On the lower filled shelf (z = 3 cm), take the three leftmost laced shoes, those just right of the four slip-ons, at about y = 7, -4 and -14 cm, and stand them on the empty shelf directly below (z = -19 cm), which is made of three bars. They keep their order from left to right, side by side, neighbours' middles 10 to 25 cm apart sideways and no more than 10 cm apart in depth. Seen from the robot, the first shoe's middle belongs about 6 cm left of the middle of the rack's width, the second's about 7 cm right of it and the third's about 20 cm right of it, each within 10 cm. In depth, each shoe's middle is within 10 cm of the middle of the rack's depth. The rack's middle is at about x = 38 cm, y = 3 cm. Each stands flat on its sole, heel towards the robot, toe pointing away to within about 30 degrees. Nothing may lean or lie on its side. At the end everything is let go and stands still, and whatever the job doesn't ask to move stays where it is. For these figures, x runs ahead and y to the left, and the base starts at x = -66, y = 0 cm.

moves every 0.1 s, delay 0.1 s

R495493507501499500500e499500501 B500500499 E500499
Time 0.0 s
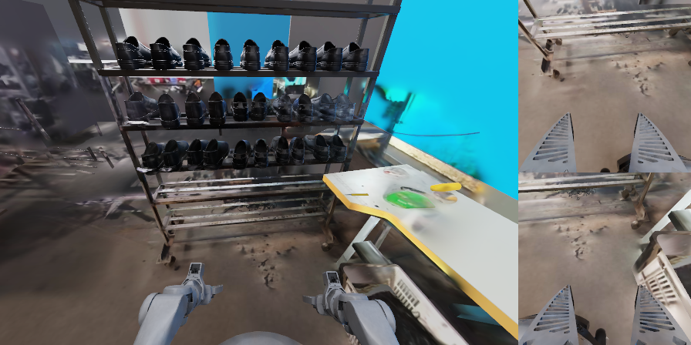C534 R563720342501588547600501497119e552609228 L450708349497584554600502502119e438609229 E500533

R482472526506497500500e496500503
R463442551512494500500e493499505
R448413567517492501500e490499509
R438388572520491501500e488499511
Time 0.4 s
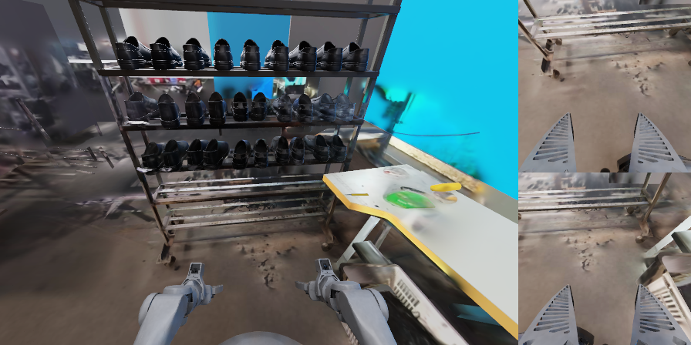C534 R553704355497583556600501503119e550609229 L450708349497584554600502502119e438609229 E500533

R432369567523491502500e487498512
R432356555525492503500e487498511
R439355539524493504500e488498511
R449363522522494505500e489498511
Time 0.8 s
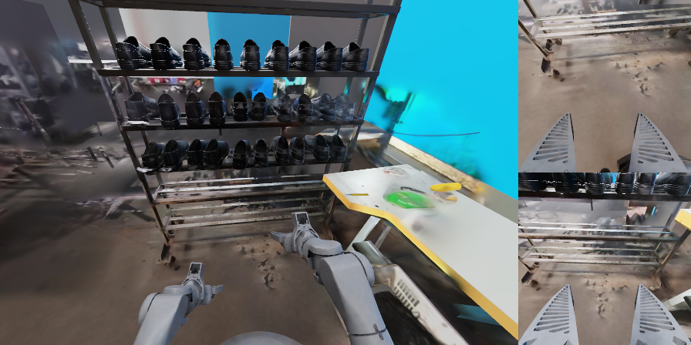C534 R522644381484557580598501518119e545608233 L450708349497584554600502502119e438609229 E500533

R461380510519495505500e490498509
R473408501514497505500e492498507
R484443498509498503500e495499505
R494477499504499501500e499500502
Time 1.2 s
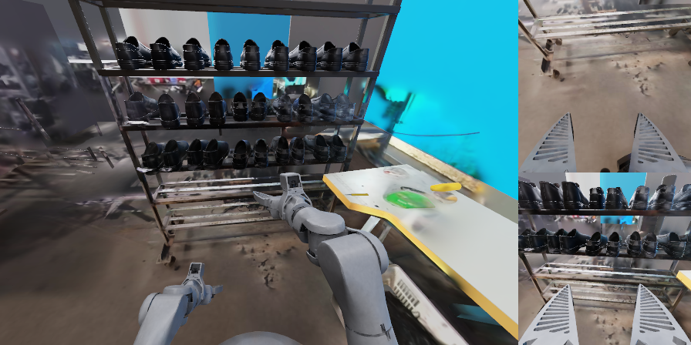C534 R509606383477538589597503523119e542607236 L450708349497584554600502502119e438609229 E500533

R498495500
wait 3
B505500500
B510501500
B515501500
B519501500
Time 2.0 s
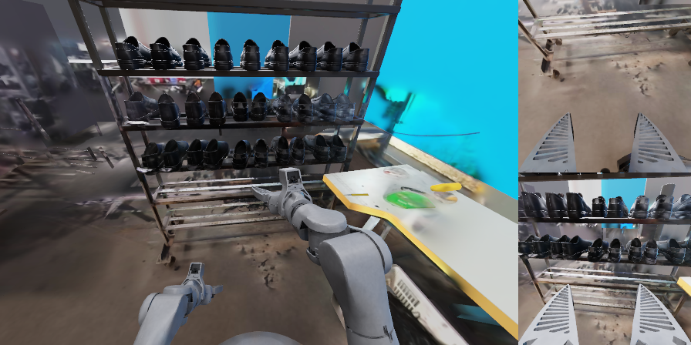C534 R509605384477538590597503524119e541607237 L450708349497584554600502502119e438609230 E500533

B521501500
B522502500
B522502500
B522502500
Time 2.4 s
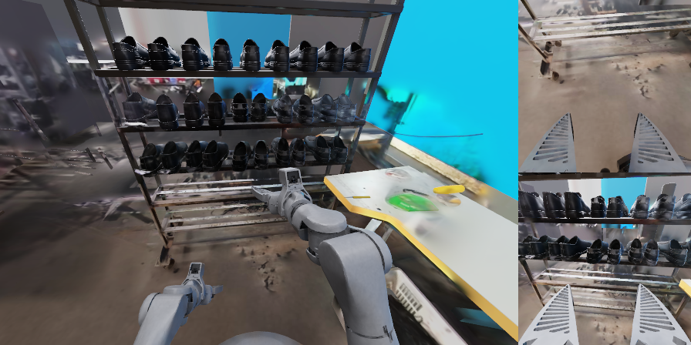C533 R512600384477538590597503524119e544603237 L453703350497584554600502502119e440605230 E500533

B522502500
B522503500
B522503500
B522503500
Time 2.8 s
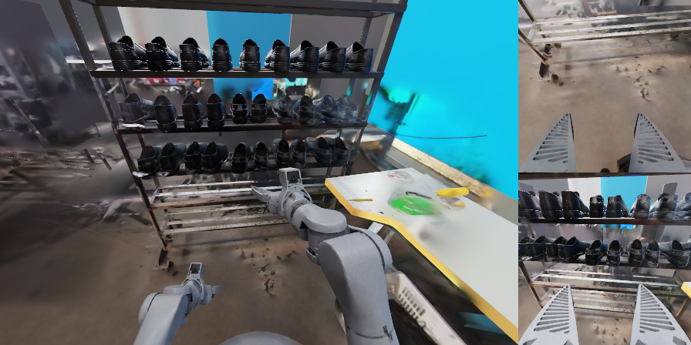C533 R510604385477538590597503524119e542607237 L451707350497584554600502502119e439609230 E500533

B522503500
B522503500
B522503500
B522503500
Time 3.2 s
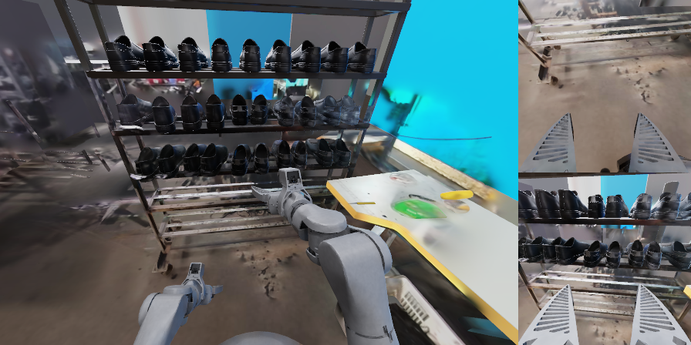C533 R510604387476538590597503524119e543606240 L451706352497584554600502503119e439608232 E500533

B522503500
B522503500
B522503500
B522503500
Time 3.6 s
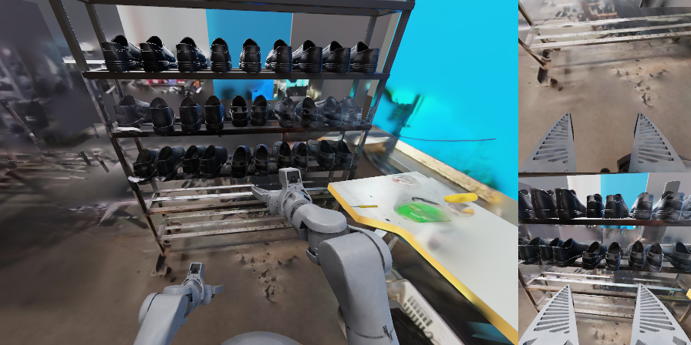C533 R509604386476538590597503525119e542607239 L450707350497584554600502503119e438609231 E500533

B522503500
B522503500
B522503500
B522503500
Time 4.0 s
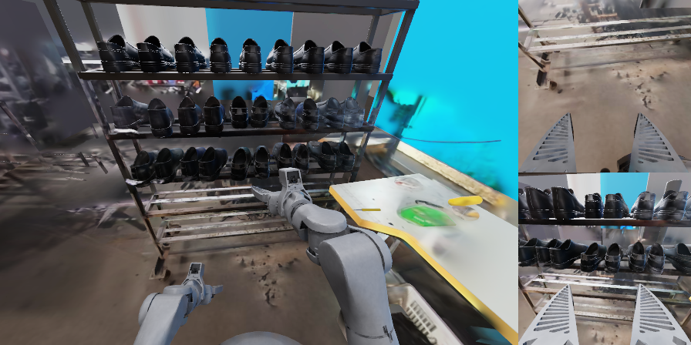C532 R509600386478538590597503523119e540602238 L450702352498584554600502501119e436604232 E500533

B522503500
B521503500
B521503500
B521503500
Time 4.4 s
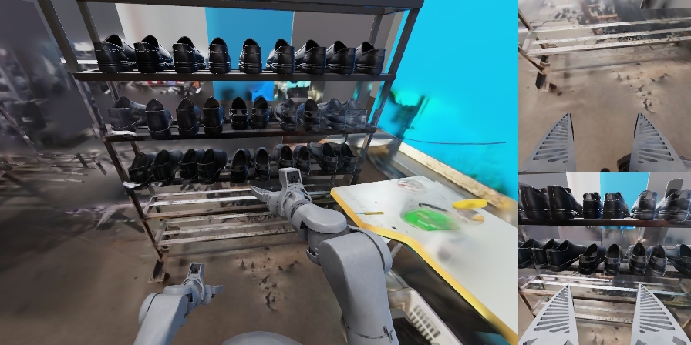C533 R509602385477538590597503523119e541605238 L450705351497584554600502502119e437607231 E500533

B522503500
B522503500
B522503500
B522503500
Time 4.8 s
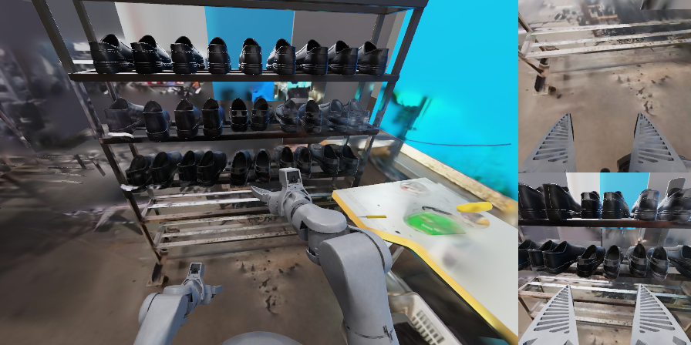C533 R513603382476538590597503525119e547606235 L455706347497584554600502503119e443608227 E500533

B522503500
B522503500
B522503500
B522503500
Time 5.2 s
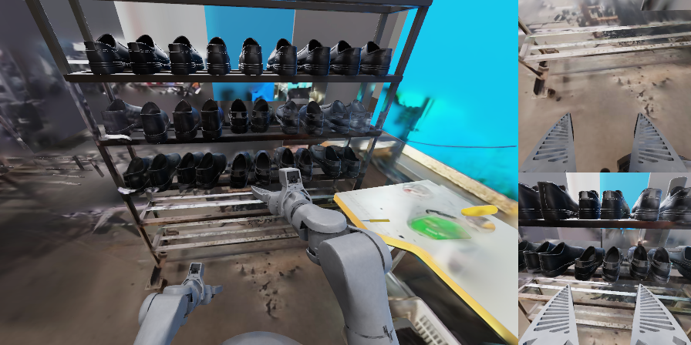C533 R509603387477538590597503524119e542606240 L451706352497584554600502503119e439608233 E500533

B522503500
B522503500
B522503500
B522503500
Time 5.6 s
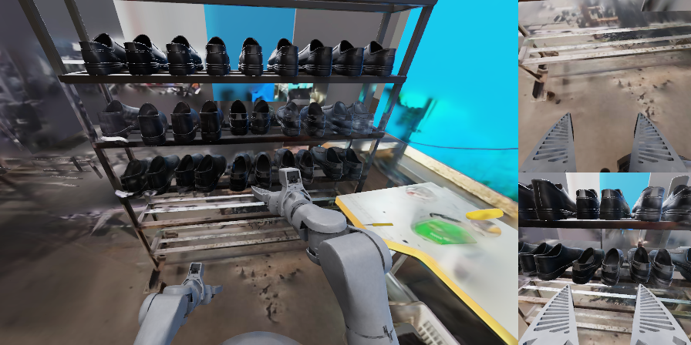C533 R511601383477538590597503524119e543604236 L452704348497584554600502502119e439606229 E500533

B522503500
B522503500
B522503500
B522503500
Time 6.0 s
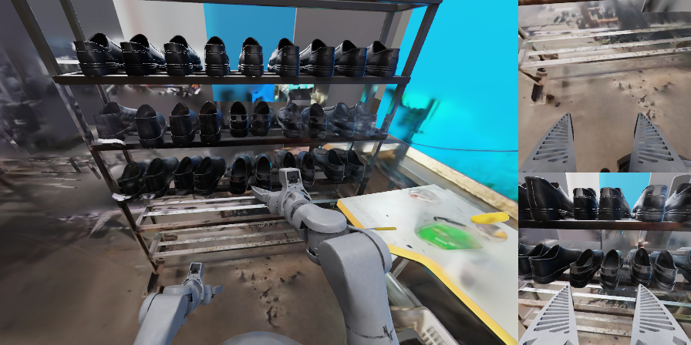C534 R510604385477538590597503524119e543606238 L451707350497584554600502503119e439608230 E500533

B522503500
B522502500
B522502500
B522503500
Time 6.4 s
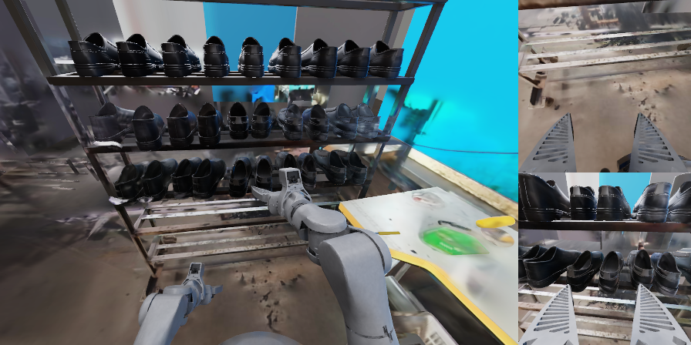C533 R511605388477538590597503524119e544608240 L452708353497584554600502502119e440610233 E500533

B522503500
B522503500
B522503500
B522503500
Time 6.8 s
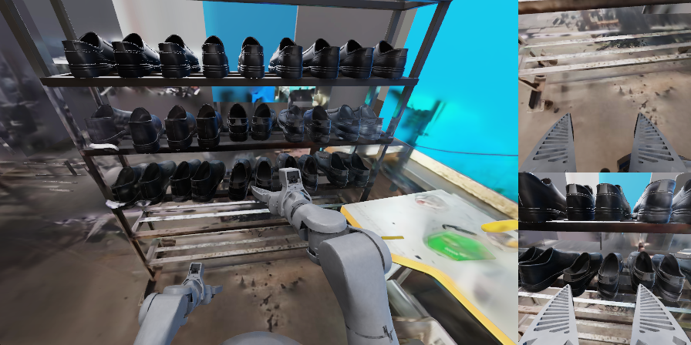C533 R510604386477538590597503524119e543606239 L452707351497584554600502502119e439608232 E500533

B522503500
B522503500
B522503500
B522503500
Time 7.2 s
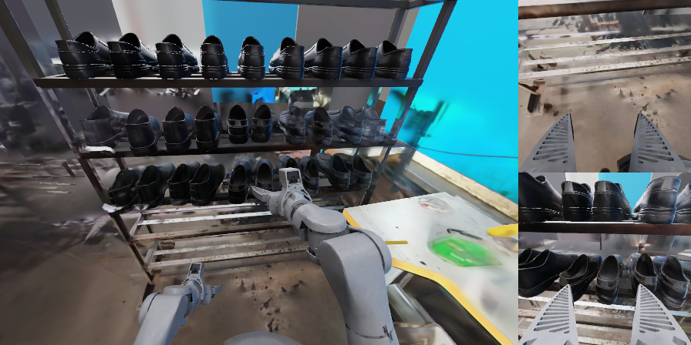C534 R512603385476538589597503525119e547606238 L454706349496584554600502504119e443608229 E500533

B522503500
B522503500
B517502500
B512502500
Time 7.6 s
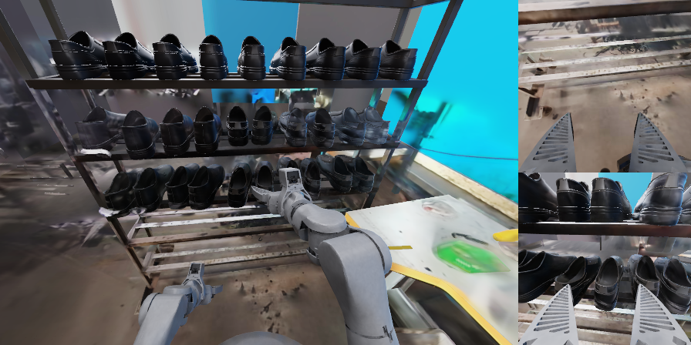C533 R506604385477538590597503524119e539607237 L448707350497584554600502502119e435609230 E500533

B507502500
hold
hold
hold
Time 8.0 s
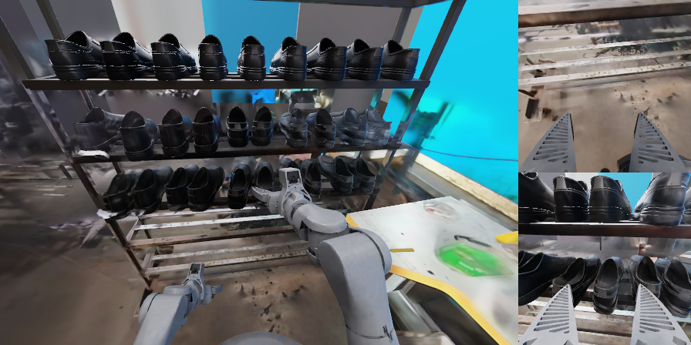C533 R512603390477538590597503524119e544605243 L453706355497584554600502503119e441608235 E500533

hold
R497502504500502500460
R493504509500503500460
R491504512500503501460
R491503512500503501461
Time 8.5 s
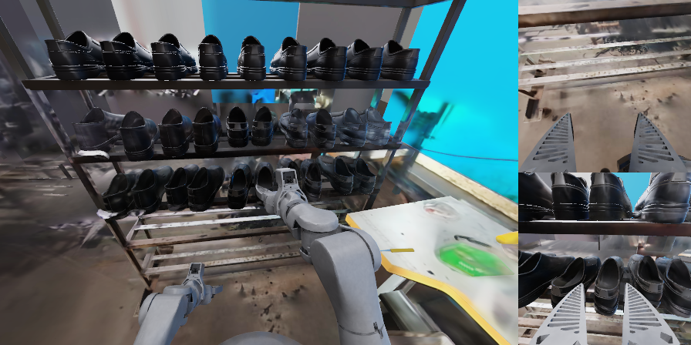C533 R510605393479538590598503521066e542604243 L453706355497584554600502503119e441608235 E500533

R491502512500503500470
R491502512500503500493
R491503512501503500500
R492502510501503500500
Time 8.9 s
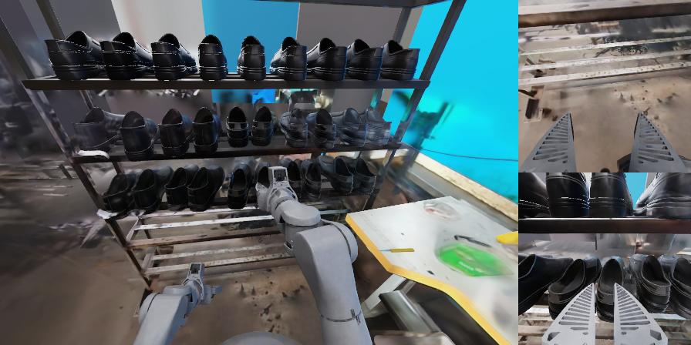C533 R506606397482538591598503518034e538603245 L453706355497584554600502503119e441608235 E500533

R494503511
R495503513500502500500e500500512
R496504514e502500513
R497504514501502500500
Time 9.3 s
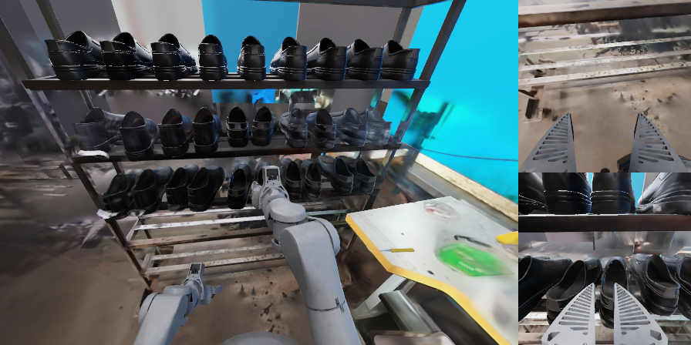C533 R503608401485538591599503515034e535602248 L453706355497584554600502503119e441608235 E500533

R496504514500502500500
R496505514500502500500
R497504515500503500500e502500514
R499504512e506501513
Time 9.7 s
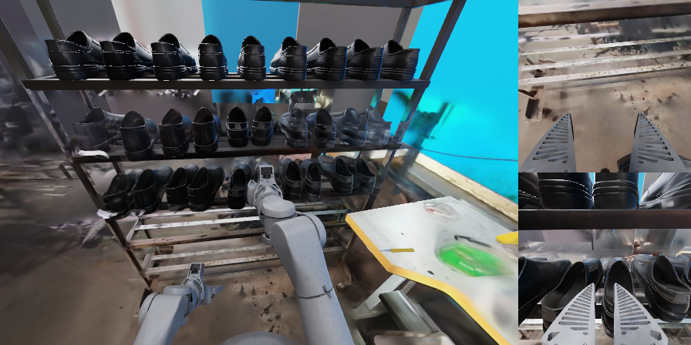C533 R501610406488539591599504512034e534601252 L453706355497584554600502503119e441608235 E500533

R500502513
R499503514
R500505515
R500505515e508501514
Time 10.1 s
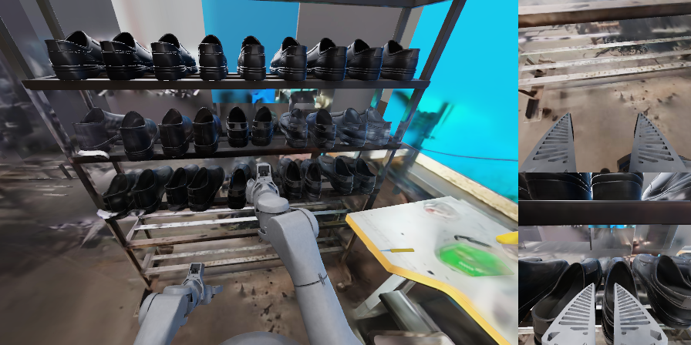C533 R500612410488538592599503511034e535601256 L453706355497584554600502503119e441608235 E500533

R500505515e510502515
R503504517
R502504516
R502504514
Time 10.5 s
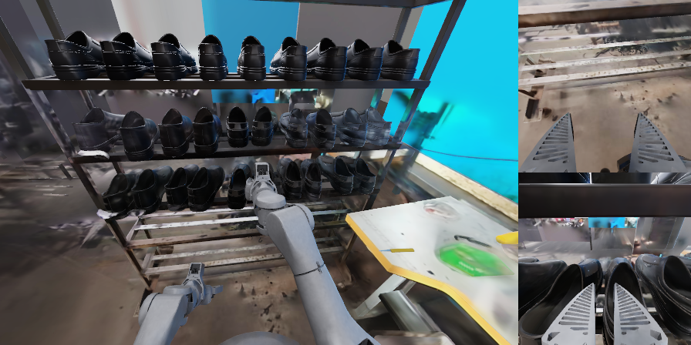C533 R499614417488538592599503511034e537601262 L453706355497584554600502503119e441608235 E500533

R501505511
R501506510e509502509
R501507509e511502509
R502505508
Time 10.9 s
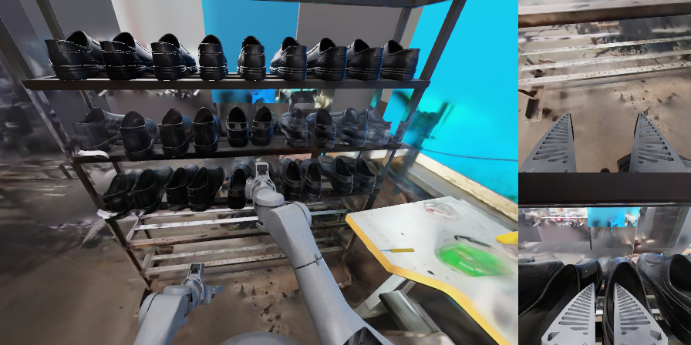C533 R499616420488539591599504511034e538600265 L453706355497584554600502503119e441608235 E500533

R500504507
R499502504
R499502504
R499503505e507501506
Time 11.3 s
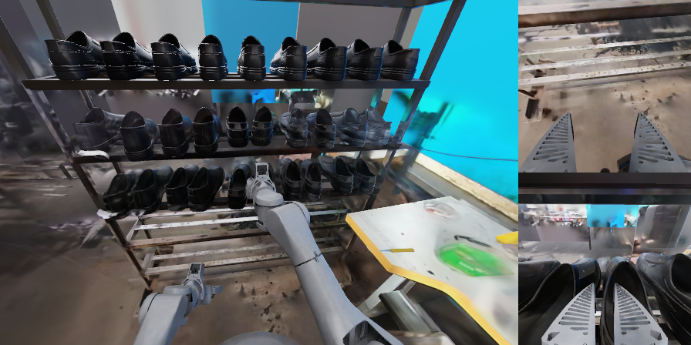C533 R499618422489538592599503511034e540600267 L453706355497584554600502503119e441608235 E500533

R499503506e508501507
R502501505
R501500503501500500466
R500500501501500500466
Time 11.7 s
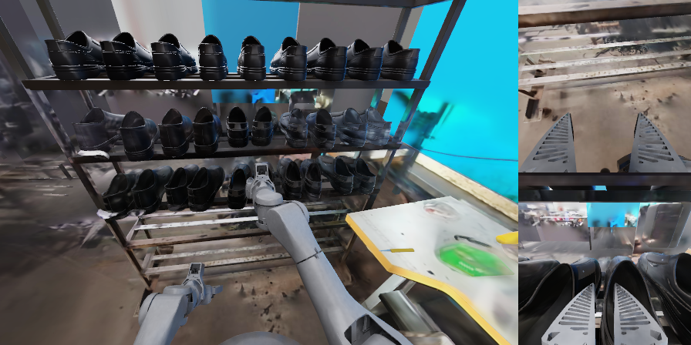C533 R499619424488538592599503511025e542600269 L453706355497584554600502503119e441608235 E500533

R499500500500500500486
R499500500500500500491
R499500500500500500491
R500500500500500500491
R500495498502500500491
R500489496504500500491
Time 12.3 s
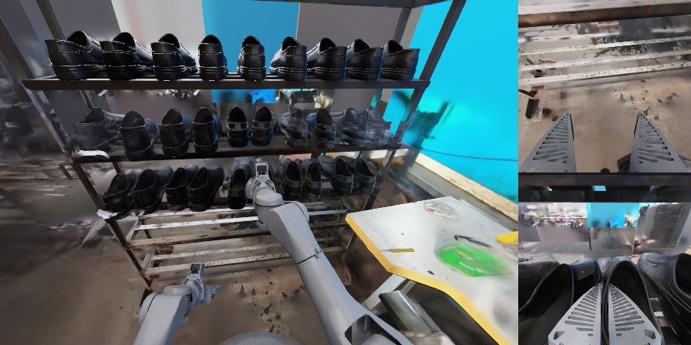C533 R499619423488538592599503511010e542601268 L453706355497584554600502503119e441608235 E500533

R501484496505500501491
R502486498504500501491
R502492500
R501496501
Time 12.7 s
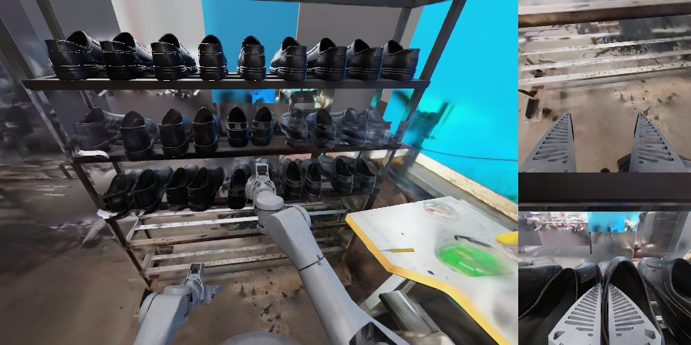C533 R499615422488534593599503512010e543602266 L453706355497584554600502503119e441608235 E500533

R501496501
R501496501
R501496501
R501497501
hold
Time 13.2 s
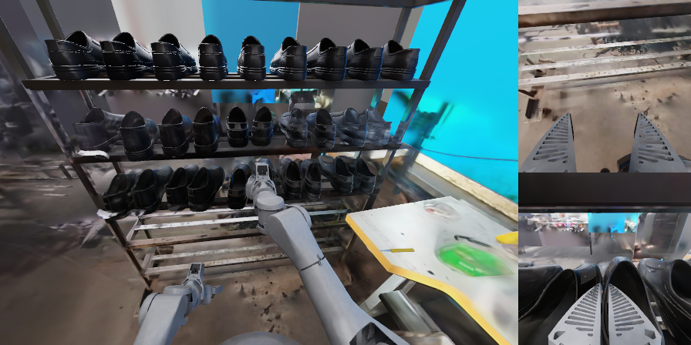C533 R499615422488533593599503512010e543602266 L453706355497584554600502503119e441608235 E500533

hold
hold
R501499494
R502499488
R502501485
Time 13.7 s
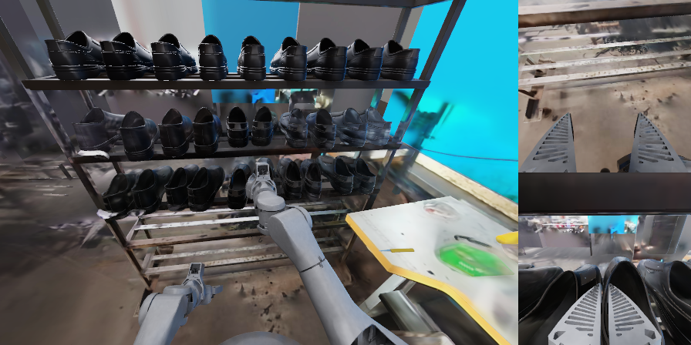C533 R499614421488532594599504512010e544602265 L453706355497584554600502503119e441608235 E500533

R502503484
R502502484
R502503484
R503502484 L500500500500501501500
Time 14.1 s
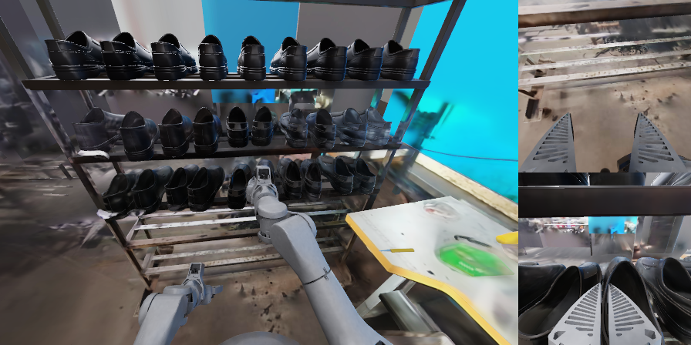C533 R500613415487532594599504512010e545604260 L453706355497584554600502503119e441608235 E500533

R502503486
R502502486
R502502485
R503502484
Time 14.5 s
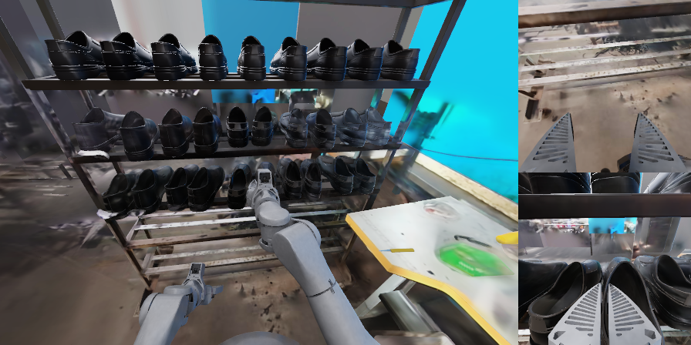C533 R500613410487532594599504512010e546605255 L453706355497584554600502502119e441608235 E500533

R503503484
R503503484
R502503484
R502502484
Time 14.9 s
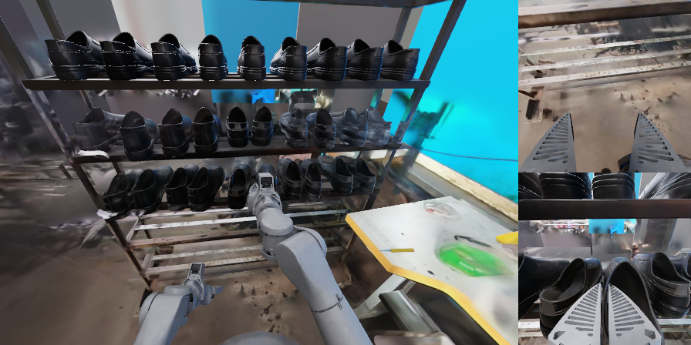C533 R501613403488532594599504512010e548606249 L453706355497584554600503502119e441608235 E500533

R502502486
R503503486
R503503485
R502503484
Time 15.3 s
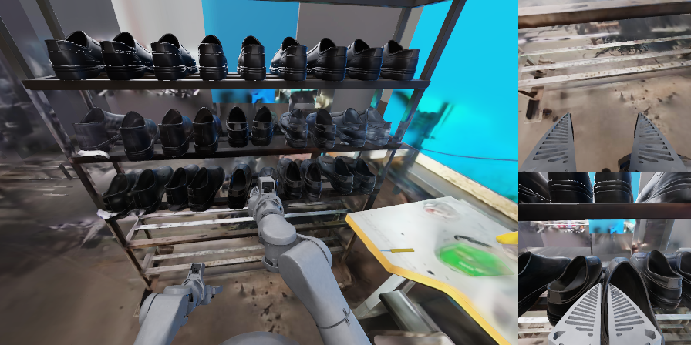C533 R502612397487532594599504512010e549607245 L453706355497584554600503502119e441608235 E500533

R502503484
R502503484
R503503484
R503503484
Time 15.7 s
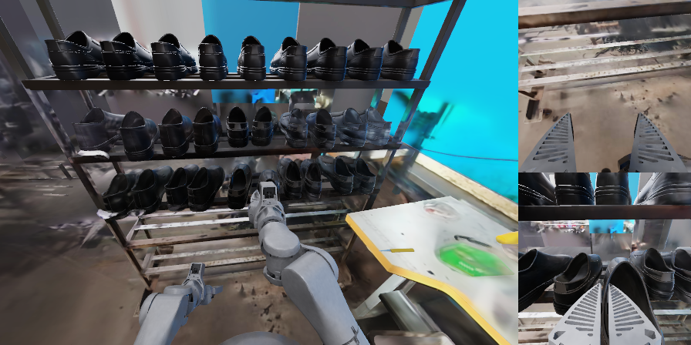C533 R503612391487532594599504512010e551607239 L453706355497584554600503502119e441608235 E500533

R502503486
R502503485
R502502485
R503503484
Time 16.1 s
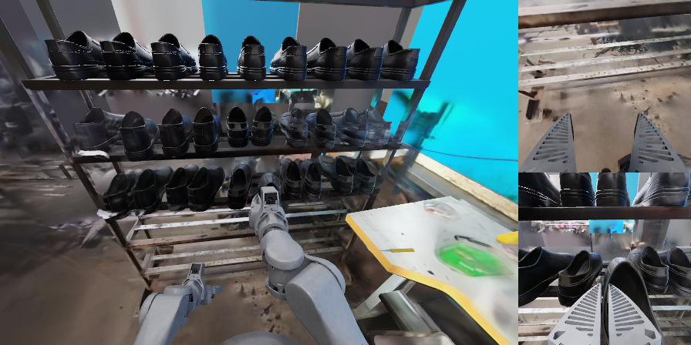C533 R503612386487532594599504512010e552607235 L453706355497584554600503502119e441608235 E500533

R503503484
R503503484
R502502485
R502501485
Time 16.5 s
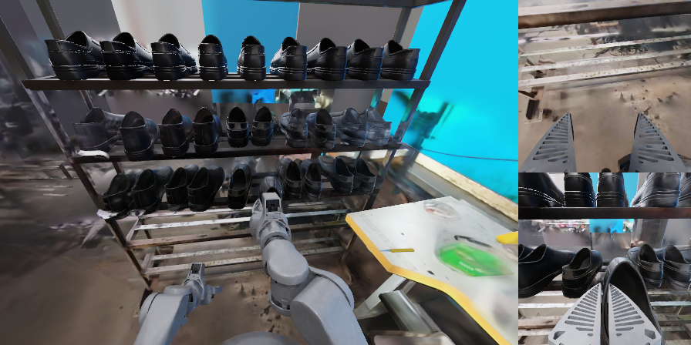C533 R504613380488533594599503512010e555606229 L453706355497584554600503502119e441608235 E500533

R502501486
R503502486 L501494502501500500490
R503502485 L502489503502500500490
R503502485 L503487502502500499500
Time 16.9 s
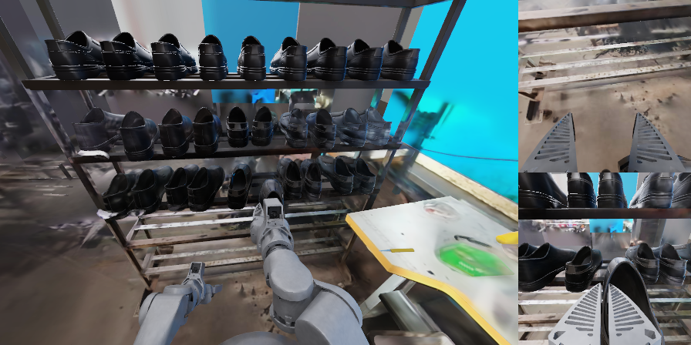C533 R505613374488533594599503512010e557606224 L453703356497583556600503502108e441607235 E500533

R502503485 L504487501502500499500
R502503484 L505487502503500499500
R502503484 L505487502
R503502485 L505486503502500500500
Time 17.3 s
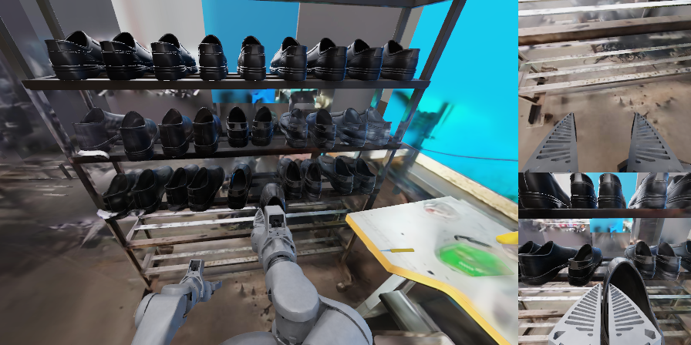C533 R506613368488533594599503512010e560604218 L454698357497581559600502502108e441607232 E500533

R503502486 L505487502502500500500
R503506489 L504488501502500499490
R503511490500499500491 L503488501503500499490
R504513490 L504487502503500500495
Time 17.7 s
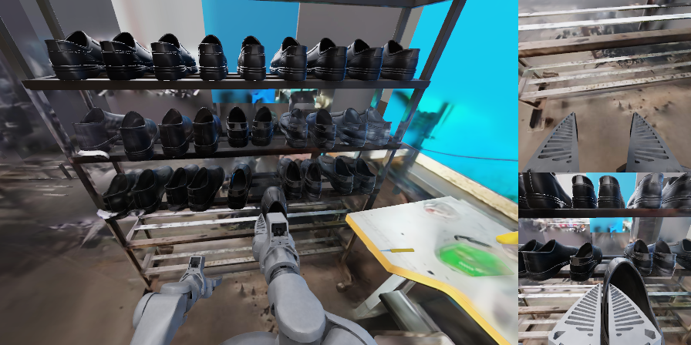C533 R507614363487532594599504513010e564603213 L455693358497579561600503502098e442607230 E500533

R505515491499498499491 L505486503
R505515491 L504485504503500499500
R505514491 L504486503
R504514491499499500491 L505486503503500499500
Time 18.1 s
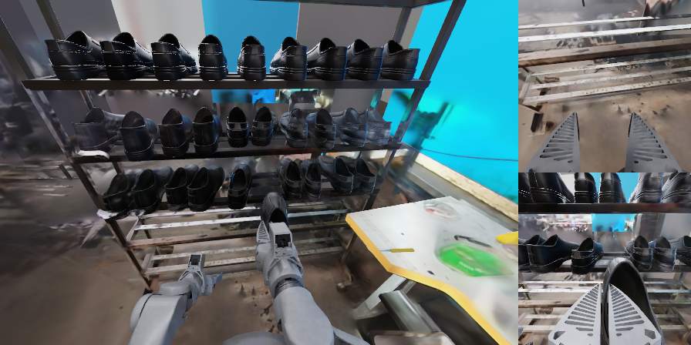C533 R508619360485532593599504515010e568601210 L456687359497577564600503502098e442607228 E500533

R505514493 L505487503
R504515496500498499491 L504488502502499500491
R504517499500498499491 L504487503503499500491
R505519499499498500491 L504487502503500499495
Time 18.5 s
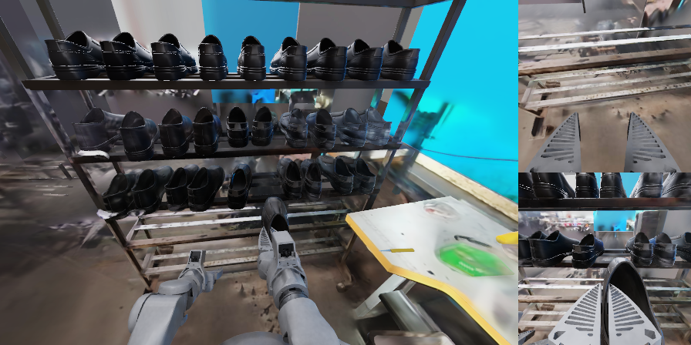C533 R509623358483532593598503517010e572600207 L458682360497575567600502502088e443606227 E500533

R505518500499498500491 L503485504
R504518500499498499491 L504485504503500500500
R504518500500498499491 L505486503
R505518500500498500491 L504486503503500500500
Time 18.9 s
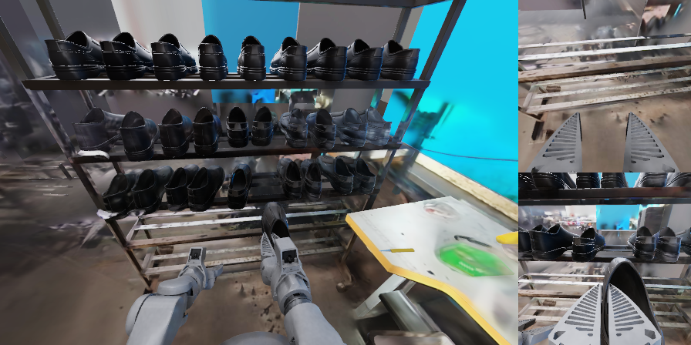C533 R510629358480532592598503520010e576599207 L459676361497572569600503502088e444606225 E500533

R505517500 L503487503
R504516501499499500491 L503487503503500499490
R504517503499498500491 L503486503503500499490
R505517504 L504485503503500499495
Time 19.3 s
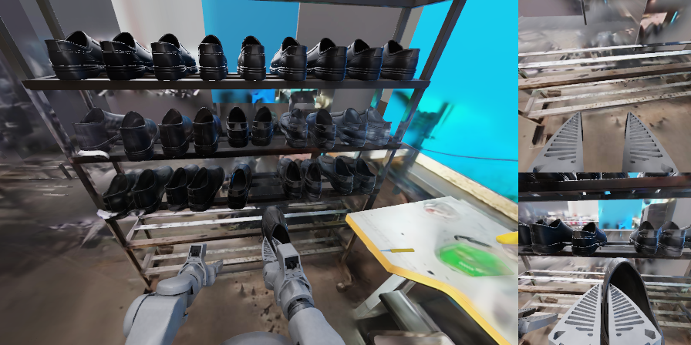C533 R510635358477533592597504523010e578599207 L459671362497570572600502502078e444606224 E500533

R505516505500499499491 L505485504503500500500
R505516506500498499491 L504486504503500500500
R505516506 L503485504
R505515505500499500491e500501503 L503484504503500499500
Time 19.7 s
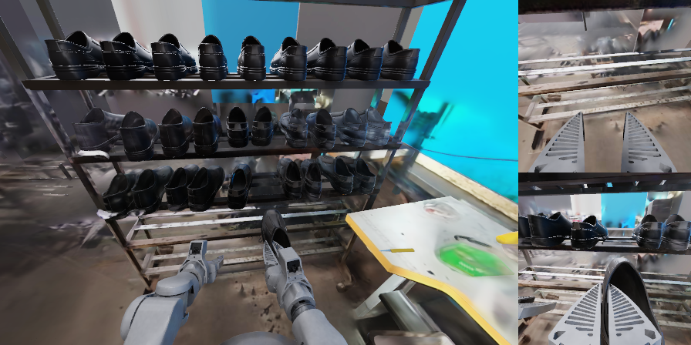C533 R511640359475533591597503525010e580599208 L461666363497567574600502502078e444606223 E500533

R504513505 L503487503
R504512508500499500491 L504487503503500500490
R503511511 L504486504503500500490
R503510514 L503485504503499500495
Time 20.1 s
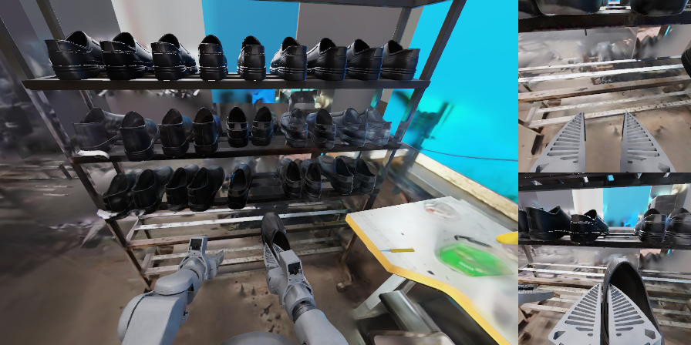C533 R511645361473533590596504527010e580600210 L462660364497565576600502502070e445605222 E500533

R502510515 L503484504503499499500
R502510515 L504485504503500499500
R502509514500499500491 L503486504503500500500
R501509513 L504485504503500500500
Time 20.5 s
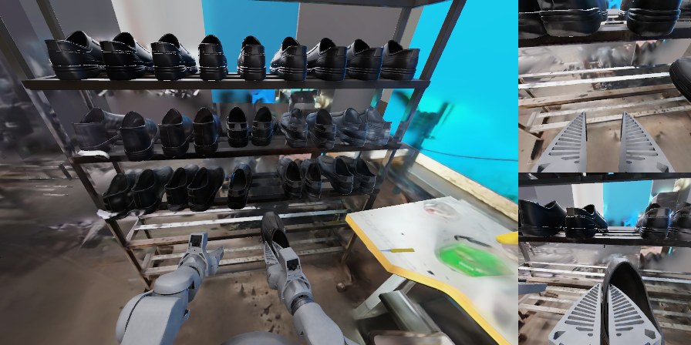C533 R511650366472533590596504528010e578602215 L463654365497561579600502503067e446605221 E500533

R503508513 L502486504
R502507514 L502486504503500499490
R501506515 L503486503503500500490
R500506516 L504485504503500500495
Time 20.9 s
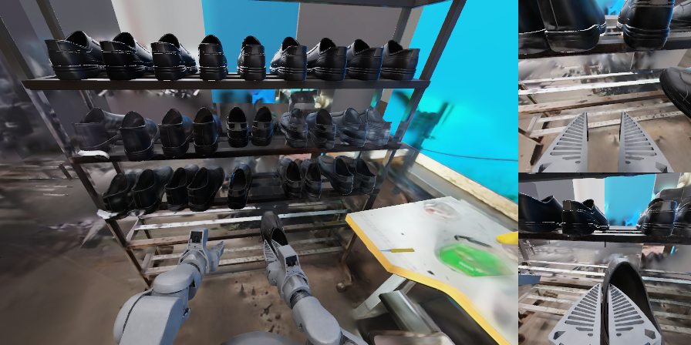C533 R511653370472533590596503529010e577604219 L464648366497558581600502503056e446605221 E500533

R500506516 L503485504503500500500
R499506516 L502485504503500499500
R499506516 L502485504503500499500
R498506515 L503484504503500500500
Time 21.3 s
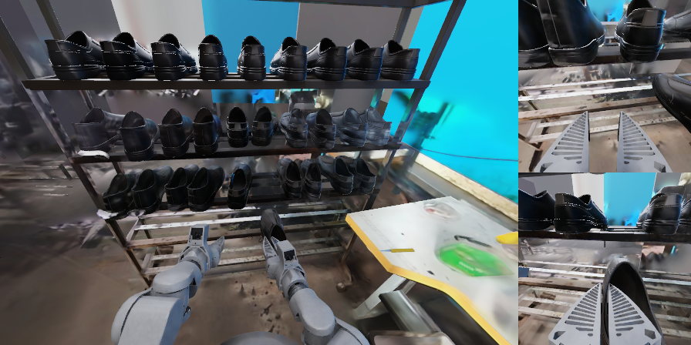C533 R511655376472533590596503528010e575605223 L465644367497556583600502503056e446605220 E500533

R498505513 L504486504
R497505513 L503487503503500500490
R497506514 L503485504503500499490
R498506515 L503484504503500499495
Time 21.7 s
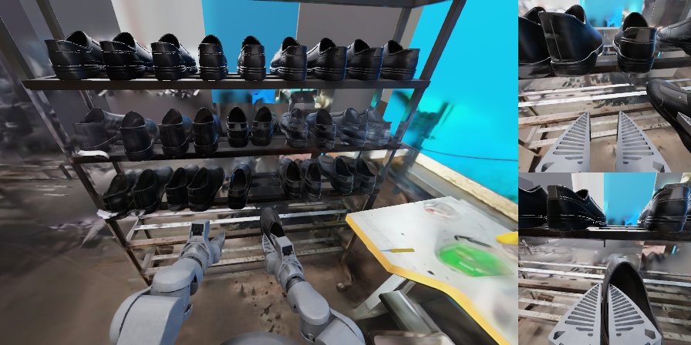C533 R510657381472533590596503528010e573607228 L466638368497553585600502502049e447605220 E500533

R498505515 L503485504503500500500
R498505515 L503486504
R497506515 L502485504503500500500
R497506515 L502484505503500500500
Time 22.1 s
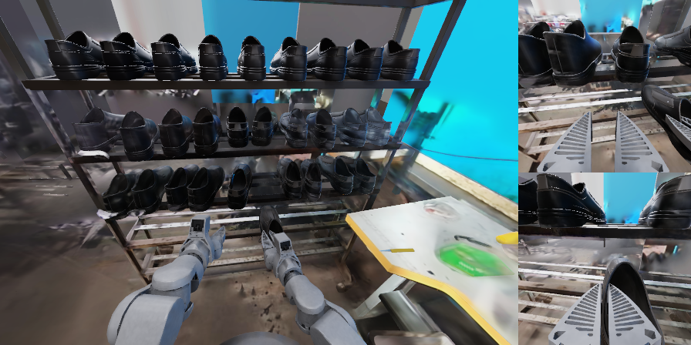C533 R510660387472533590596503528010e571608233 L467632369497549587600502502046e447605220 E500533

R497505514 L502485504503500500500
R498505514 L503486505503500500492
R498506514 L503486505503500500492
R498506514 L503483507
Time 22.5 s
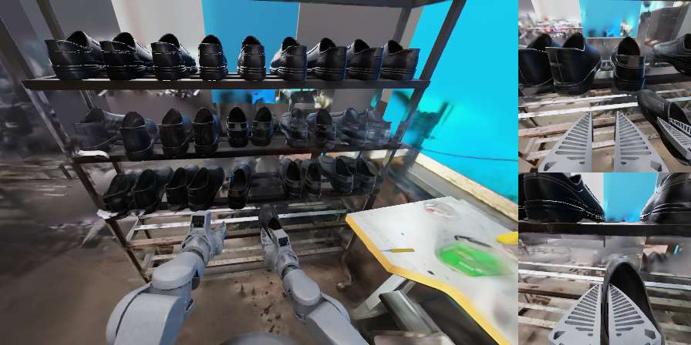C533 R509662391472533590596503528010e569609238 L468628370497547588600502502040e447605221 E500533

R497505515 L502482507503500500500
R497505515 L503484507503499499500
R497505515 L503485506
R497506515 L503483507503500500500
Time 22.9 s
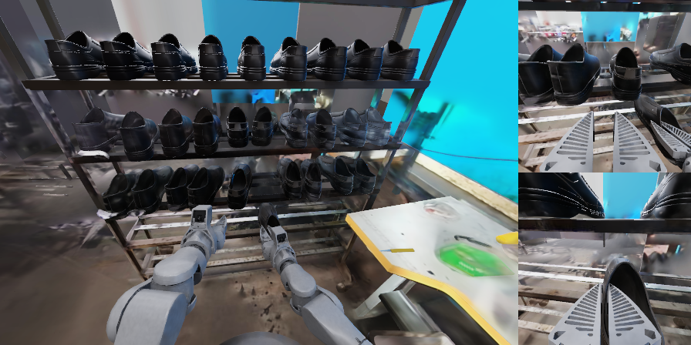C533 R508664397472533590596503528010e566609244 L470621372497544590600501503037e448606223 E500533

R498505514 L502485506
R498504514 L503486507502500500500
R497503515 L504486508
R497503515 L504486508502500500500
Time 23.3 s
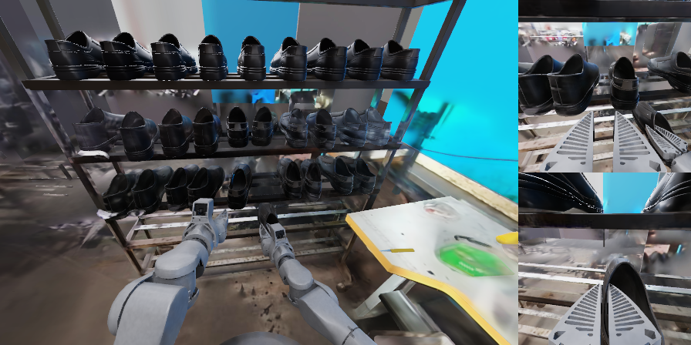C533 R508666403472533590596503528010e563609249 L471616374497542591600501503037e449607226 E500533

R497503516 L503485509
R497503516 L503486509502500499500
R497503516 L504485509503500499500
R497503516 L505485509
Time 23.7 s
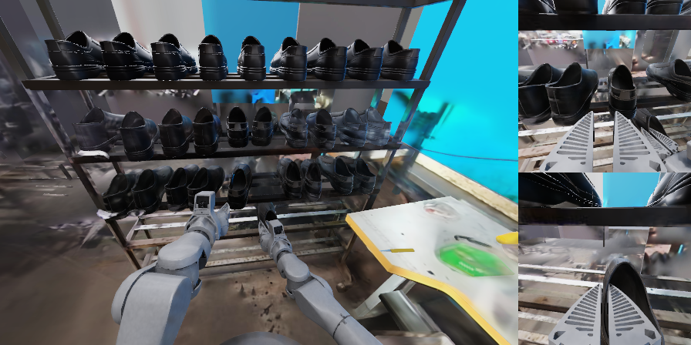C533 R507668408472533590596503528010e561608254 L472612377497540592600501503037e450607230 E500533

R498503514 L504486509
R497502514 L503487509502500500500
R497501514 L503487509
R497501514 L504488509
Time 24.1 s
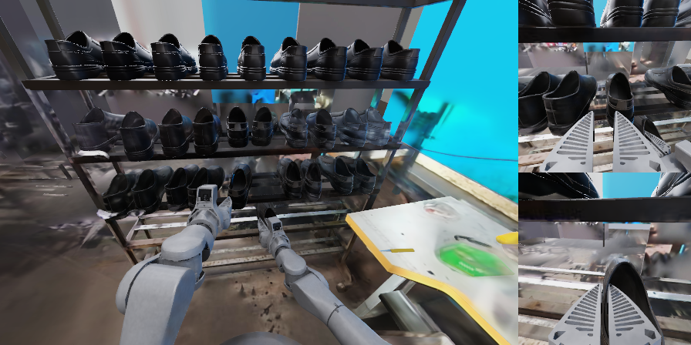C533 R506669413472533590596503528010e558607260 L474607379497538593600501502037e451608234 E500533

R498500514 L504490509
R498501512 L503491508
R498500511 L503492507501500500500
R498501510 L503493506
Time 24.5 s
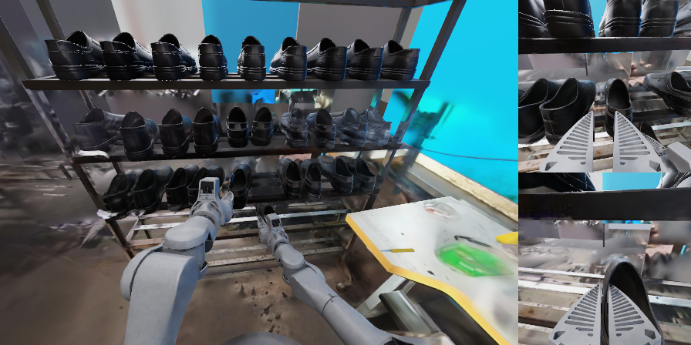C533 R506670418472533590596503528010e556605265 L475603382497537593600501502037e452609239 E500533

R498500509 L503494506
R498500508 L503495506
R498500507 L502496505
R499500507 L502496504
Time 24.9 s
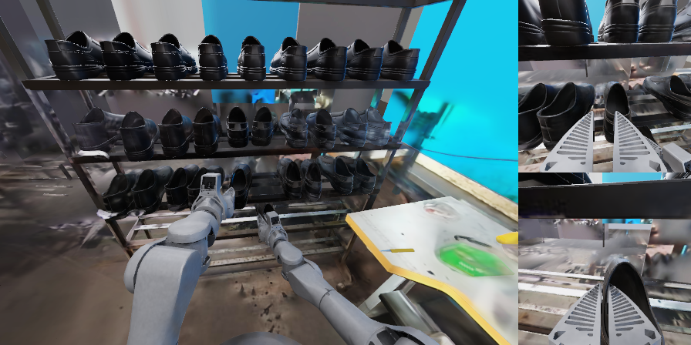C533 R505670421472533590596503528010e554604268 L476601384497536593600501502037e453609242 E500533

R499500506 L502496504501500500500
R499500506 L502497504
R499501505 L502497504
R499500504 L501497503
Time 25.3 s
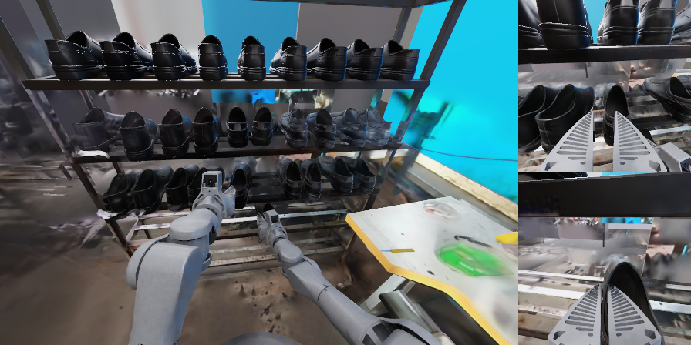C533 R505670423472533590596503528010e553603271 L476600385497536593600501502037e453609243 E500533

R499501502 L501498502
R500502501
R500503500
R499503501
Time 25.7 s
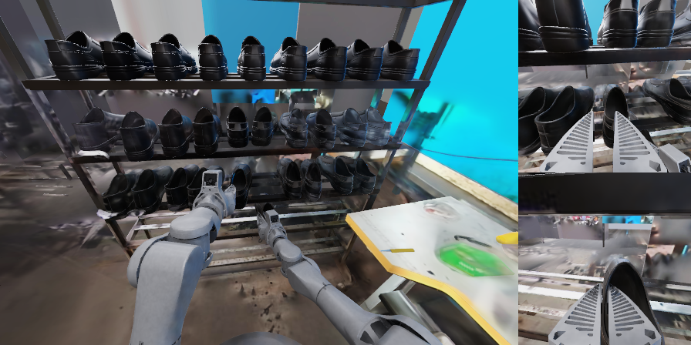C533 R505671423472533590596503528010e552603272 L476599385497535594600501502037e453609244 E500533

R499503501
R499502501 Le495500503
R500502501 Le495500502
R500502500
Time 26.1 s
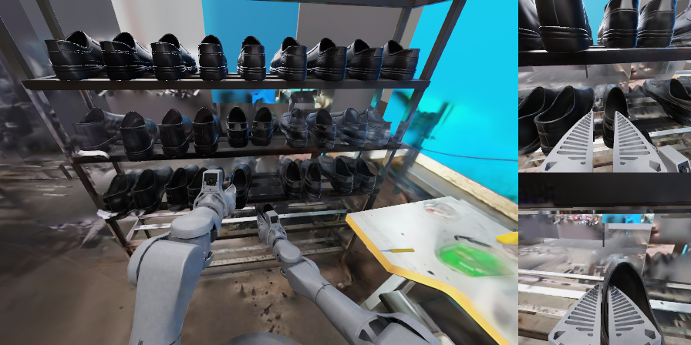C533 R505672423472533590596503528010e552602272 L476599385497535594600501503037e453609244 E500533

R499503500
R499503500
R499503501
R500503501
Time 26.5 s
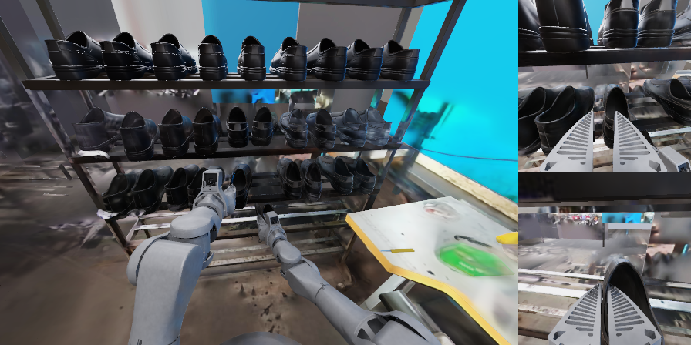C533 R505673423472533590596503528010e551602273 L476599386497535594600501503037e452609244 E500533

R500503500
R500503500499500500526
R500503500499500500526
R500503500499500500521
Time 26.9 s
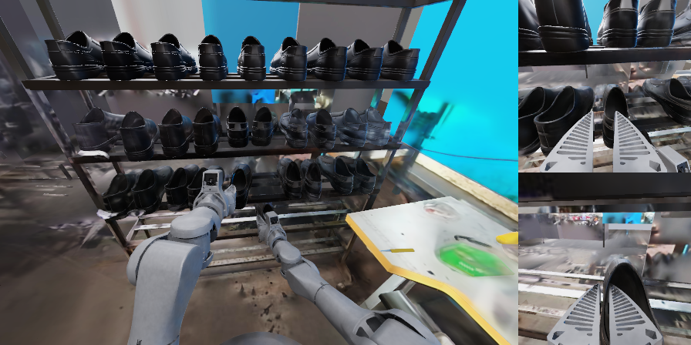C533 R504673424472532590596503529023e551602273 L477599386497535593600501502037e452609244 E500533

R501504499
R501504499
R501503499
hold
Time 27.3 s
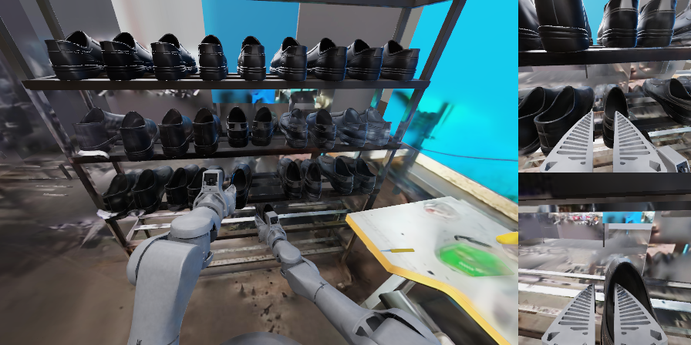C533 R505673424472533590596503528035e551602273 L477599386497535593600501502037e452609245 E500533

hold
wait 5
R501497495
R503494490
R504495487
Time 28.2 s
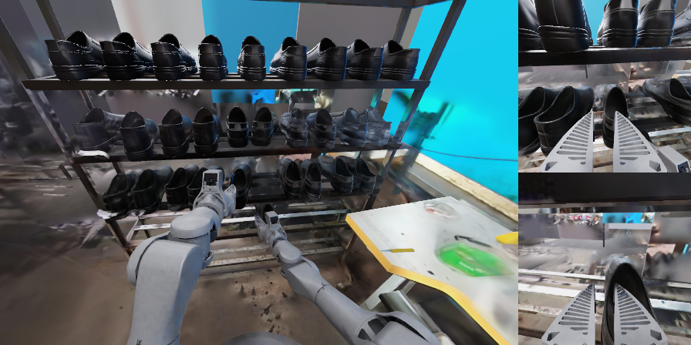C533 R505672423472533590596503529035e552602272 L477599386497535593600501503037e452609245 E500533

R506496486
R506495486
R507494487
R508494488
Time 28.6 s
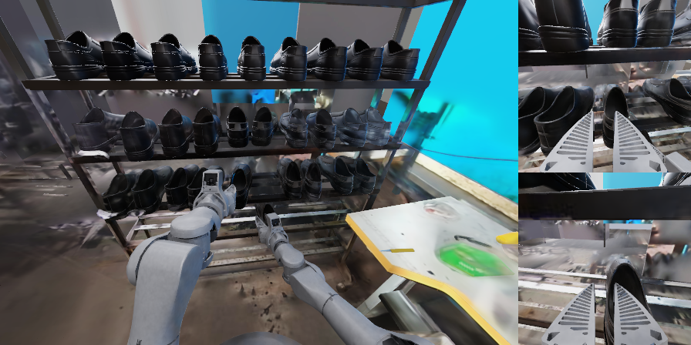C533 R505669417471533590596503529035e557606264 L477599386497535593600501503037e452609245 E500533

R507496492
R507497492
R508496490
R509496488
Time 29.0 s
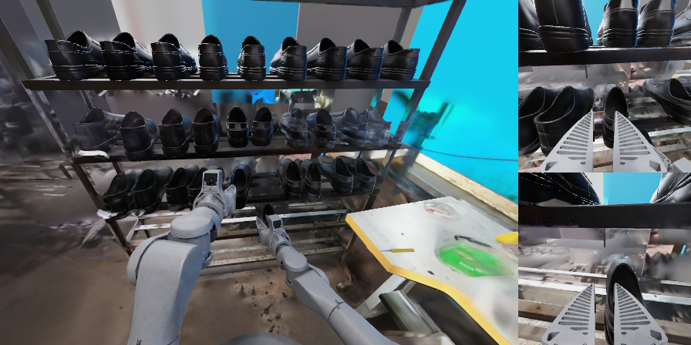C533 R506667412471533590596503529035e560607258 L477599386497535593600501503037e452609245 E500533

R509496487
R509496488
R508496488
R508496487
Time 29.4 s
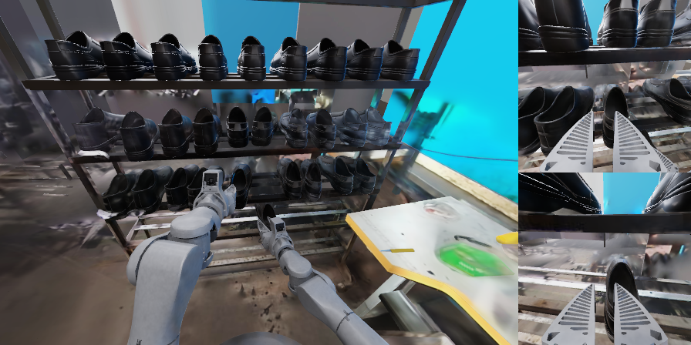C533 R508665407471533590596503529035e563608253 L476599386497535593600501503037e452609245 E500533

R507497491
R508497492
R509495491
R508494488
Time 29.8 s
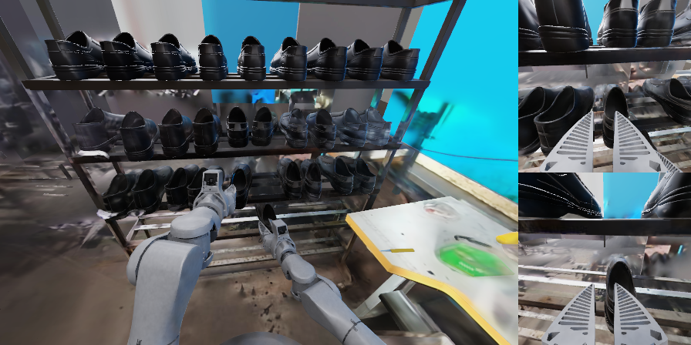C533 R509663403471533590596503529035e566609248 L476599386497535593600501503037e452609245 E500533

R508495488
R508495488
R509495488
R508495489
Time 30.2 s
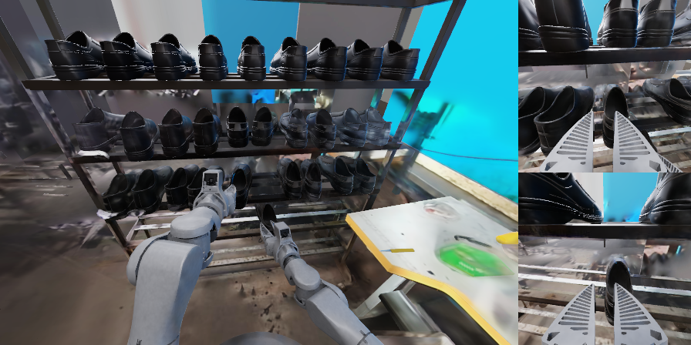C533 R511661398471533590596503529035e569609243 L476599386497535593600501503037e452609245 E500533

R508496492
R507494493
R507491493
R507489492
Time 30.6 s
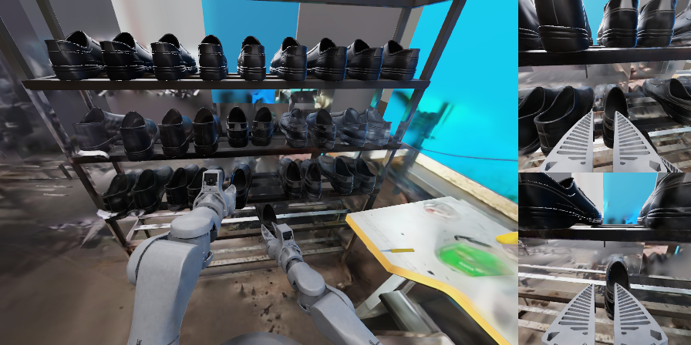C533 R512658394471533590596504529035e571608239 L476599386497535593600501502037e452609245 E500533

R508489492
R507489492
R507489492
R507489492
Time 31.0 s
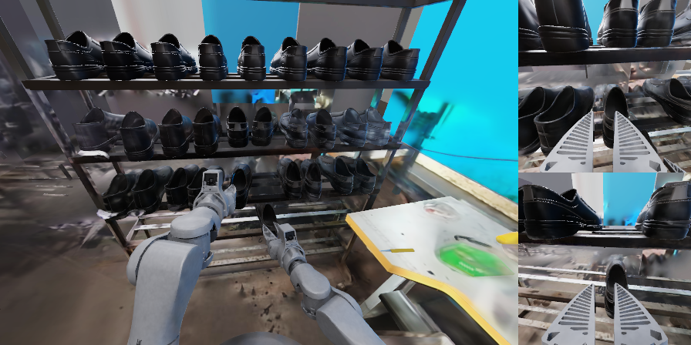C533 R513653390471533590596504529035e574608235 L476599386497535593600501502037e452609245 E500533

R507493494
R505498498
R505500501
R504499502
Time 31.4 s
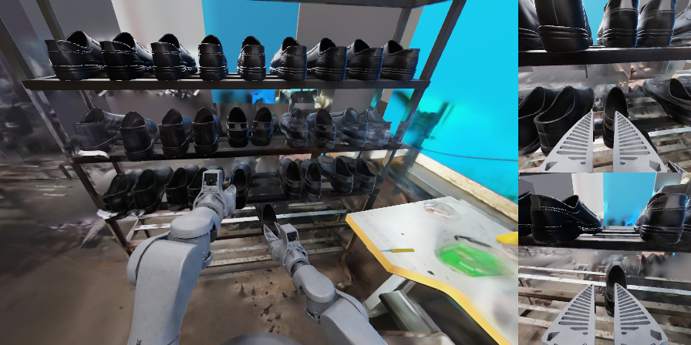C533 R514652388471533590596504529035e575608233 L476599386497535593600501502037e452609245 E500533

R504499502
R504499502
R504499502
R503500502
R502500501
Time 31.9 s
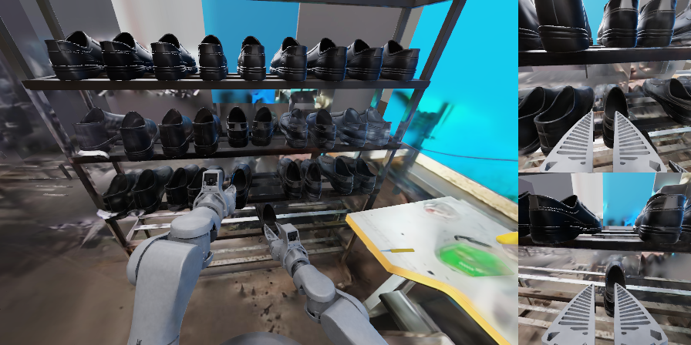C533 R514652388472533590596503529035e575608233 L476599386497535593600501502037e452609245 E500533

hold
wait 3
R502497503e499500501
R508488510499503501500e498501506
R514475518498506501500e496502512
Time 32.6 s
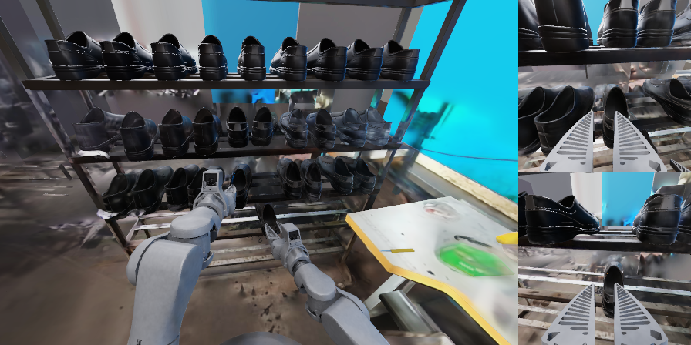C533 R516651389473534590596504527035e575608234 L476599386497535593600501502037e452609245 E500533

R520461525499507502500e495502518
R522451526499507502500e494502522
R522444522498507502500e493502526
R519439516498505501500e493501528
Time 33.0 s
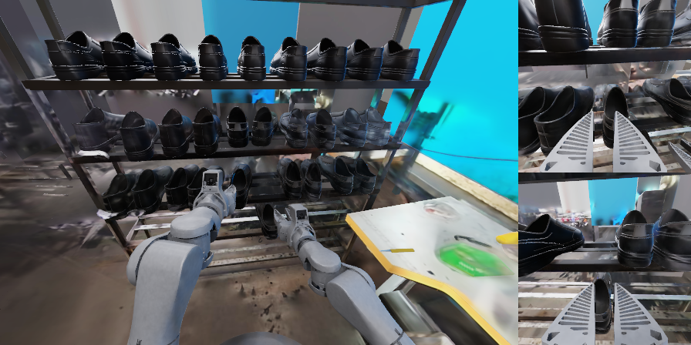C533 R527634399483537591599507515035e573608241 L476599386497535593600501502037e452609245 E500533

R517437509499503500500e493500528
R515439503500502499500e493499526
R513444498501501498500e493499524
R510452495501500497500e495498521
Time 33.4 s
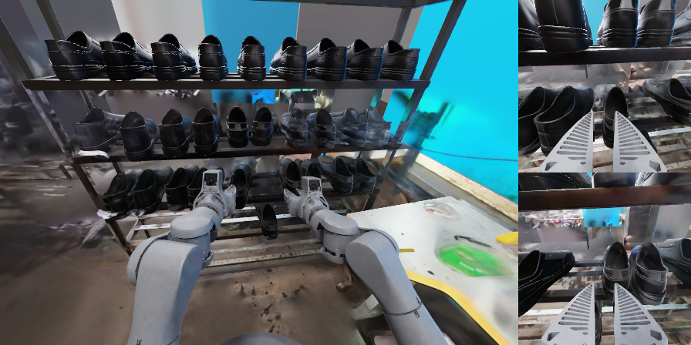C533 R534611401487538591599506511035e570608251 L477599386497535593600501502037e452609245 E500533

R507464494501500497500e496498517
R504476497e497499510
R501489499e499499504
R500495500
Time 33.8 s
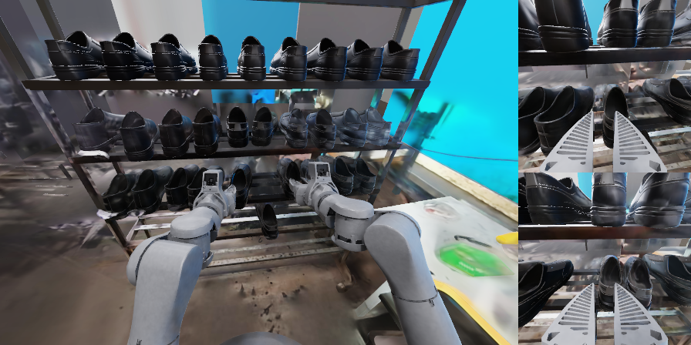C533 R537602399488538592599504511035e569608256 L477599385497535593600501502037e452609244 E500533

R500497500
R500497500
R499498500
R499498500
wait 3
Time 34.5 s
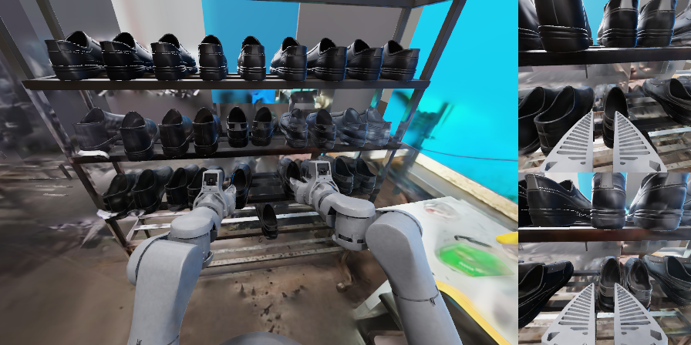C533 R537601399488538592599504511035e569608256 L477599385497535593600501502037e452609245 E500533

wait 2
R498502505 L500502505
R496505511 L500503510
R496506514 L502503512
R496506514 L504502512
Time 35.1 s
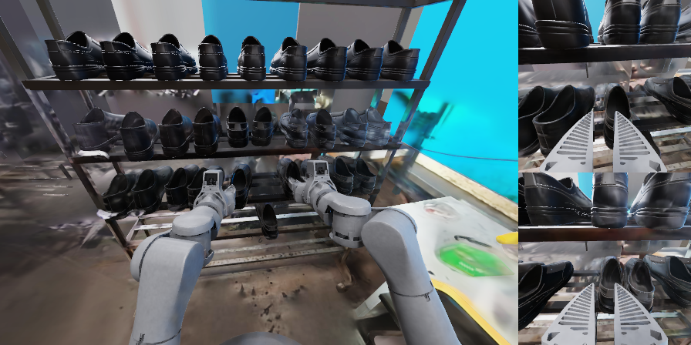C533 R536603402488538592599504511035e569607258 L476601388496536593600502503037e452609246 E500533

R496506514e508498509 L504502513
R496506514e508498510 L503502513
R498505515 L503502513
R497505512 L504501511
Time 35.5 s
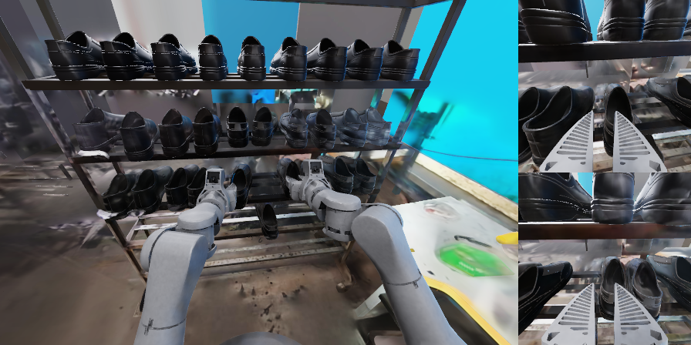C533 R534605407488538592599504511035e571607261 L476603393496536593600502503037e452608249 E500533

R497505512 L504501511
R497506513 L503502511
R497506515 L503502512
R497505515 L503502513
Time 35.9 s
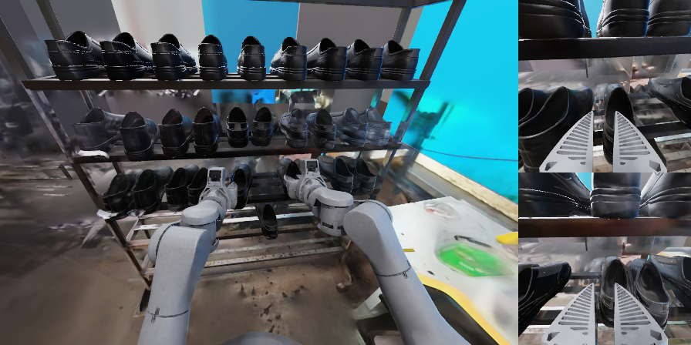C533 R533607412488538592599504511035e570606264 L476604397496536593600502503037e452608252 E500533

R497505514 L503502513e495499509
R497505514 L503502512e494499509
R497506515 L499502513
R497505512 L500501511
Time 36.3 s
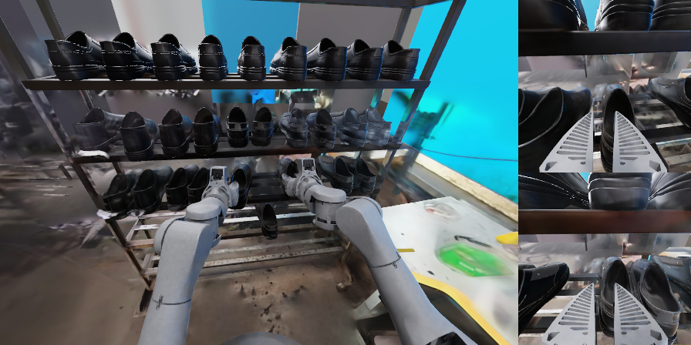C533 R532609417488538592599503511035e570605267 L477606401497536593600501502037e451608255 E500533

R497505512 L501501510
R497505513 L501502511
R498505515 L502503512
R498505515 L502503513
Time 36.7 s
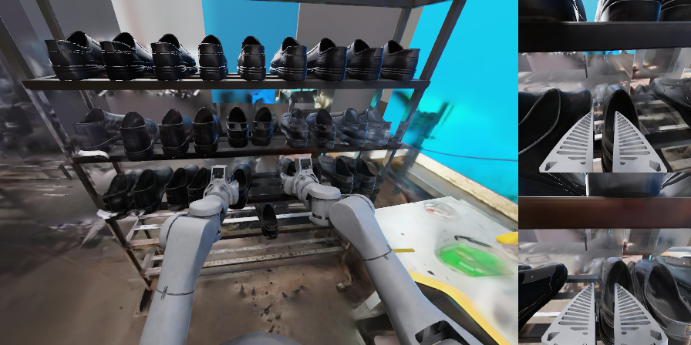C533 R532612423488538592599503511035e569604271 L476608405497536593600502503037e451607258 E500533

R498506515 L503503513
R498506514 L503502513
R498505514 L503502512
R498504512 L503501510
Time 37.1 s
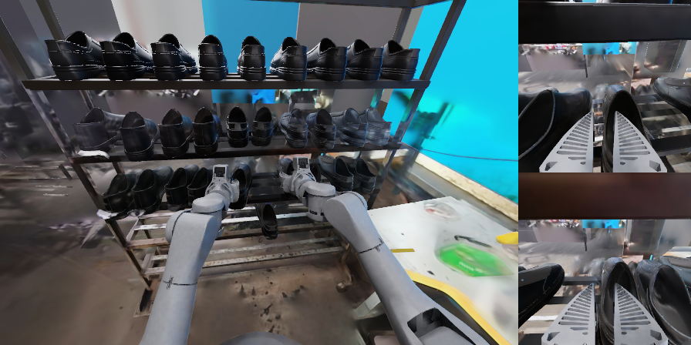C533 R531614428488538592599503511035e569603274 L476610410496536593600502503037e450607261 E500533

R498505510 L504503509e494498507
R498507509 L503504509e493498506
R498508508 L499505509
R498507507 L501504508
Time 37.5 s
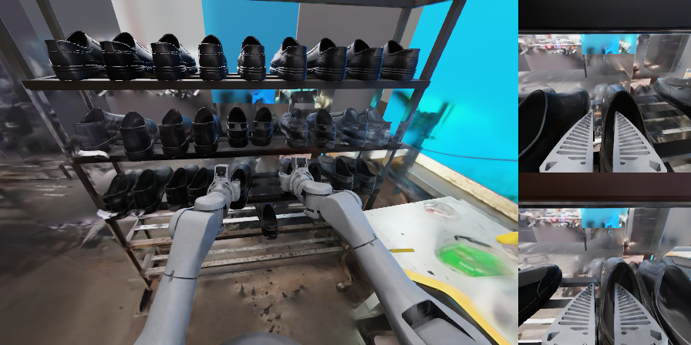C533 R531616431488538592599504511035e568602276 L477612413497536593600501503037e449606263 E500533

R498506507 L501504507
R498503504 L501502505
R498502504 L501501505
R498503505 L501501505
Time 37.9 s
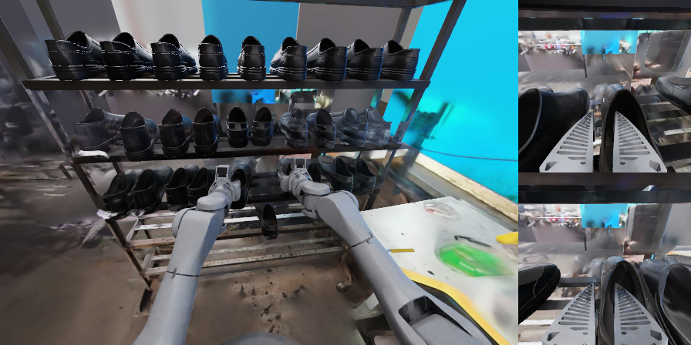C533 R531618433488538592599504511035e568602277 L477613415497536593600502503037e449606264 E500533

R498504505 L501502506
R499503503 L501502504
R499501502501500499466 L500501502500500499463
R499501501500500499466 L500501501500500499463
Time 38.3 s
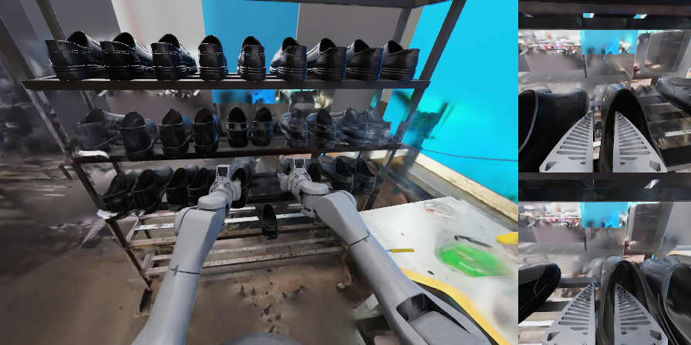C533 R530619435488538592599503511025e568601278 L477614416497535593600501503028e449606265 E500533

R499501500500500500486 L500501500500500500483
R500502500500500500491 L501501500500501500490
R500502500500500500491 L501501500500501500490
R500501500500500500491 L501501500500500500490
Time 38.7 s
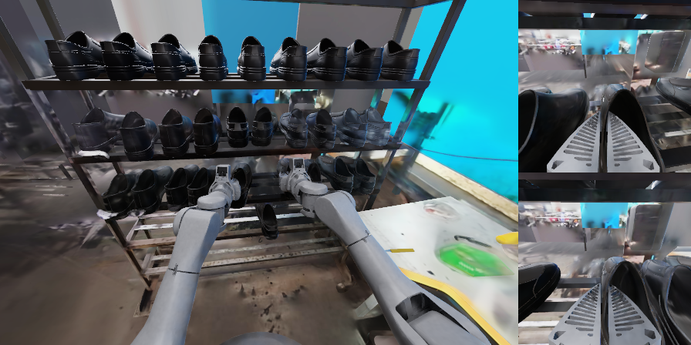C533 R530619435489538592599503511010e568601278 L477614417497535594600501502010e448606265 E500533

R500496498502500500491 L500495498502500500490
R500490496504500500491 L500490497504500500490
R499485494505500501491 L500485496505500500490
R499487496504500501491 L500485497504500500490
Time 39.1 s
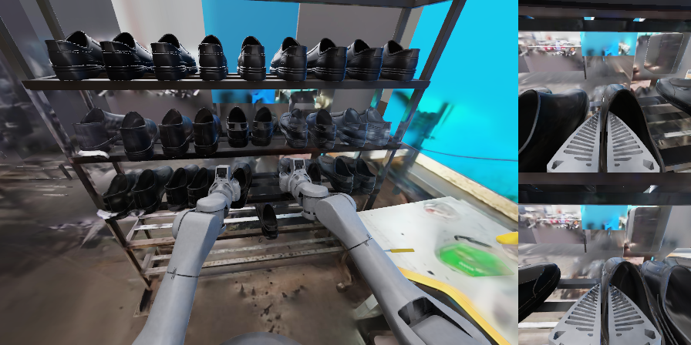C533 R530617434488535593599503511010e568602277 L477613416498533594600501502010e448606264 E500533

R501493499 L499491499
R502495501 L499494500
R501495501 L499495500
R501495501 L499495501
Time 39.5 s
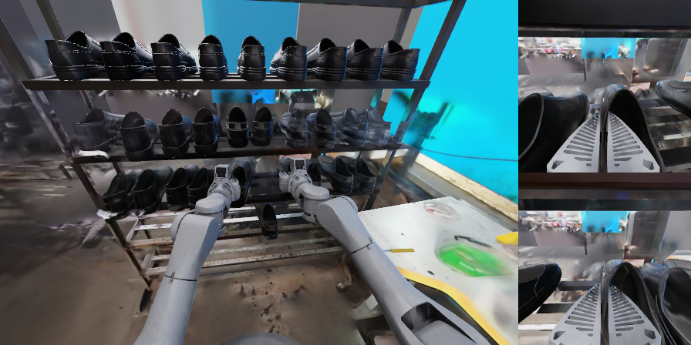C533 R530615433488534593599503511010e569603275 L477611415498532595600501502010e448606263 E500533

R501496501 L500494501
R501498500 L500494501
L500495501
L499497500
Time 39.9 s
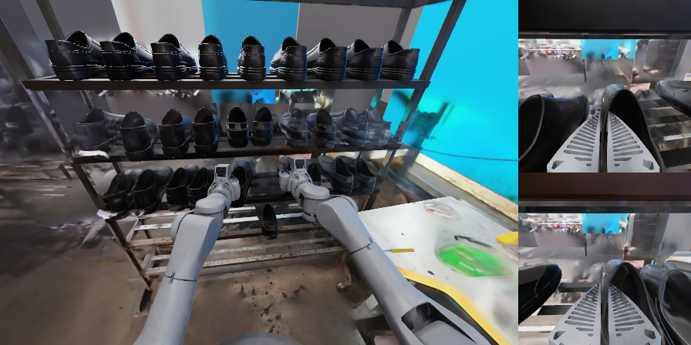C533 R530615433488533594599503511010e569603275 L477610415498531595600501502010e448606263 E500533

hold
hold
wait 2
R499499495 L501500495
R498499489 L502500489500498500490
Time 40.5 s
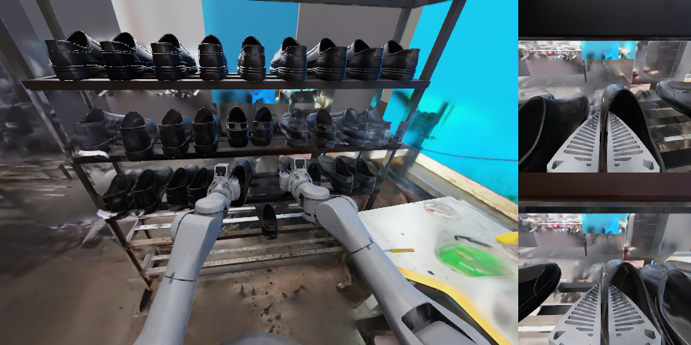C533 R530614433488533594599503511010e569603274 L477609415498531595600501502010e448606262 E500533

R498501485 L502501486500497500490
R498503484 L502501485500497499490
R498503484499499500492 L501501485500497499490
R497502484 L501501485
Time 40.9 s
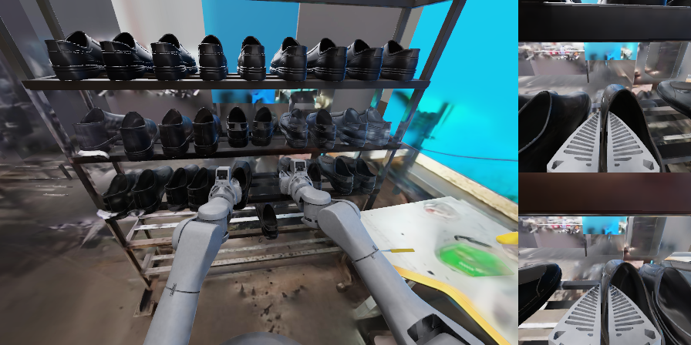C533 R529613427488532594599503512010e569604270 L478609409494530595600501506010e450607257 E500533

R497502485 L502501486499498500490
R497503486 L501500487499497500490
R497503486499499500492 L502502487
R497503485 L501503486499498500490e499501491
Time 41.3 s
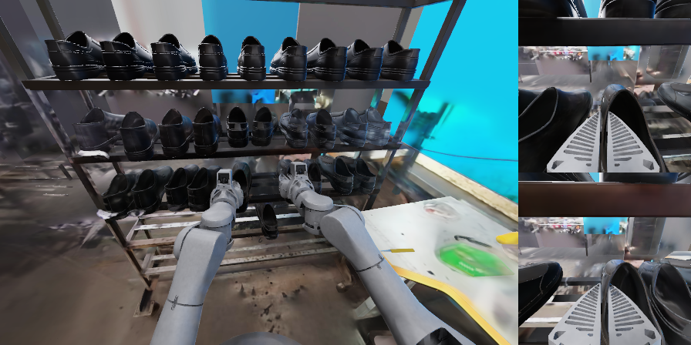C533 R528613422488532594599503512010e570606266 L478608404492530595600501509010e452608254 E500533

R498502484 L501503485499497500490
R498503484499499500491 L502503484
R498503484 L502503485499498500490
R498502484 L501502485499497500490
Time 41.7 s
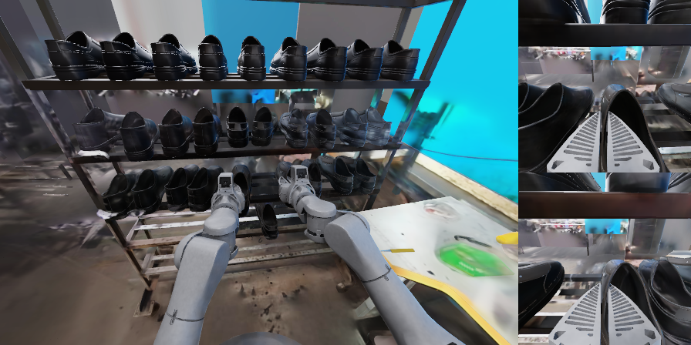C533 R527613416487532594599503513010e572607262 L479608399489530595599501512010e453608250 E500533

R497502484499499500491 L502502485
R497503486 L501502487500498500490e498500491
R499503486 L500502487
R500503485 L502501486500499500490
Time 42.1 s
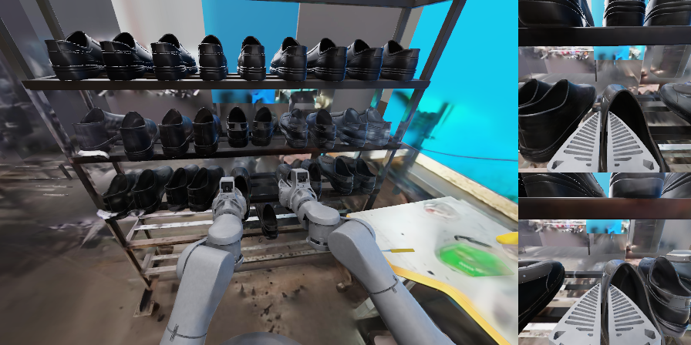C533 R527613410486532594599503514010e573607257 L480608394485530594599501515010e454609245 E500533

R500503484 L503501485
R500503484 L501502485499499499490
R500503484499499500492 L500502486
R500503484 L501502486500498500490
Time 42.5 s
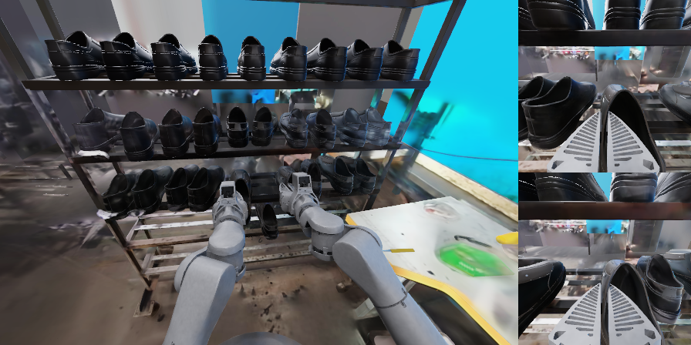C533 R527612404486532594599503514010e574608252 L481608387485530594599500516010e453609240 E500533

R500503484 L501502485
R500503485 L500501487
R501503485 L500501487
R501504485 L501501486
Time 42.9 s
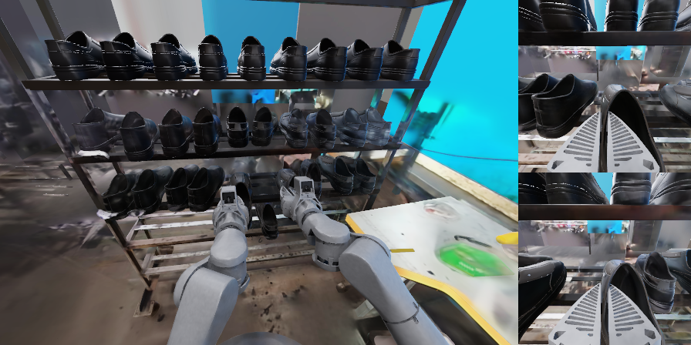C533 R527612399486533593599503514010e575608247 L482608383484530594599500517010e453608236 E500533

R501504484 L501501485e494499491
R502503484 L500501485e494499491
R503501485 L502502486
R503501485 L502503486
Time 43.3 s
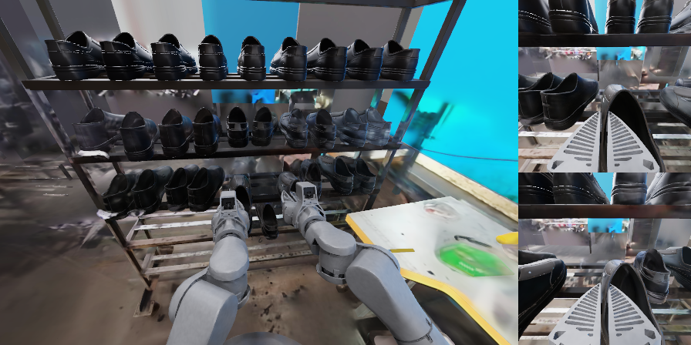C533 R528613392485533593599503515010e577608241 L482608377484530594599500517010e452608231 E500533

R502501485 L501502485
R502502487 L500501487
R502501487 L500501487
R503501486 L500501486
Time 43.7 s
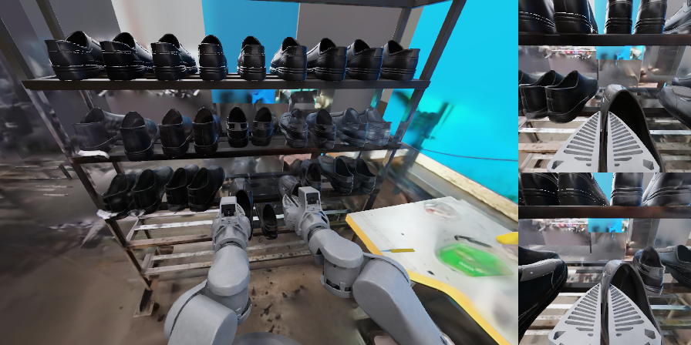C533 R528613386485533593599503515010e579607236 L483608371484530594599500517010e450607226 E500533

R503501485 L501502485
R503502485 L501502485
R502502485 L500501485
R502501485 L500501485
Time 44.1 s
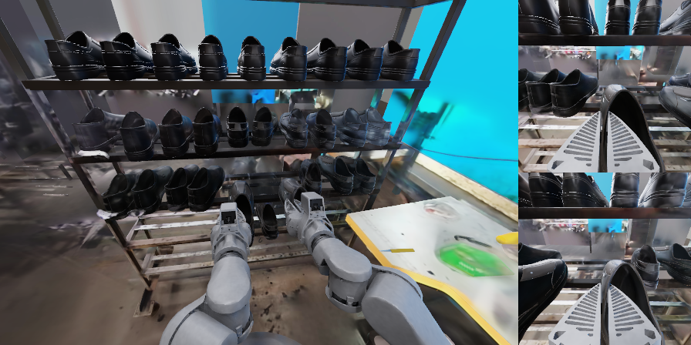C533 R529613381485533593599503515010e581606230 L484608366484530594599500517010e449605221 E500533

R503501484 L501502486
R503501486 L501502487
R503503487 L500503488
R503503486 L499505487
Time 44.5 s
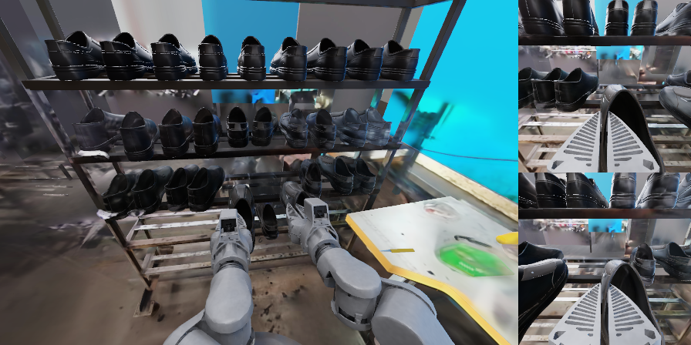C533 R530613375485533593599503515010e584604224 L485608361484530594599500517010e448604217 E500533

R503504485 L500507487
R503504485 L500507486
R504504485 L500508486
R503504485 L500508486
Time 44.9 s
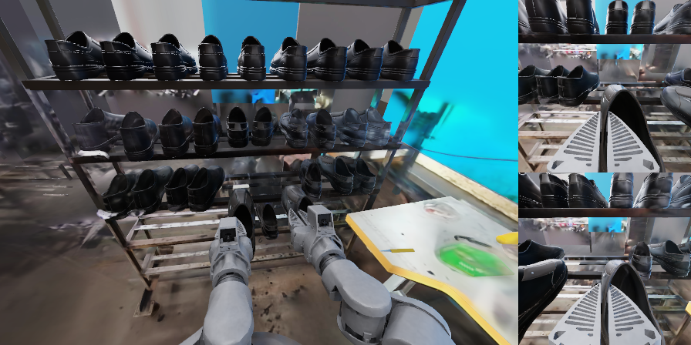C533 R531614370485533593599503514010e586602219 L485610356484530594599500517010e446602213 E500533

R503505485 L500508487
R502504487 L500507489
R503508491 L500511492
R505511493 L499515495
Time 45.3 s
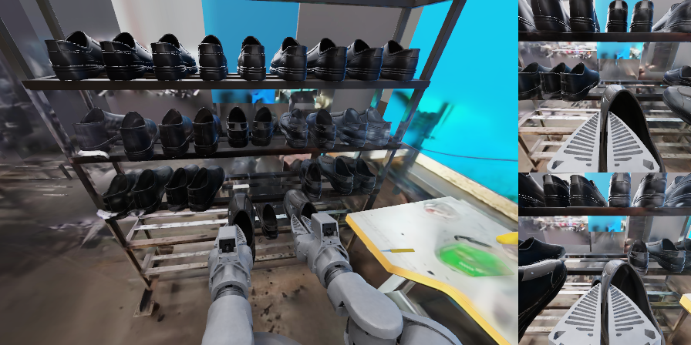C533 R532615365485533593599503514010e589599213 L485612352484530594599500517010e443600209 E500533

R506515494 L498518496
R506517494 L499518496
R506517494 L500518495
R507516493 L500518495
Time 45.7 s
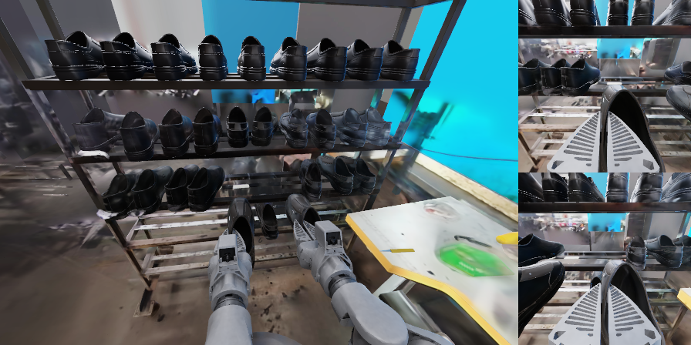C533 R535620363485533593599503514010e591596209 L485618350483529594598500517011e441599207 E500533

R506516493 L499519495
R505513495 L499515497
R505513498 L499514498e502499498
R505515500 L499516499
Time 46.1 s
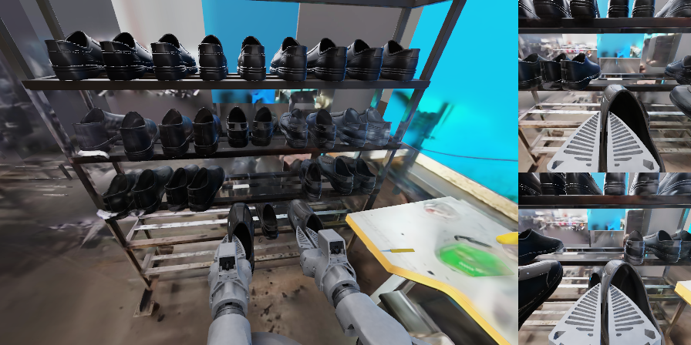C533 R537624361485533593599503514010e593594206 L484622349483530594598501517011e440598206 E500533

R506517500 L500518499
R506516500 L499517500
R506516500 L500517500
R506516501 L500517500
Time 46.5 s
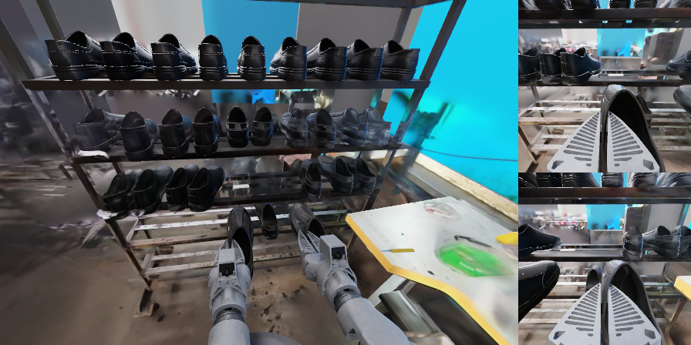C533 R539630361485533593599503514010e594593205 L483629349483530594598501518011e440598205 E500533

R507516501 L500517501
R506514500 L500514501
R505515501 L500513503
R505515503 L499514506
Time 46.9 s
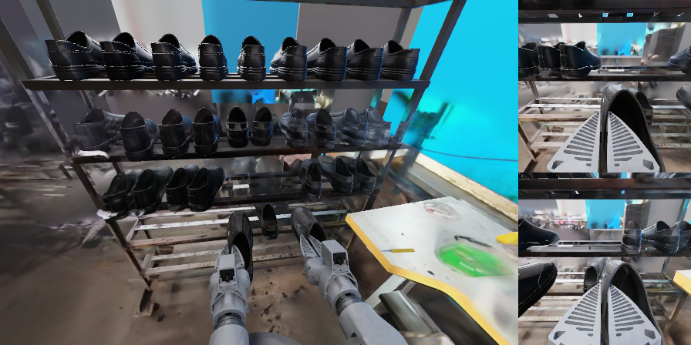C533 R541634361485533593599503514010e594593205 L483633349483530594598501517011e440598206 E500533

R505516505 L499515507
R505514505 L499514508
R504514505 L499514508
R503515505 L499513508
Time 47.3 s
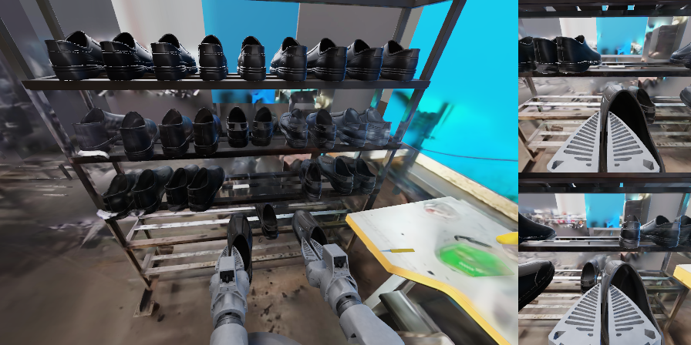C533 R544641363486533593599503514010e594593206 L482639352483530594598501517011e440600209 E500533

R503515505 L499514507
R501513503 L499512506
R500511506 L499509509
R498511509 L499508512
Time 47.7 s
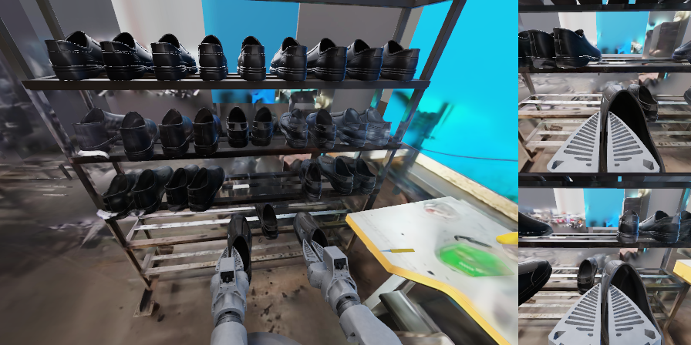C533 R545645365486533593599503514010e593595208 L482643354483530594599501517011e440601211 E500533

R498510512 L498508514
R497510512 L498508514
R497510512 L499508514
R497511512 L499508514
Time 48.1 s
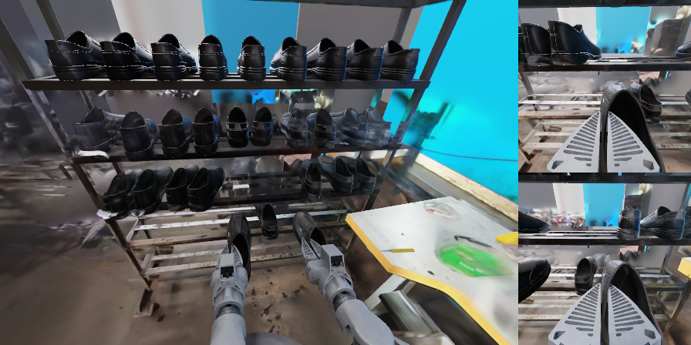C533 R545649370486533593599502514010e591597212 L481646359483530594599501517011e440603215 E500533

R498510512 L499508514
R497508510 L499506512
R496507510 L499506512
R495508512 L498506513
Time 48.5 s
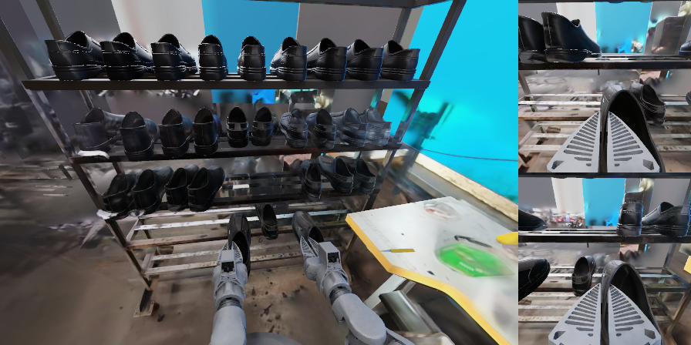C533 R545652374486533593599502514010e589600216 L480649364483530594599501517010e441604219 E500533

R495508514 L498506514
R495507514 L499506515
R495506514 L499507515
R495507514 L499506515
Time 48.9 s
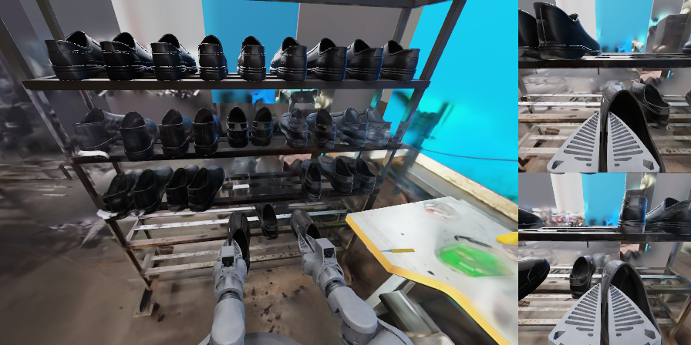C533 R545654380486533593599502514010e587602221 L480651369483530594599501517010e442605224 E500533

R495508514 L499506515
R496507512 L499505513
R495506512 L499505513
R495506513 L499506514
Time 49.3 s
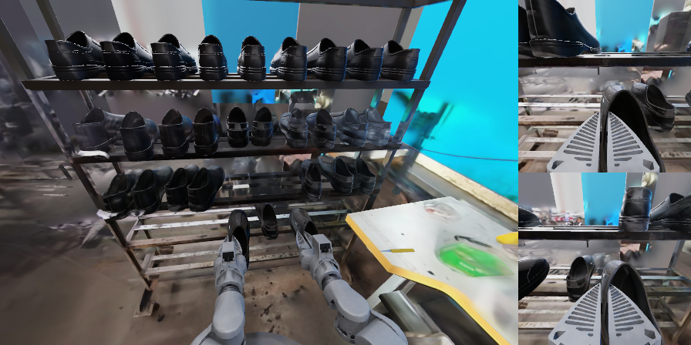C533 R544656384486533593599502514010e585604225 L479653373483530594599501517010e442606228 E500533

R495507513 L499506515
R495507514 L499506515
R494507514 L499506514
R495506514 L498506514
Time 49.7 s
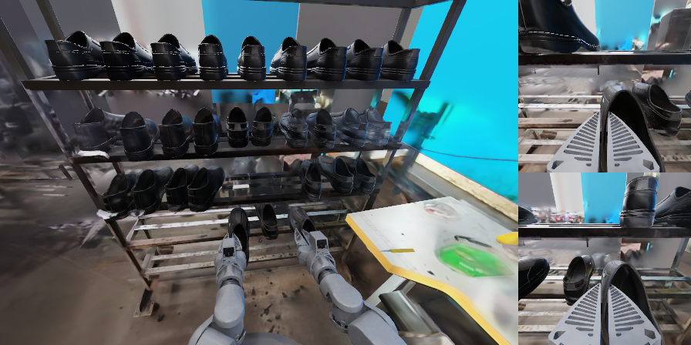C533 R543659390486533593599503514010e583606231 L479655379483530594599501517010e443607233 E500533

R495506514 L498506515
R495505512 L499505514
R495505512 L499505513
R494506513 L499505514
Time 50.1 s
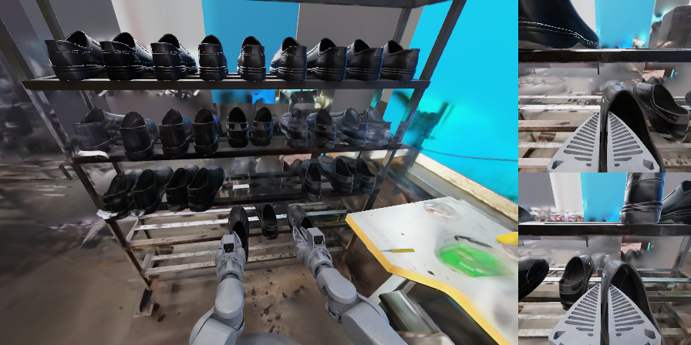C533 R543661395486533593599503514010e581607235 L478657383483530594599501517010e443608237 E500533

R494506514 L499506515
R494506515 L499505515
R495506515 L498505515
R495506514 L499505515
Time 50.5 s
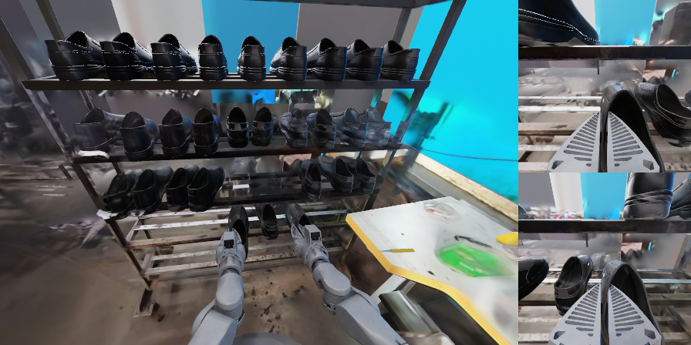C533 R542664401486533593599503514010e578608241 L477660389483530594599501517010e444608242 E500533

R494505514 L499505515
R494505512 L499505513
R494504513 L499504513
R494504514 L499504514
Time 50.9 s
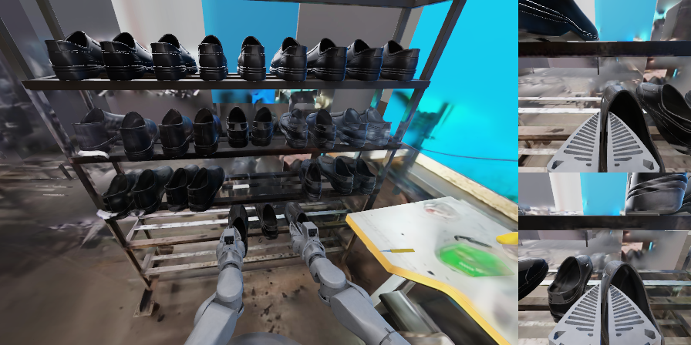C533 R541666406486533593599503514010e575608246 L476662394483530594599501517010e445608247 E500533

R494504515 L499503516
R494504515 L498503516
R494504514 L499503516
R494503515 L499503515
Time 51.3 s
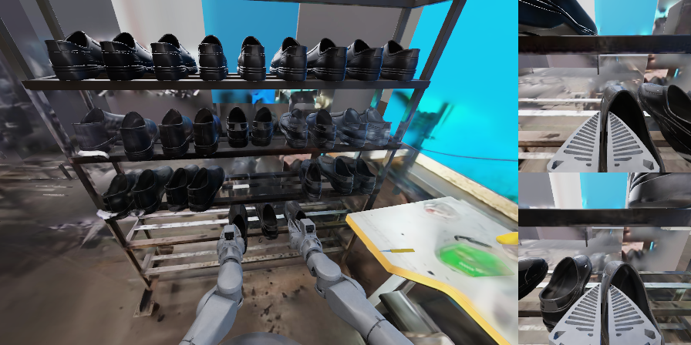C533 R541667412486533593599503514010e573608252 L476663399483530594599501517010e445608252 E500533

R494503515 L499503515
R495503513 L499503514
R494502513 L499502514
R494502513 L499501515
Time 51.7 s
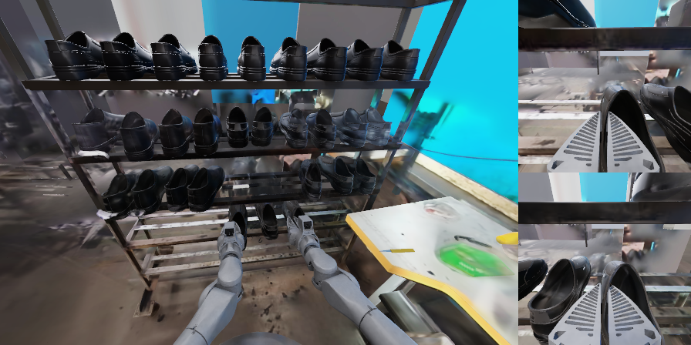C533 R540669417486533593599503514010e570608257 L475664404483530594599501517011e446607258 E500533

R494501514 L499501514
R494501512 L499501513
R494501511 L499501512
R494501510 L499501511
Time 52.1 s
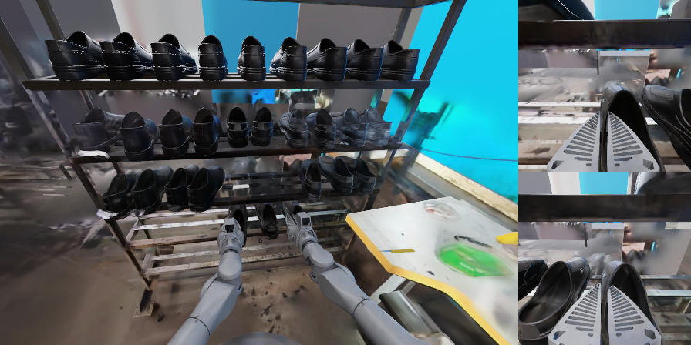C533 R539669422486533593599503514010e568607262 L474665409483530594599501517011e447606262 E500533

R495501509 L500501510
R495501508 L500501509
R495501507 L500501508
R495501506 L500501507
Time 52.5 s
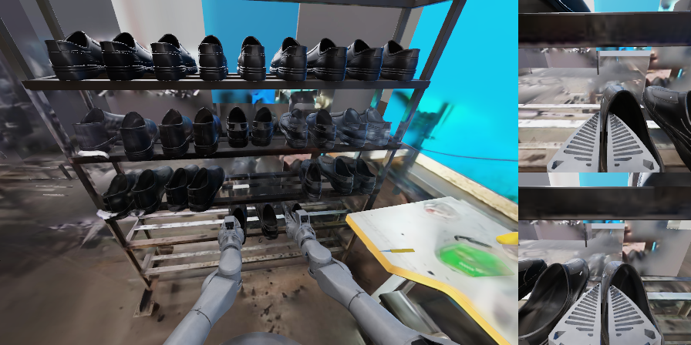C533 R539670425486533593599503514010e566606266 L474665412483530594599501517011e447606266 E500533

R495501505 L500501507
R495501505 L500500506
R494501505 L500500506
R495501504 L500501505
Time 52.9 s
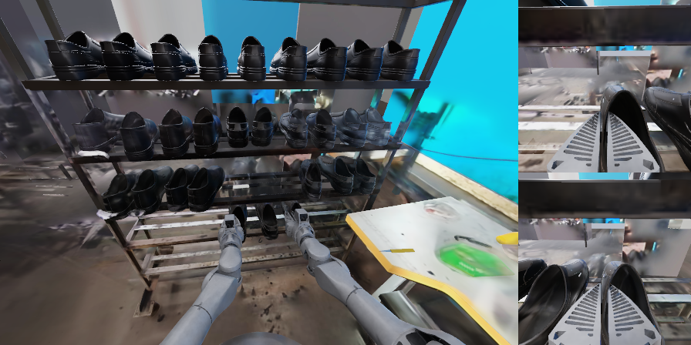C533 R539670427486533593599503514010e565605268 L474665414483530594599501517010e447605268 E500533

R495500502 L500501503
R496502501 L500502502
R496503500 L500503501
R496504500 L500503501
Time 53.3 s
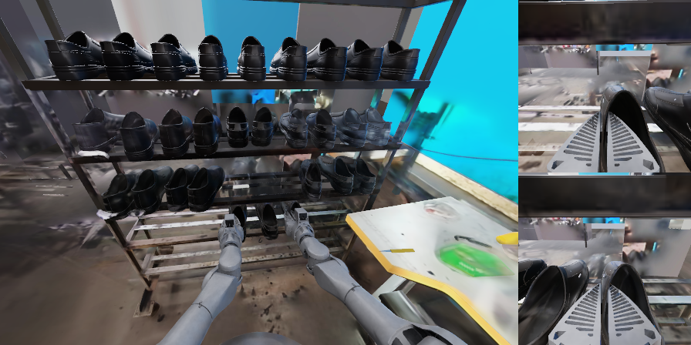C533 R539671428486533593599503514010e564605270 L474666414483530594599501517010e448605269 E500533

R495503500 L501503501
R495503500 L501503501
R496503499 L501503501
R496504499 L501503502
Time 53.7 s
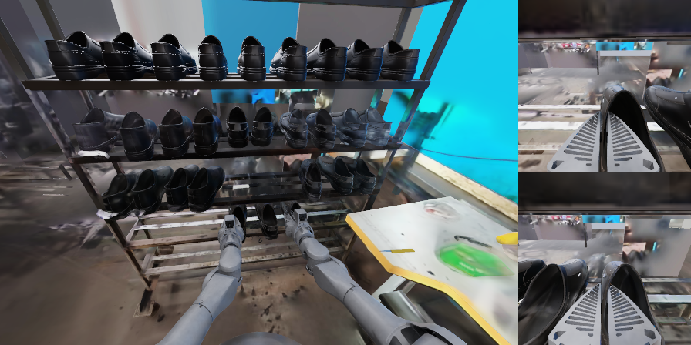C533 R539671428486533593599503514010e564604270 L474667414483530594599501517010e448604269 E500533

R496504499 L501503502
R496505499 L501503501
R496506499 L501503501
R497506499 L501503501
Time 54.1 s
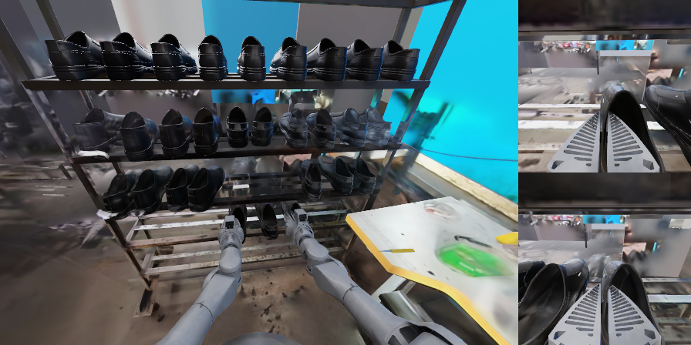C533 R538672428486532594599503514009e563604271 L474668414483530594599501517010e448604270 E500533

R497506498 L501502501
R497507498 L501503501
R497506498499499500527 L501502501499499499525
R497505498499499500527 L501502501499499499525
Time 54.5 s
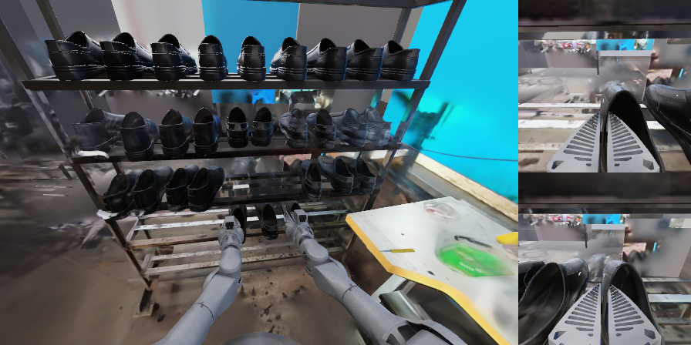C533 R538672428486532594599503514014e563604271 L474668415483530594598501517014e448604271 E500533

R497505498499499500521 L500502500499499500521
R498505498 L500504499499500500505
R498505498 L500504499
R498503499 L500503499
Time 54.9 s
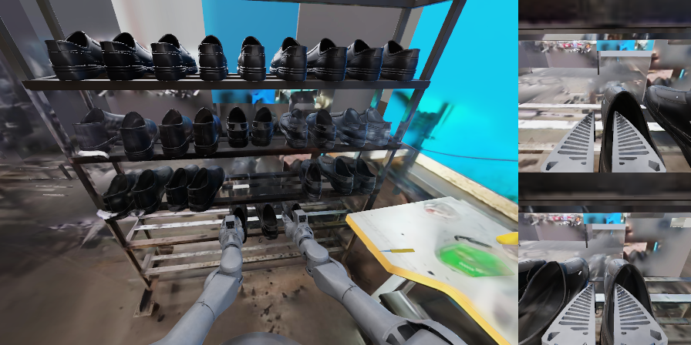C533 R538673428485532593599503514034e563604271 L474668415483530594598501518034e449604271 E500533

R498502499 L500502500
R499502499
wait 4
R501497495 L500498494
R501494490 L501495489
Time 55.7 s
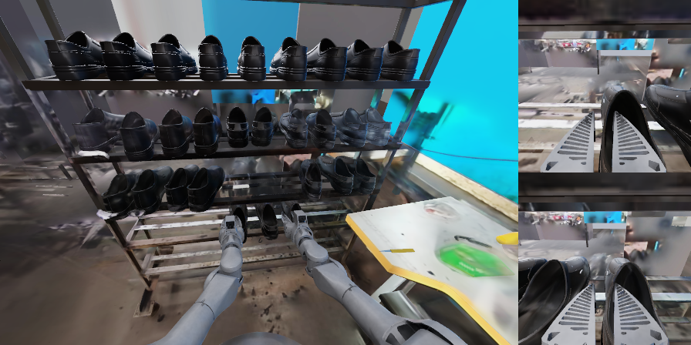C533 R537673428485533593599503515034e563604271 L474668415483530594598501518034e449604270 E500533

R504493487 L501493486
R505493486 L501492486
R507493487 L501492486
R507493487 L501492486
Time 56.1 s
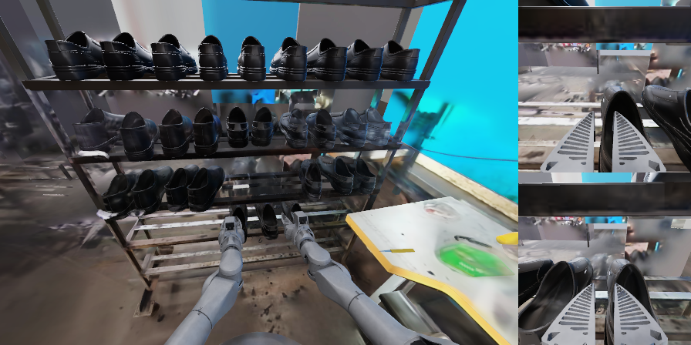C533 R537670422484533593599503516034e567606264 L475665410483531594598500517034e447606264 E500533

R507495492 L500494490
R506496491 L500494489
R507494489 L500493487
R507494487 L501494485
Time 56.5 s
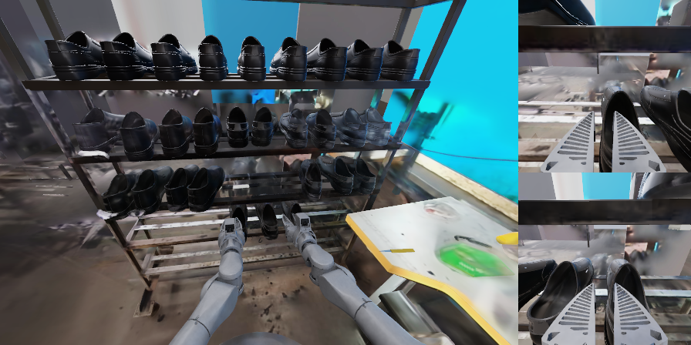C533 R538668418484533593599503516034e570607258 L476663405483531594598500517034e446607258 E500533

R507494486 L501494484
R507494486 L501493484
R507495486 L500493485
R507496491 L500495489
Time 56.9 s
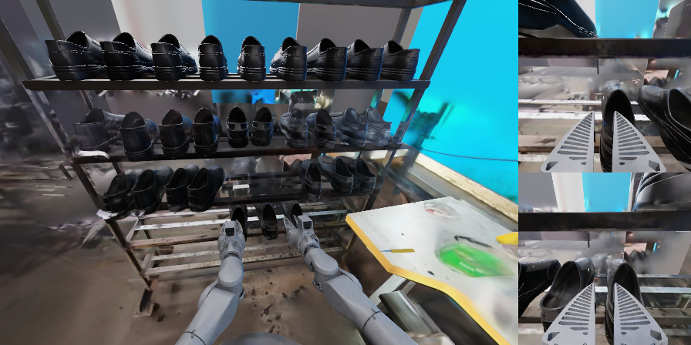C533 R538666412484533593599503516034e573608253 L477661400483531594598500517034e446608253 E500533

R506495491 L500495490
R507493490 L500492488
R507492488 L500491486
R507492488 L501492486
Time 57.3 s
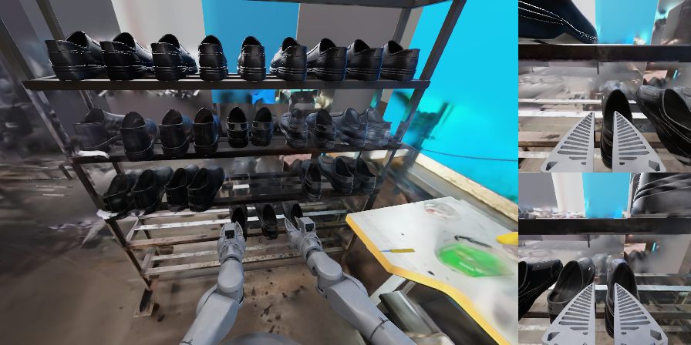C533 R539664409484533593599503516034e575608249 L477659396483531594598500517034e445608249 E500533

R506493488 L501492487
R506494489 L500492488
R506494491 L499493489
R507491492 L500491489
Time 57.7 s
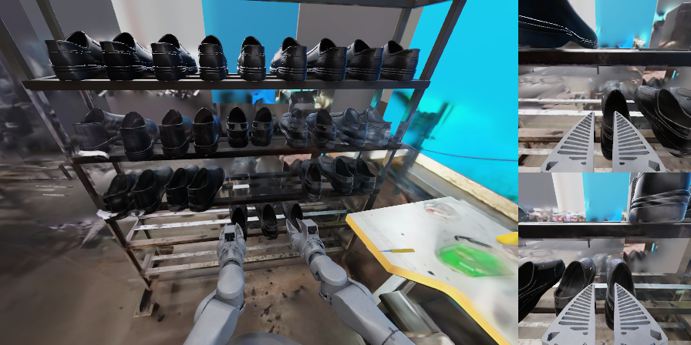C533 R540661404484533593599503516034e578608243 L478656391484531594598500517034e445608243 E500533

R507489492 L500488489
R506488491 L500487489
R506488490 L499487489
R506488491 L499487489
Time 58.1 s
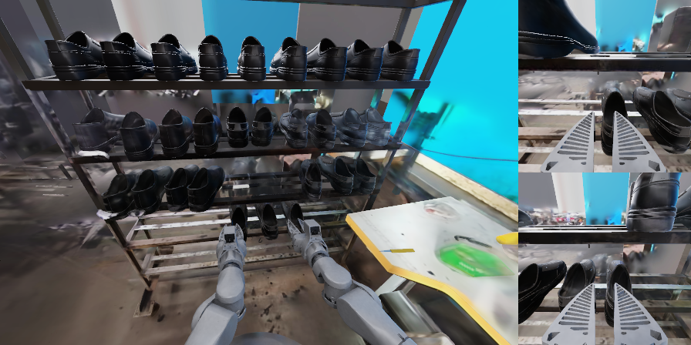C533 R541657400484533593599504516034e580607239 L478652387484531594599500517034e444608239 E500533

R506488491 L500487489
R505491494 L500491492
R505496498 L498495496
R505498500 L498497499
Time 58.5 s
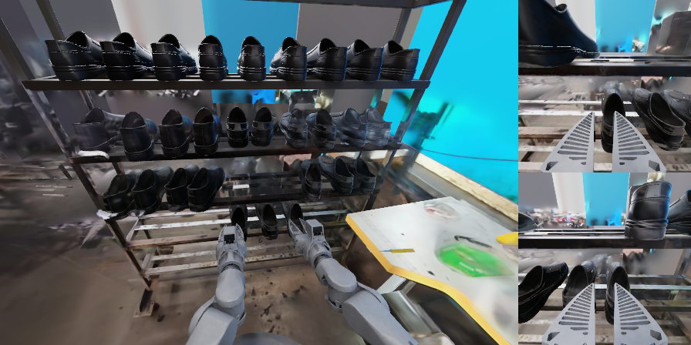C533 R541654397484533593599503516034e582607236 L479650385484531594599500517034e444608236 E500533

R505498501 L498497500
R505497501 L498497500
R505497502 L498497500
R503499501 L499498500
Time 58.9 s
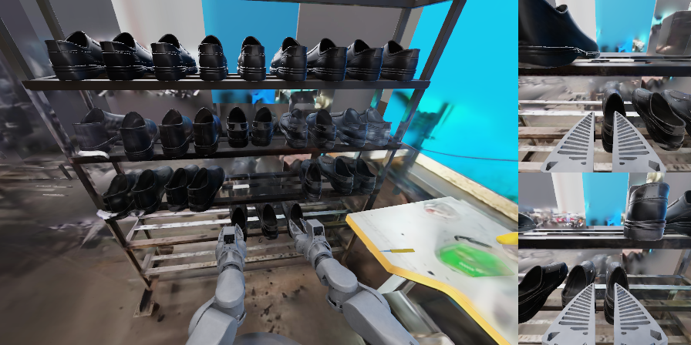C533 R542654397485533593599503515034e582607236 L479649384483531594598501517034e444608236 E500533

hold
hold
hold
hold
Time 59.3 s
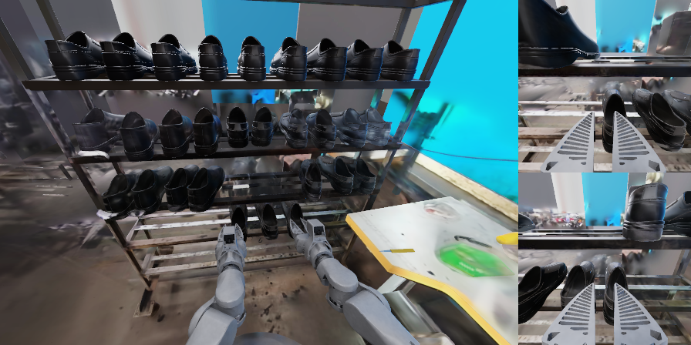C533 R542654397485533593599503515034e582607236 L479649384483531594598501518034e444608236 E500533

hold
hold
hold
hold
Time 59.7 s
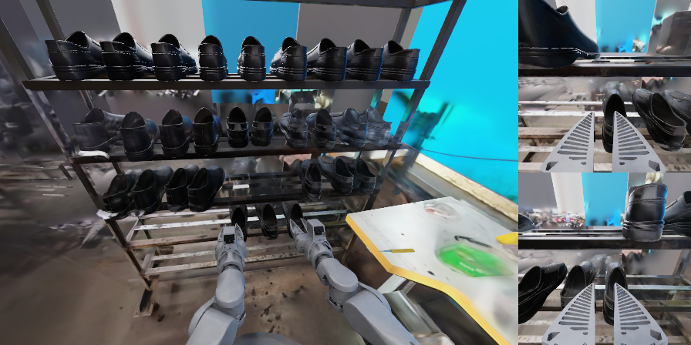C533 R542654397485533593599503515034e582607236 L479649384483530594598501518034e444608236 E500533

hold
hold
hold
hold
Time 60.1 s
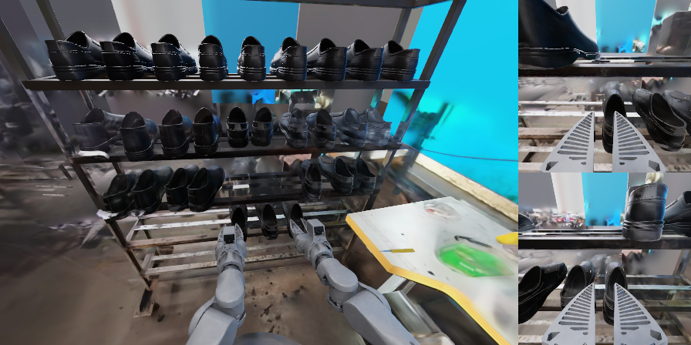C533 R542654397485533593599503515034e582607236 L479649384483530594598501518034e444608236 E500533

done
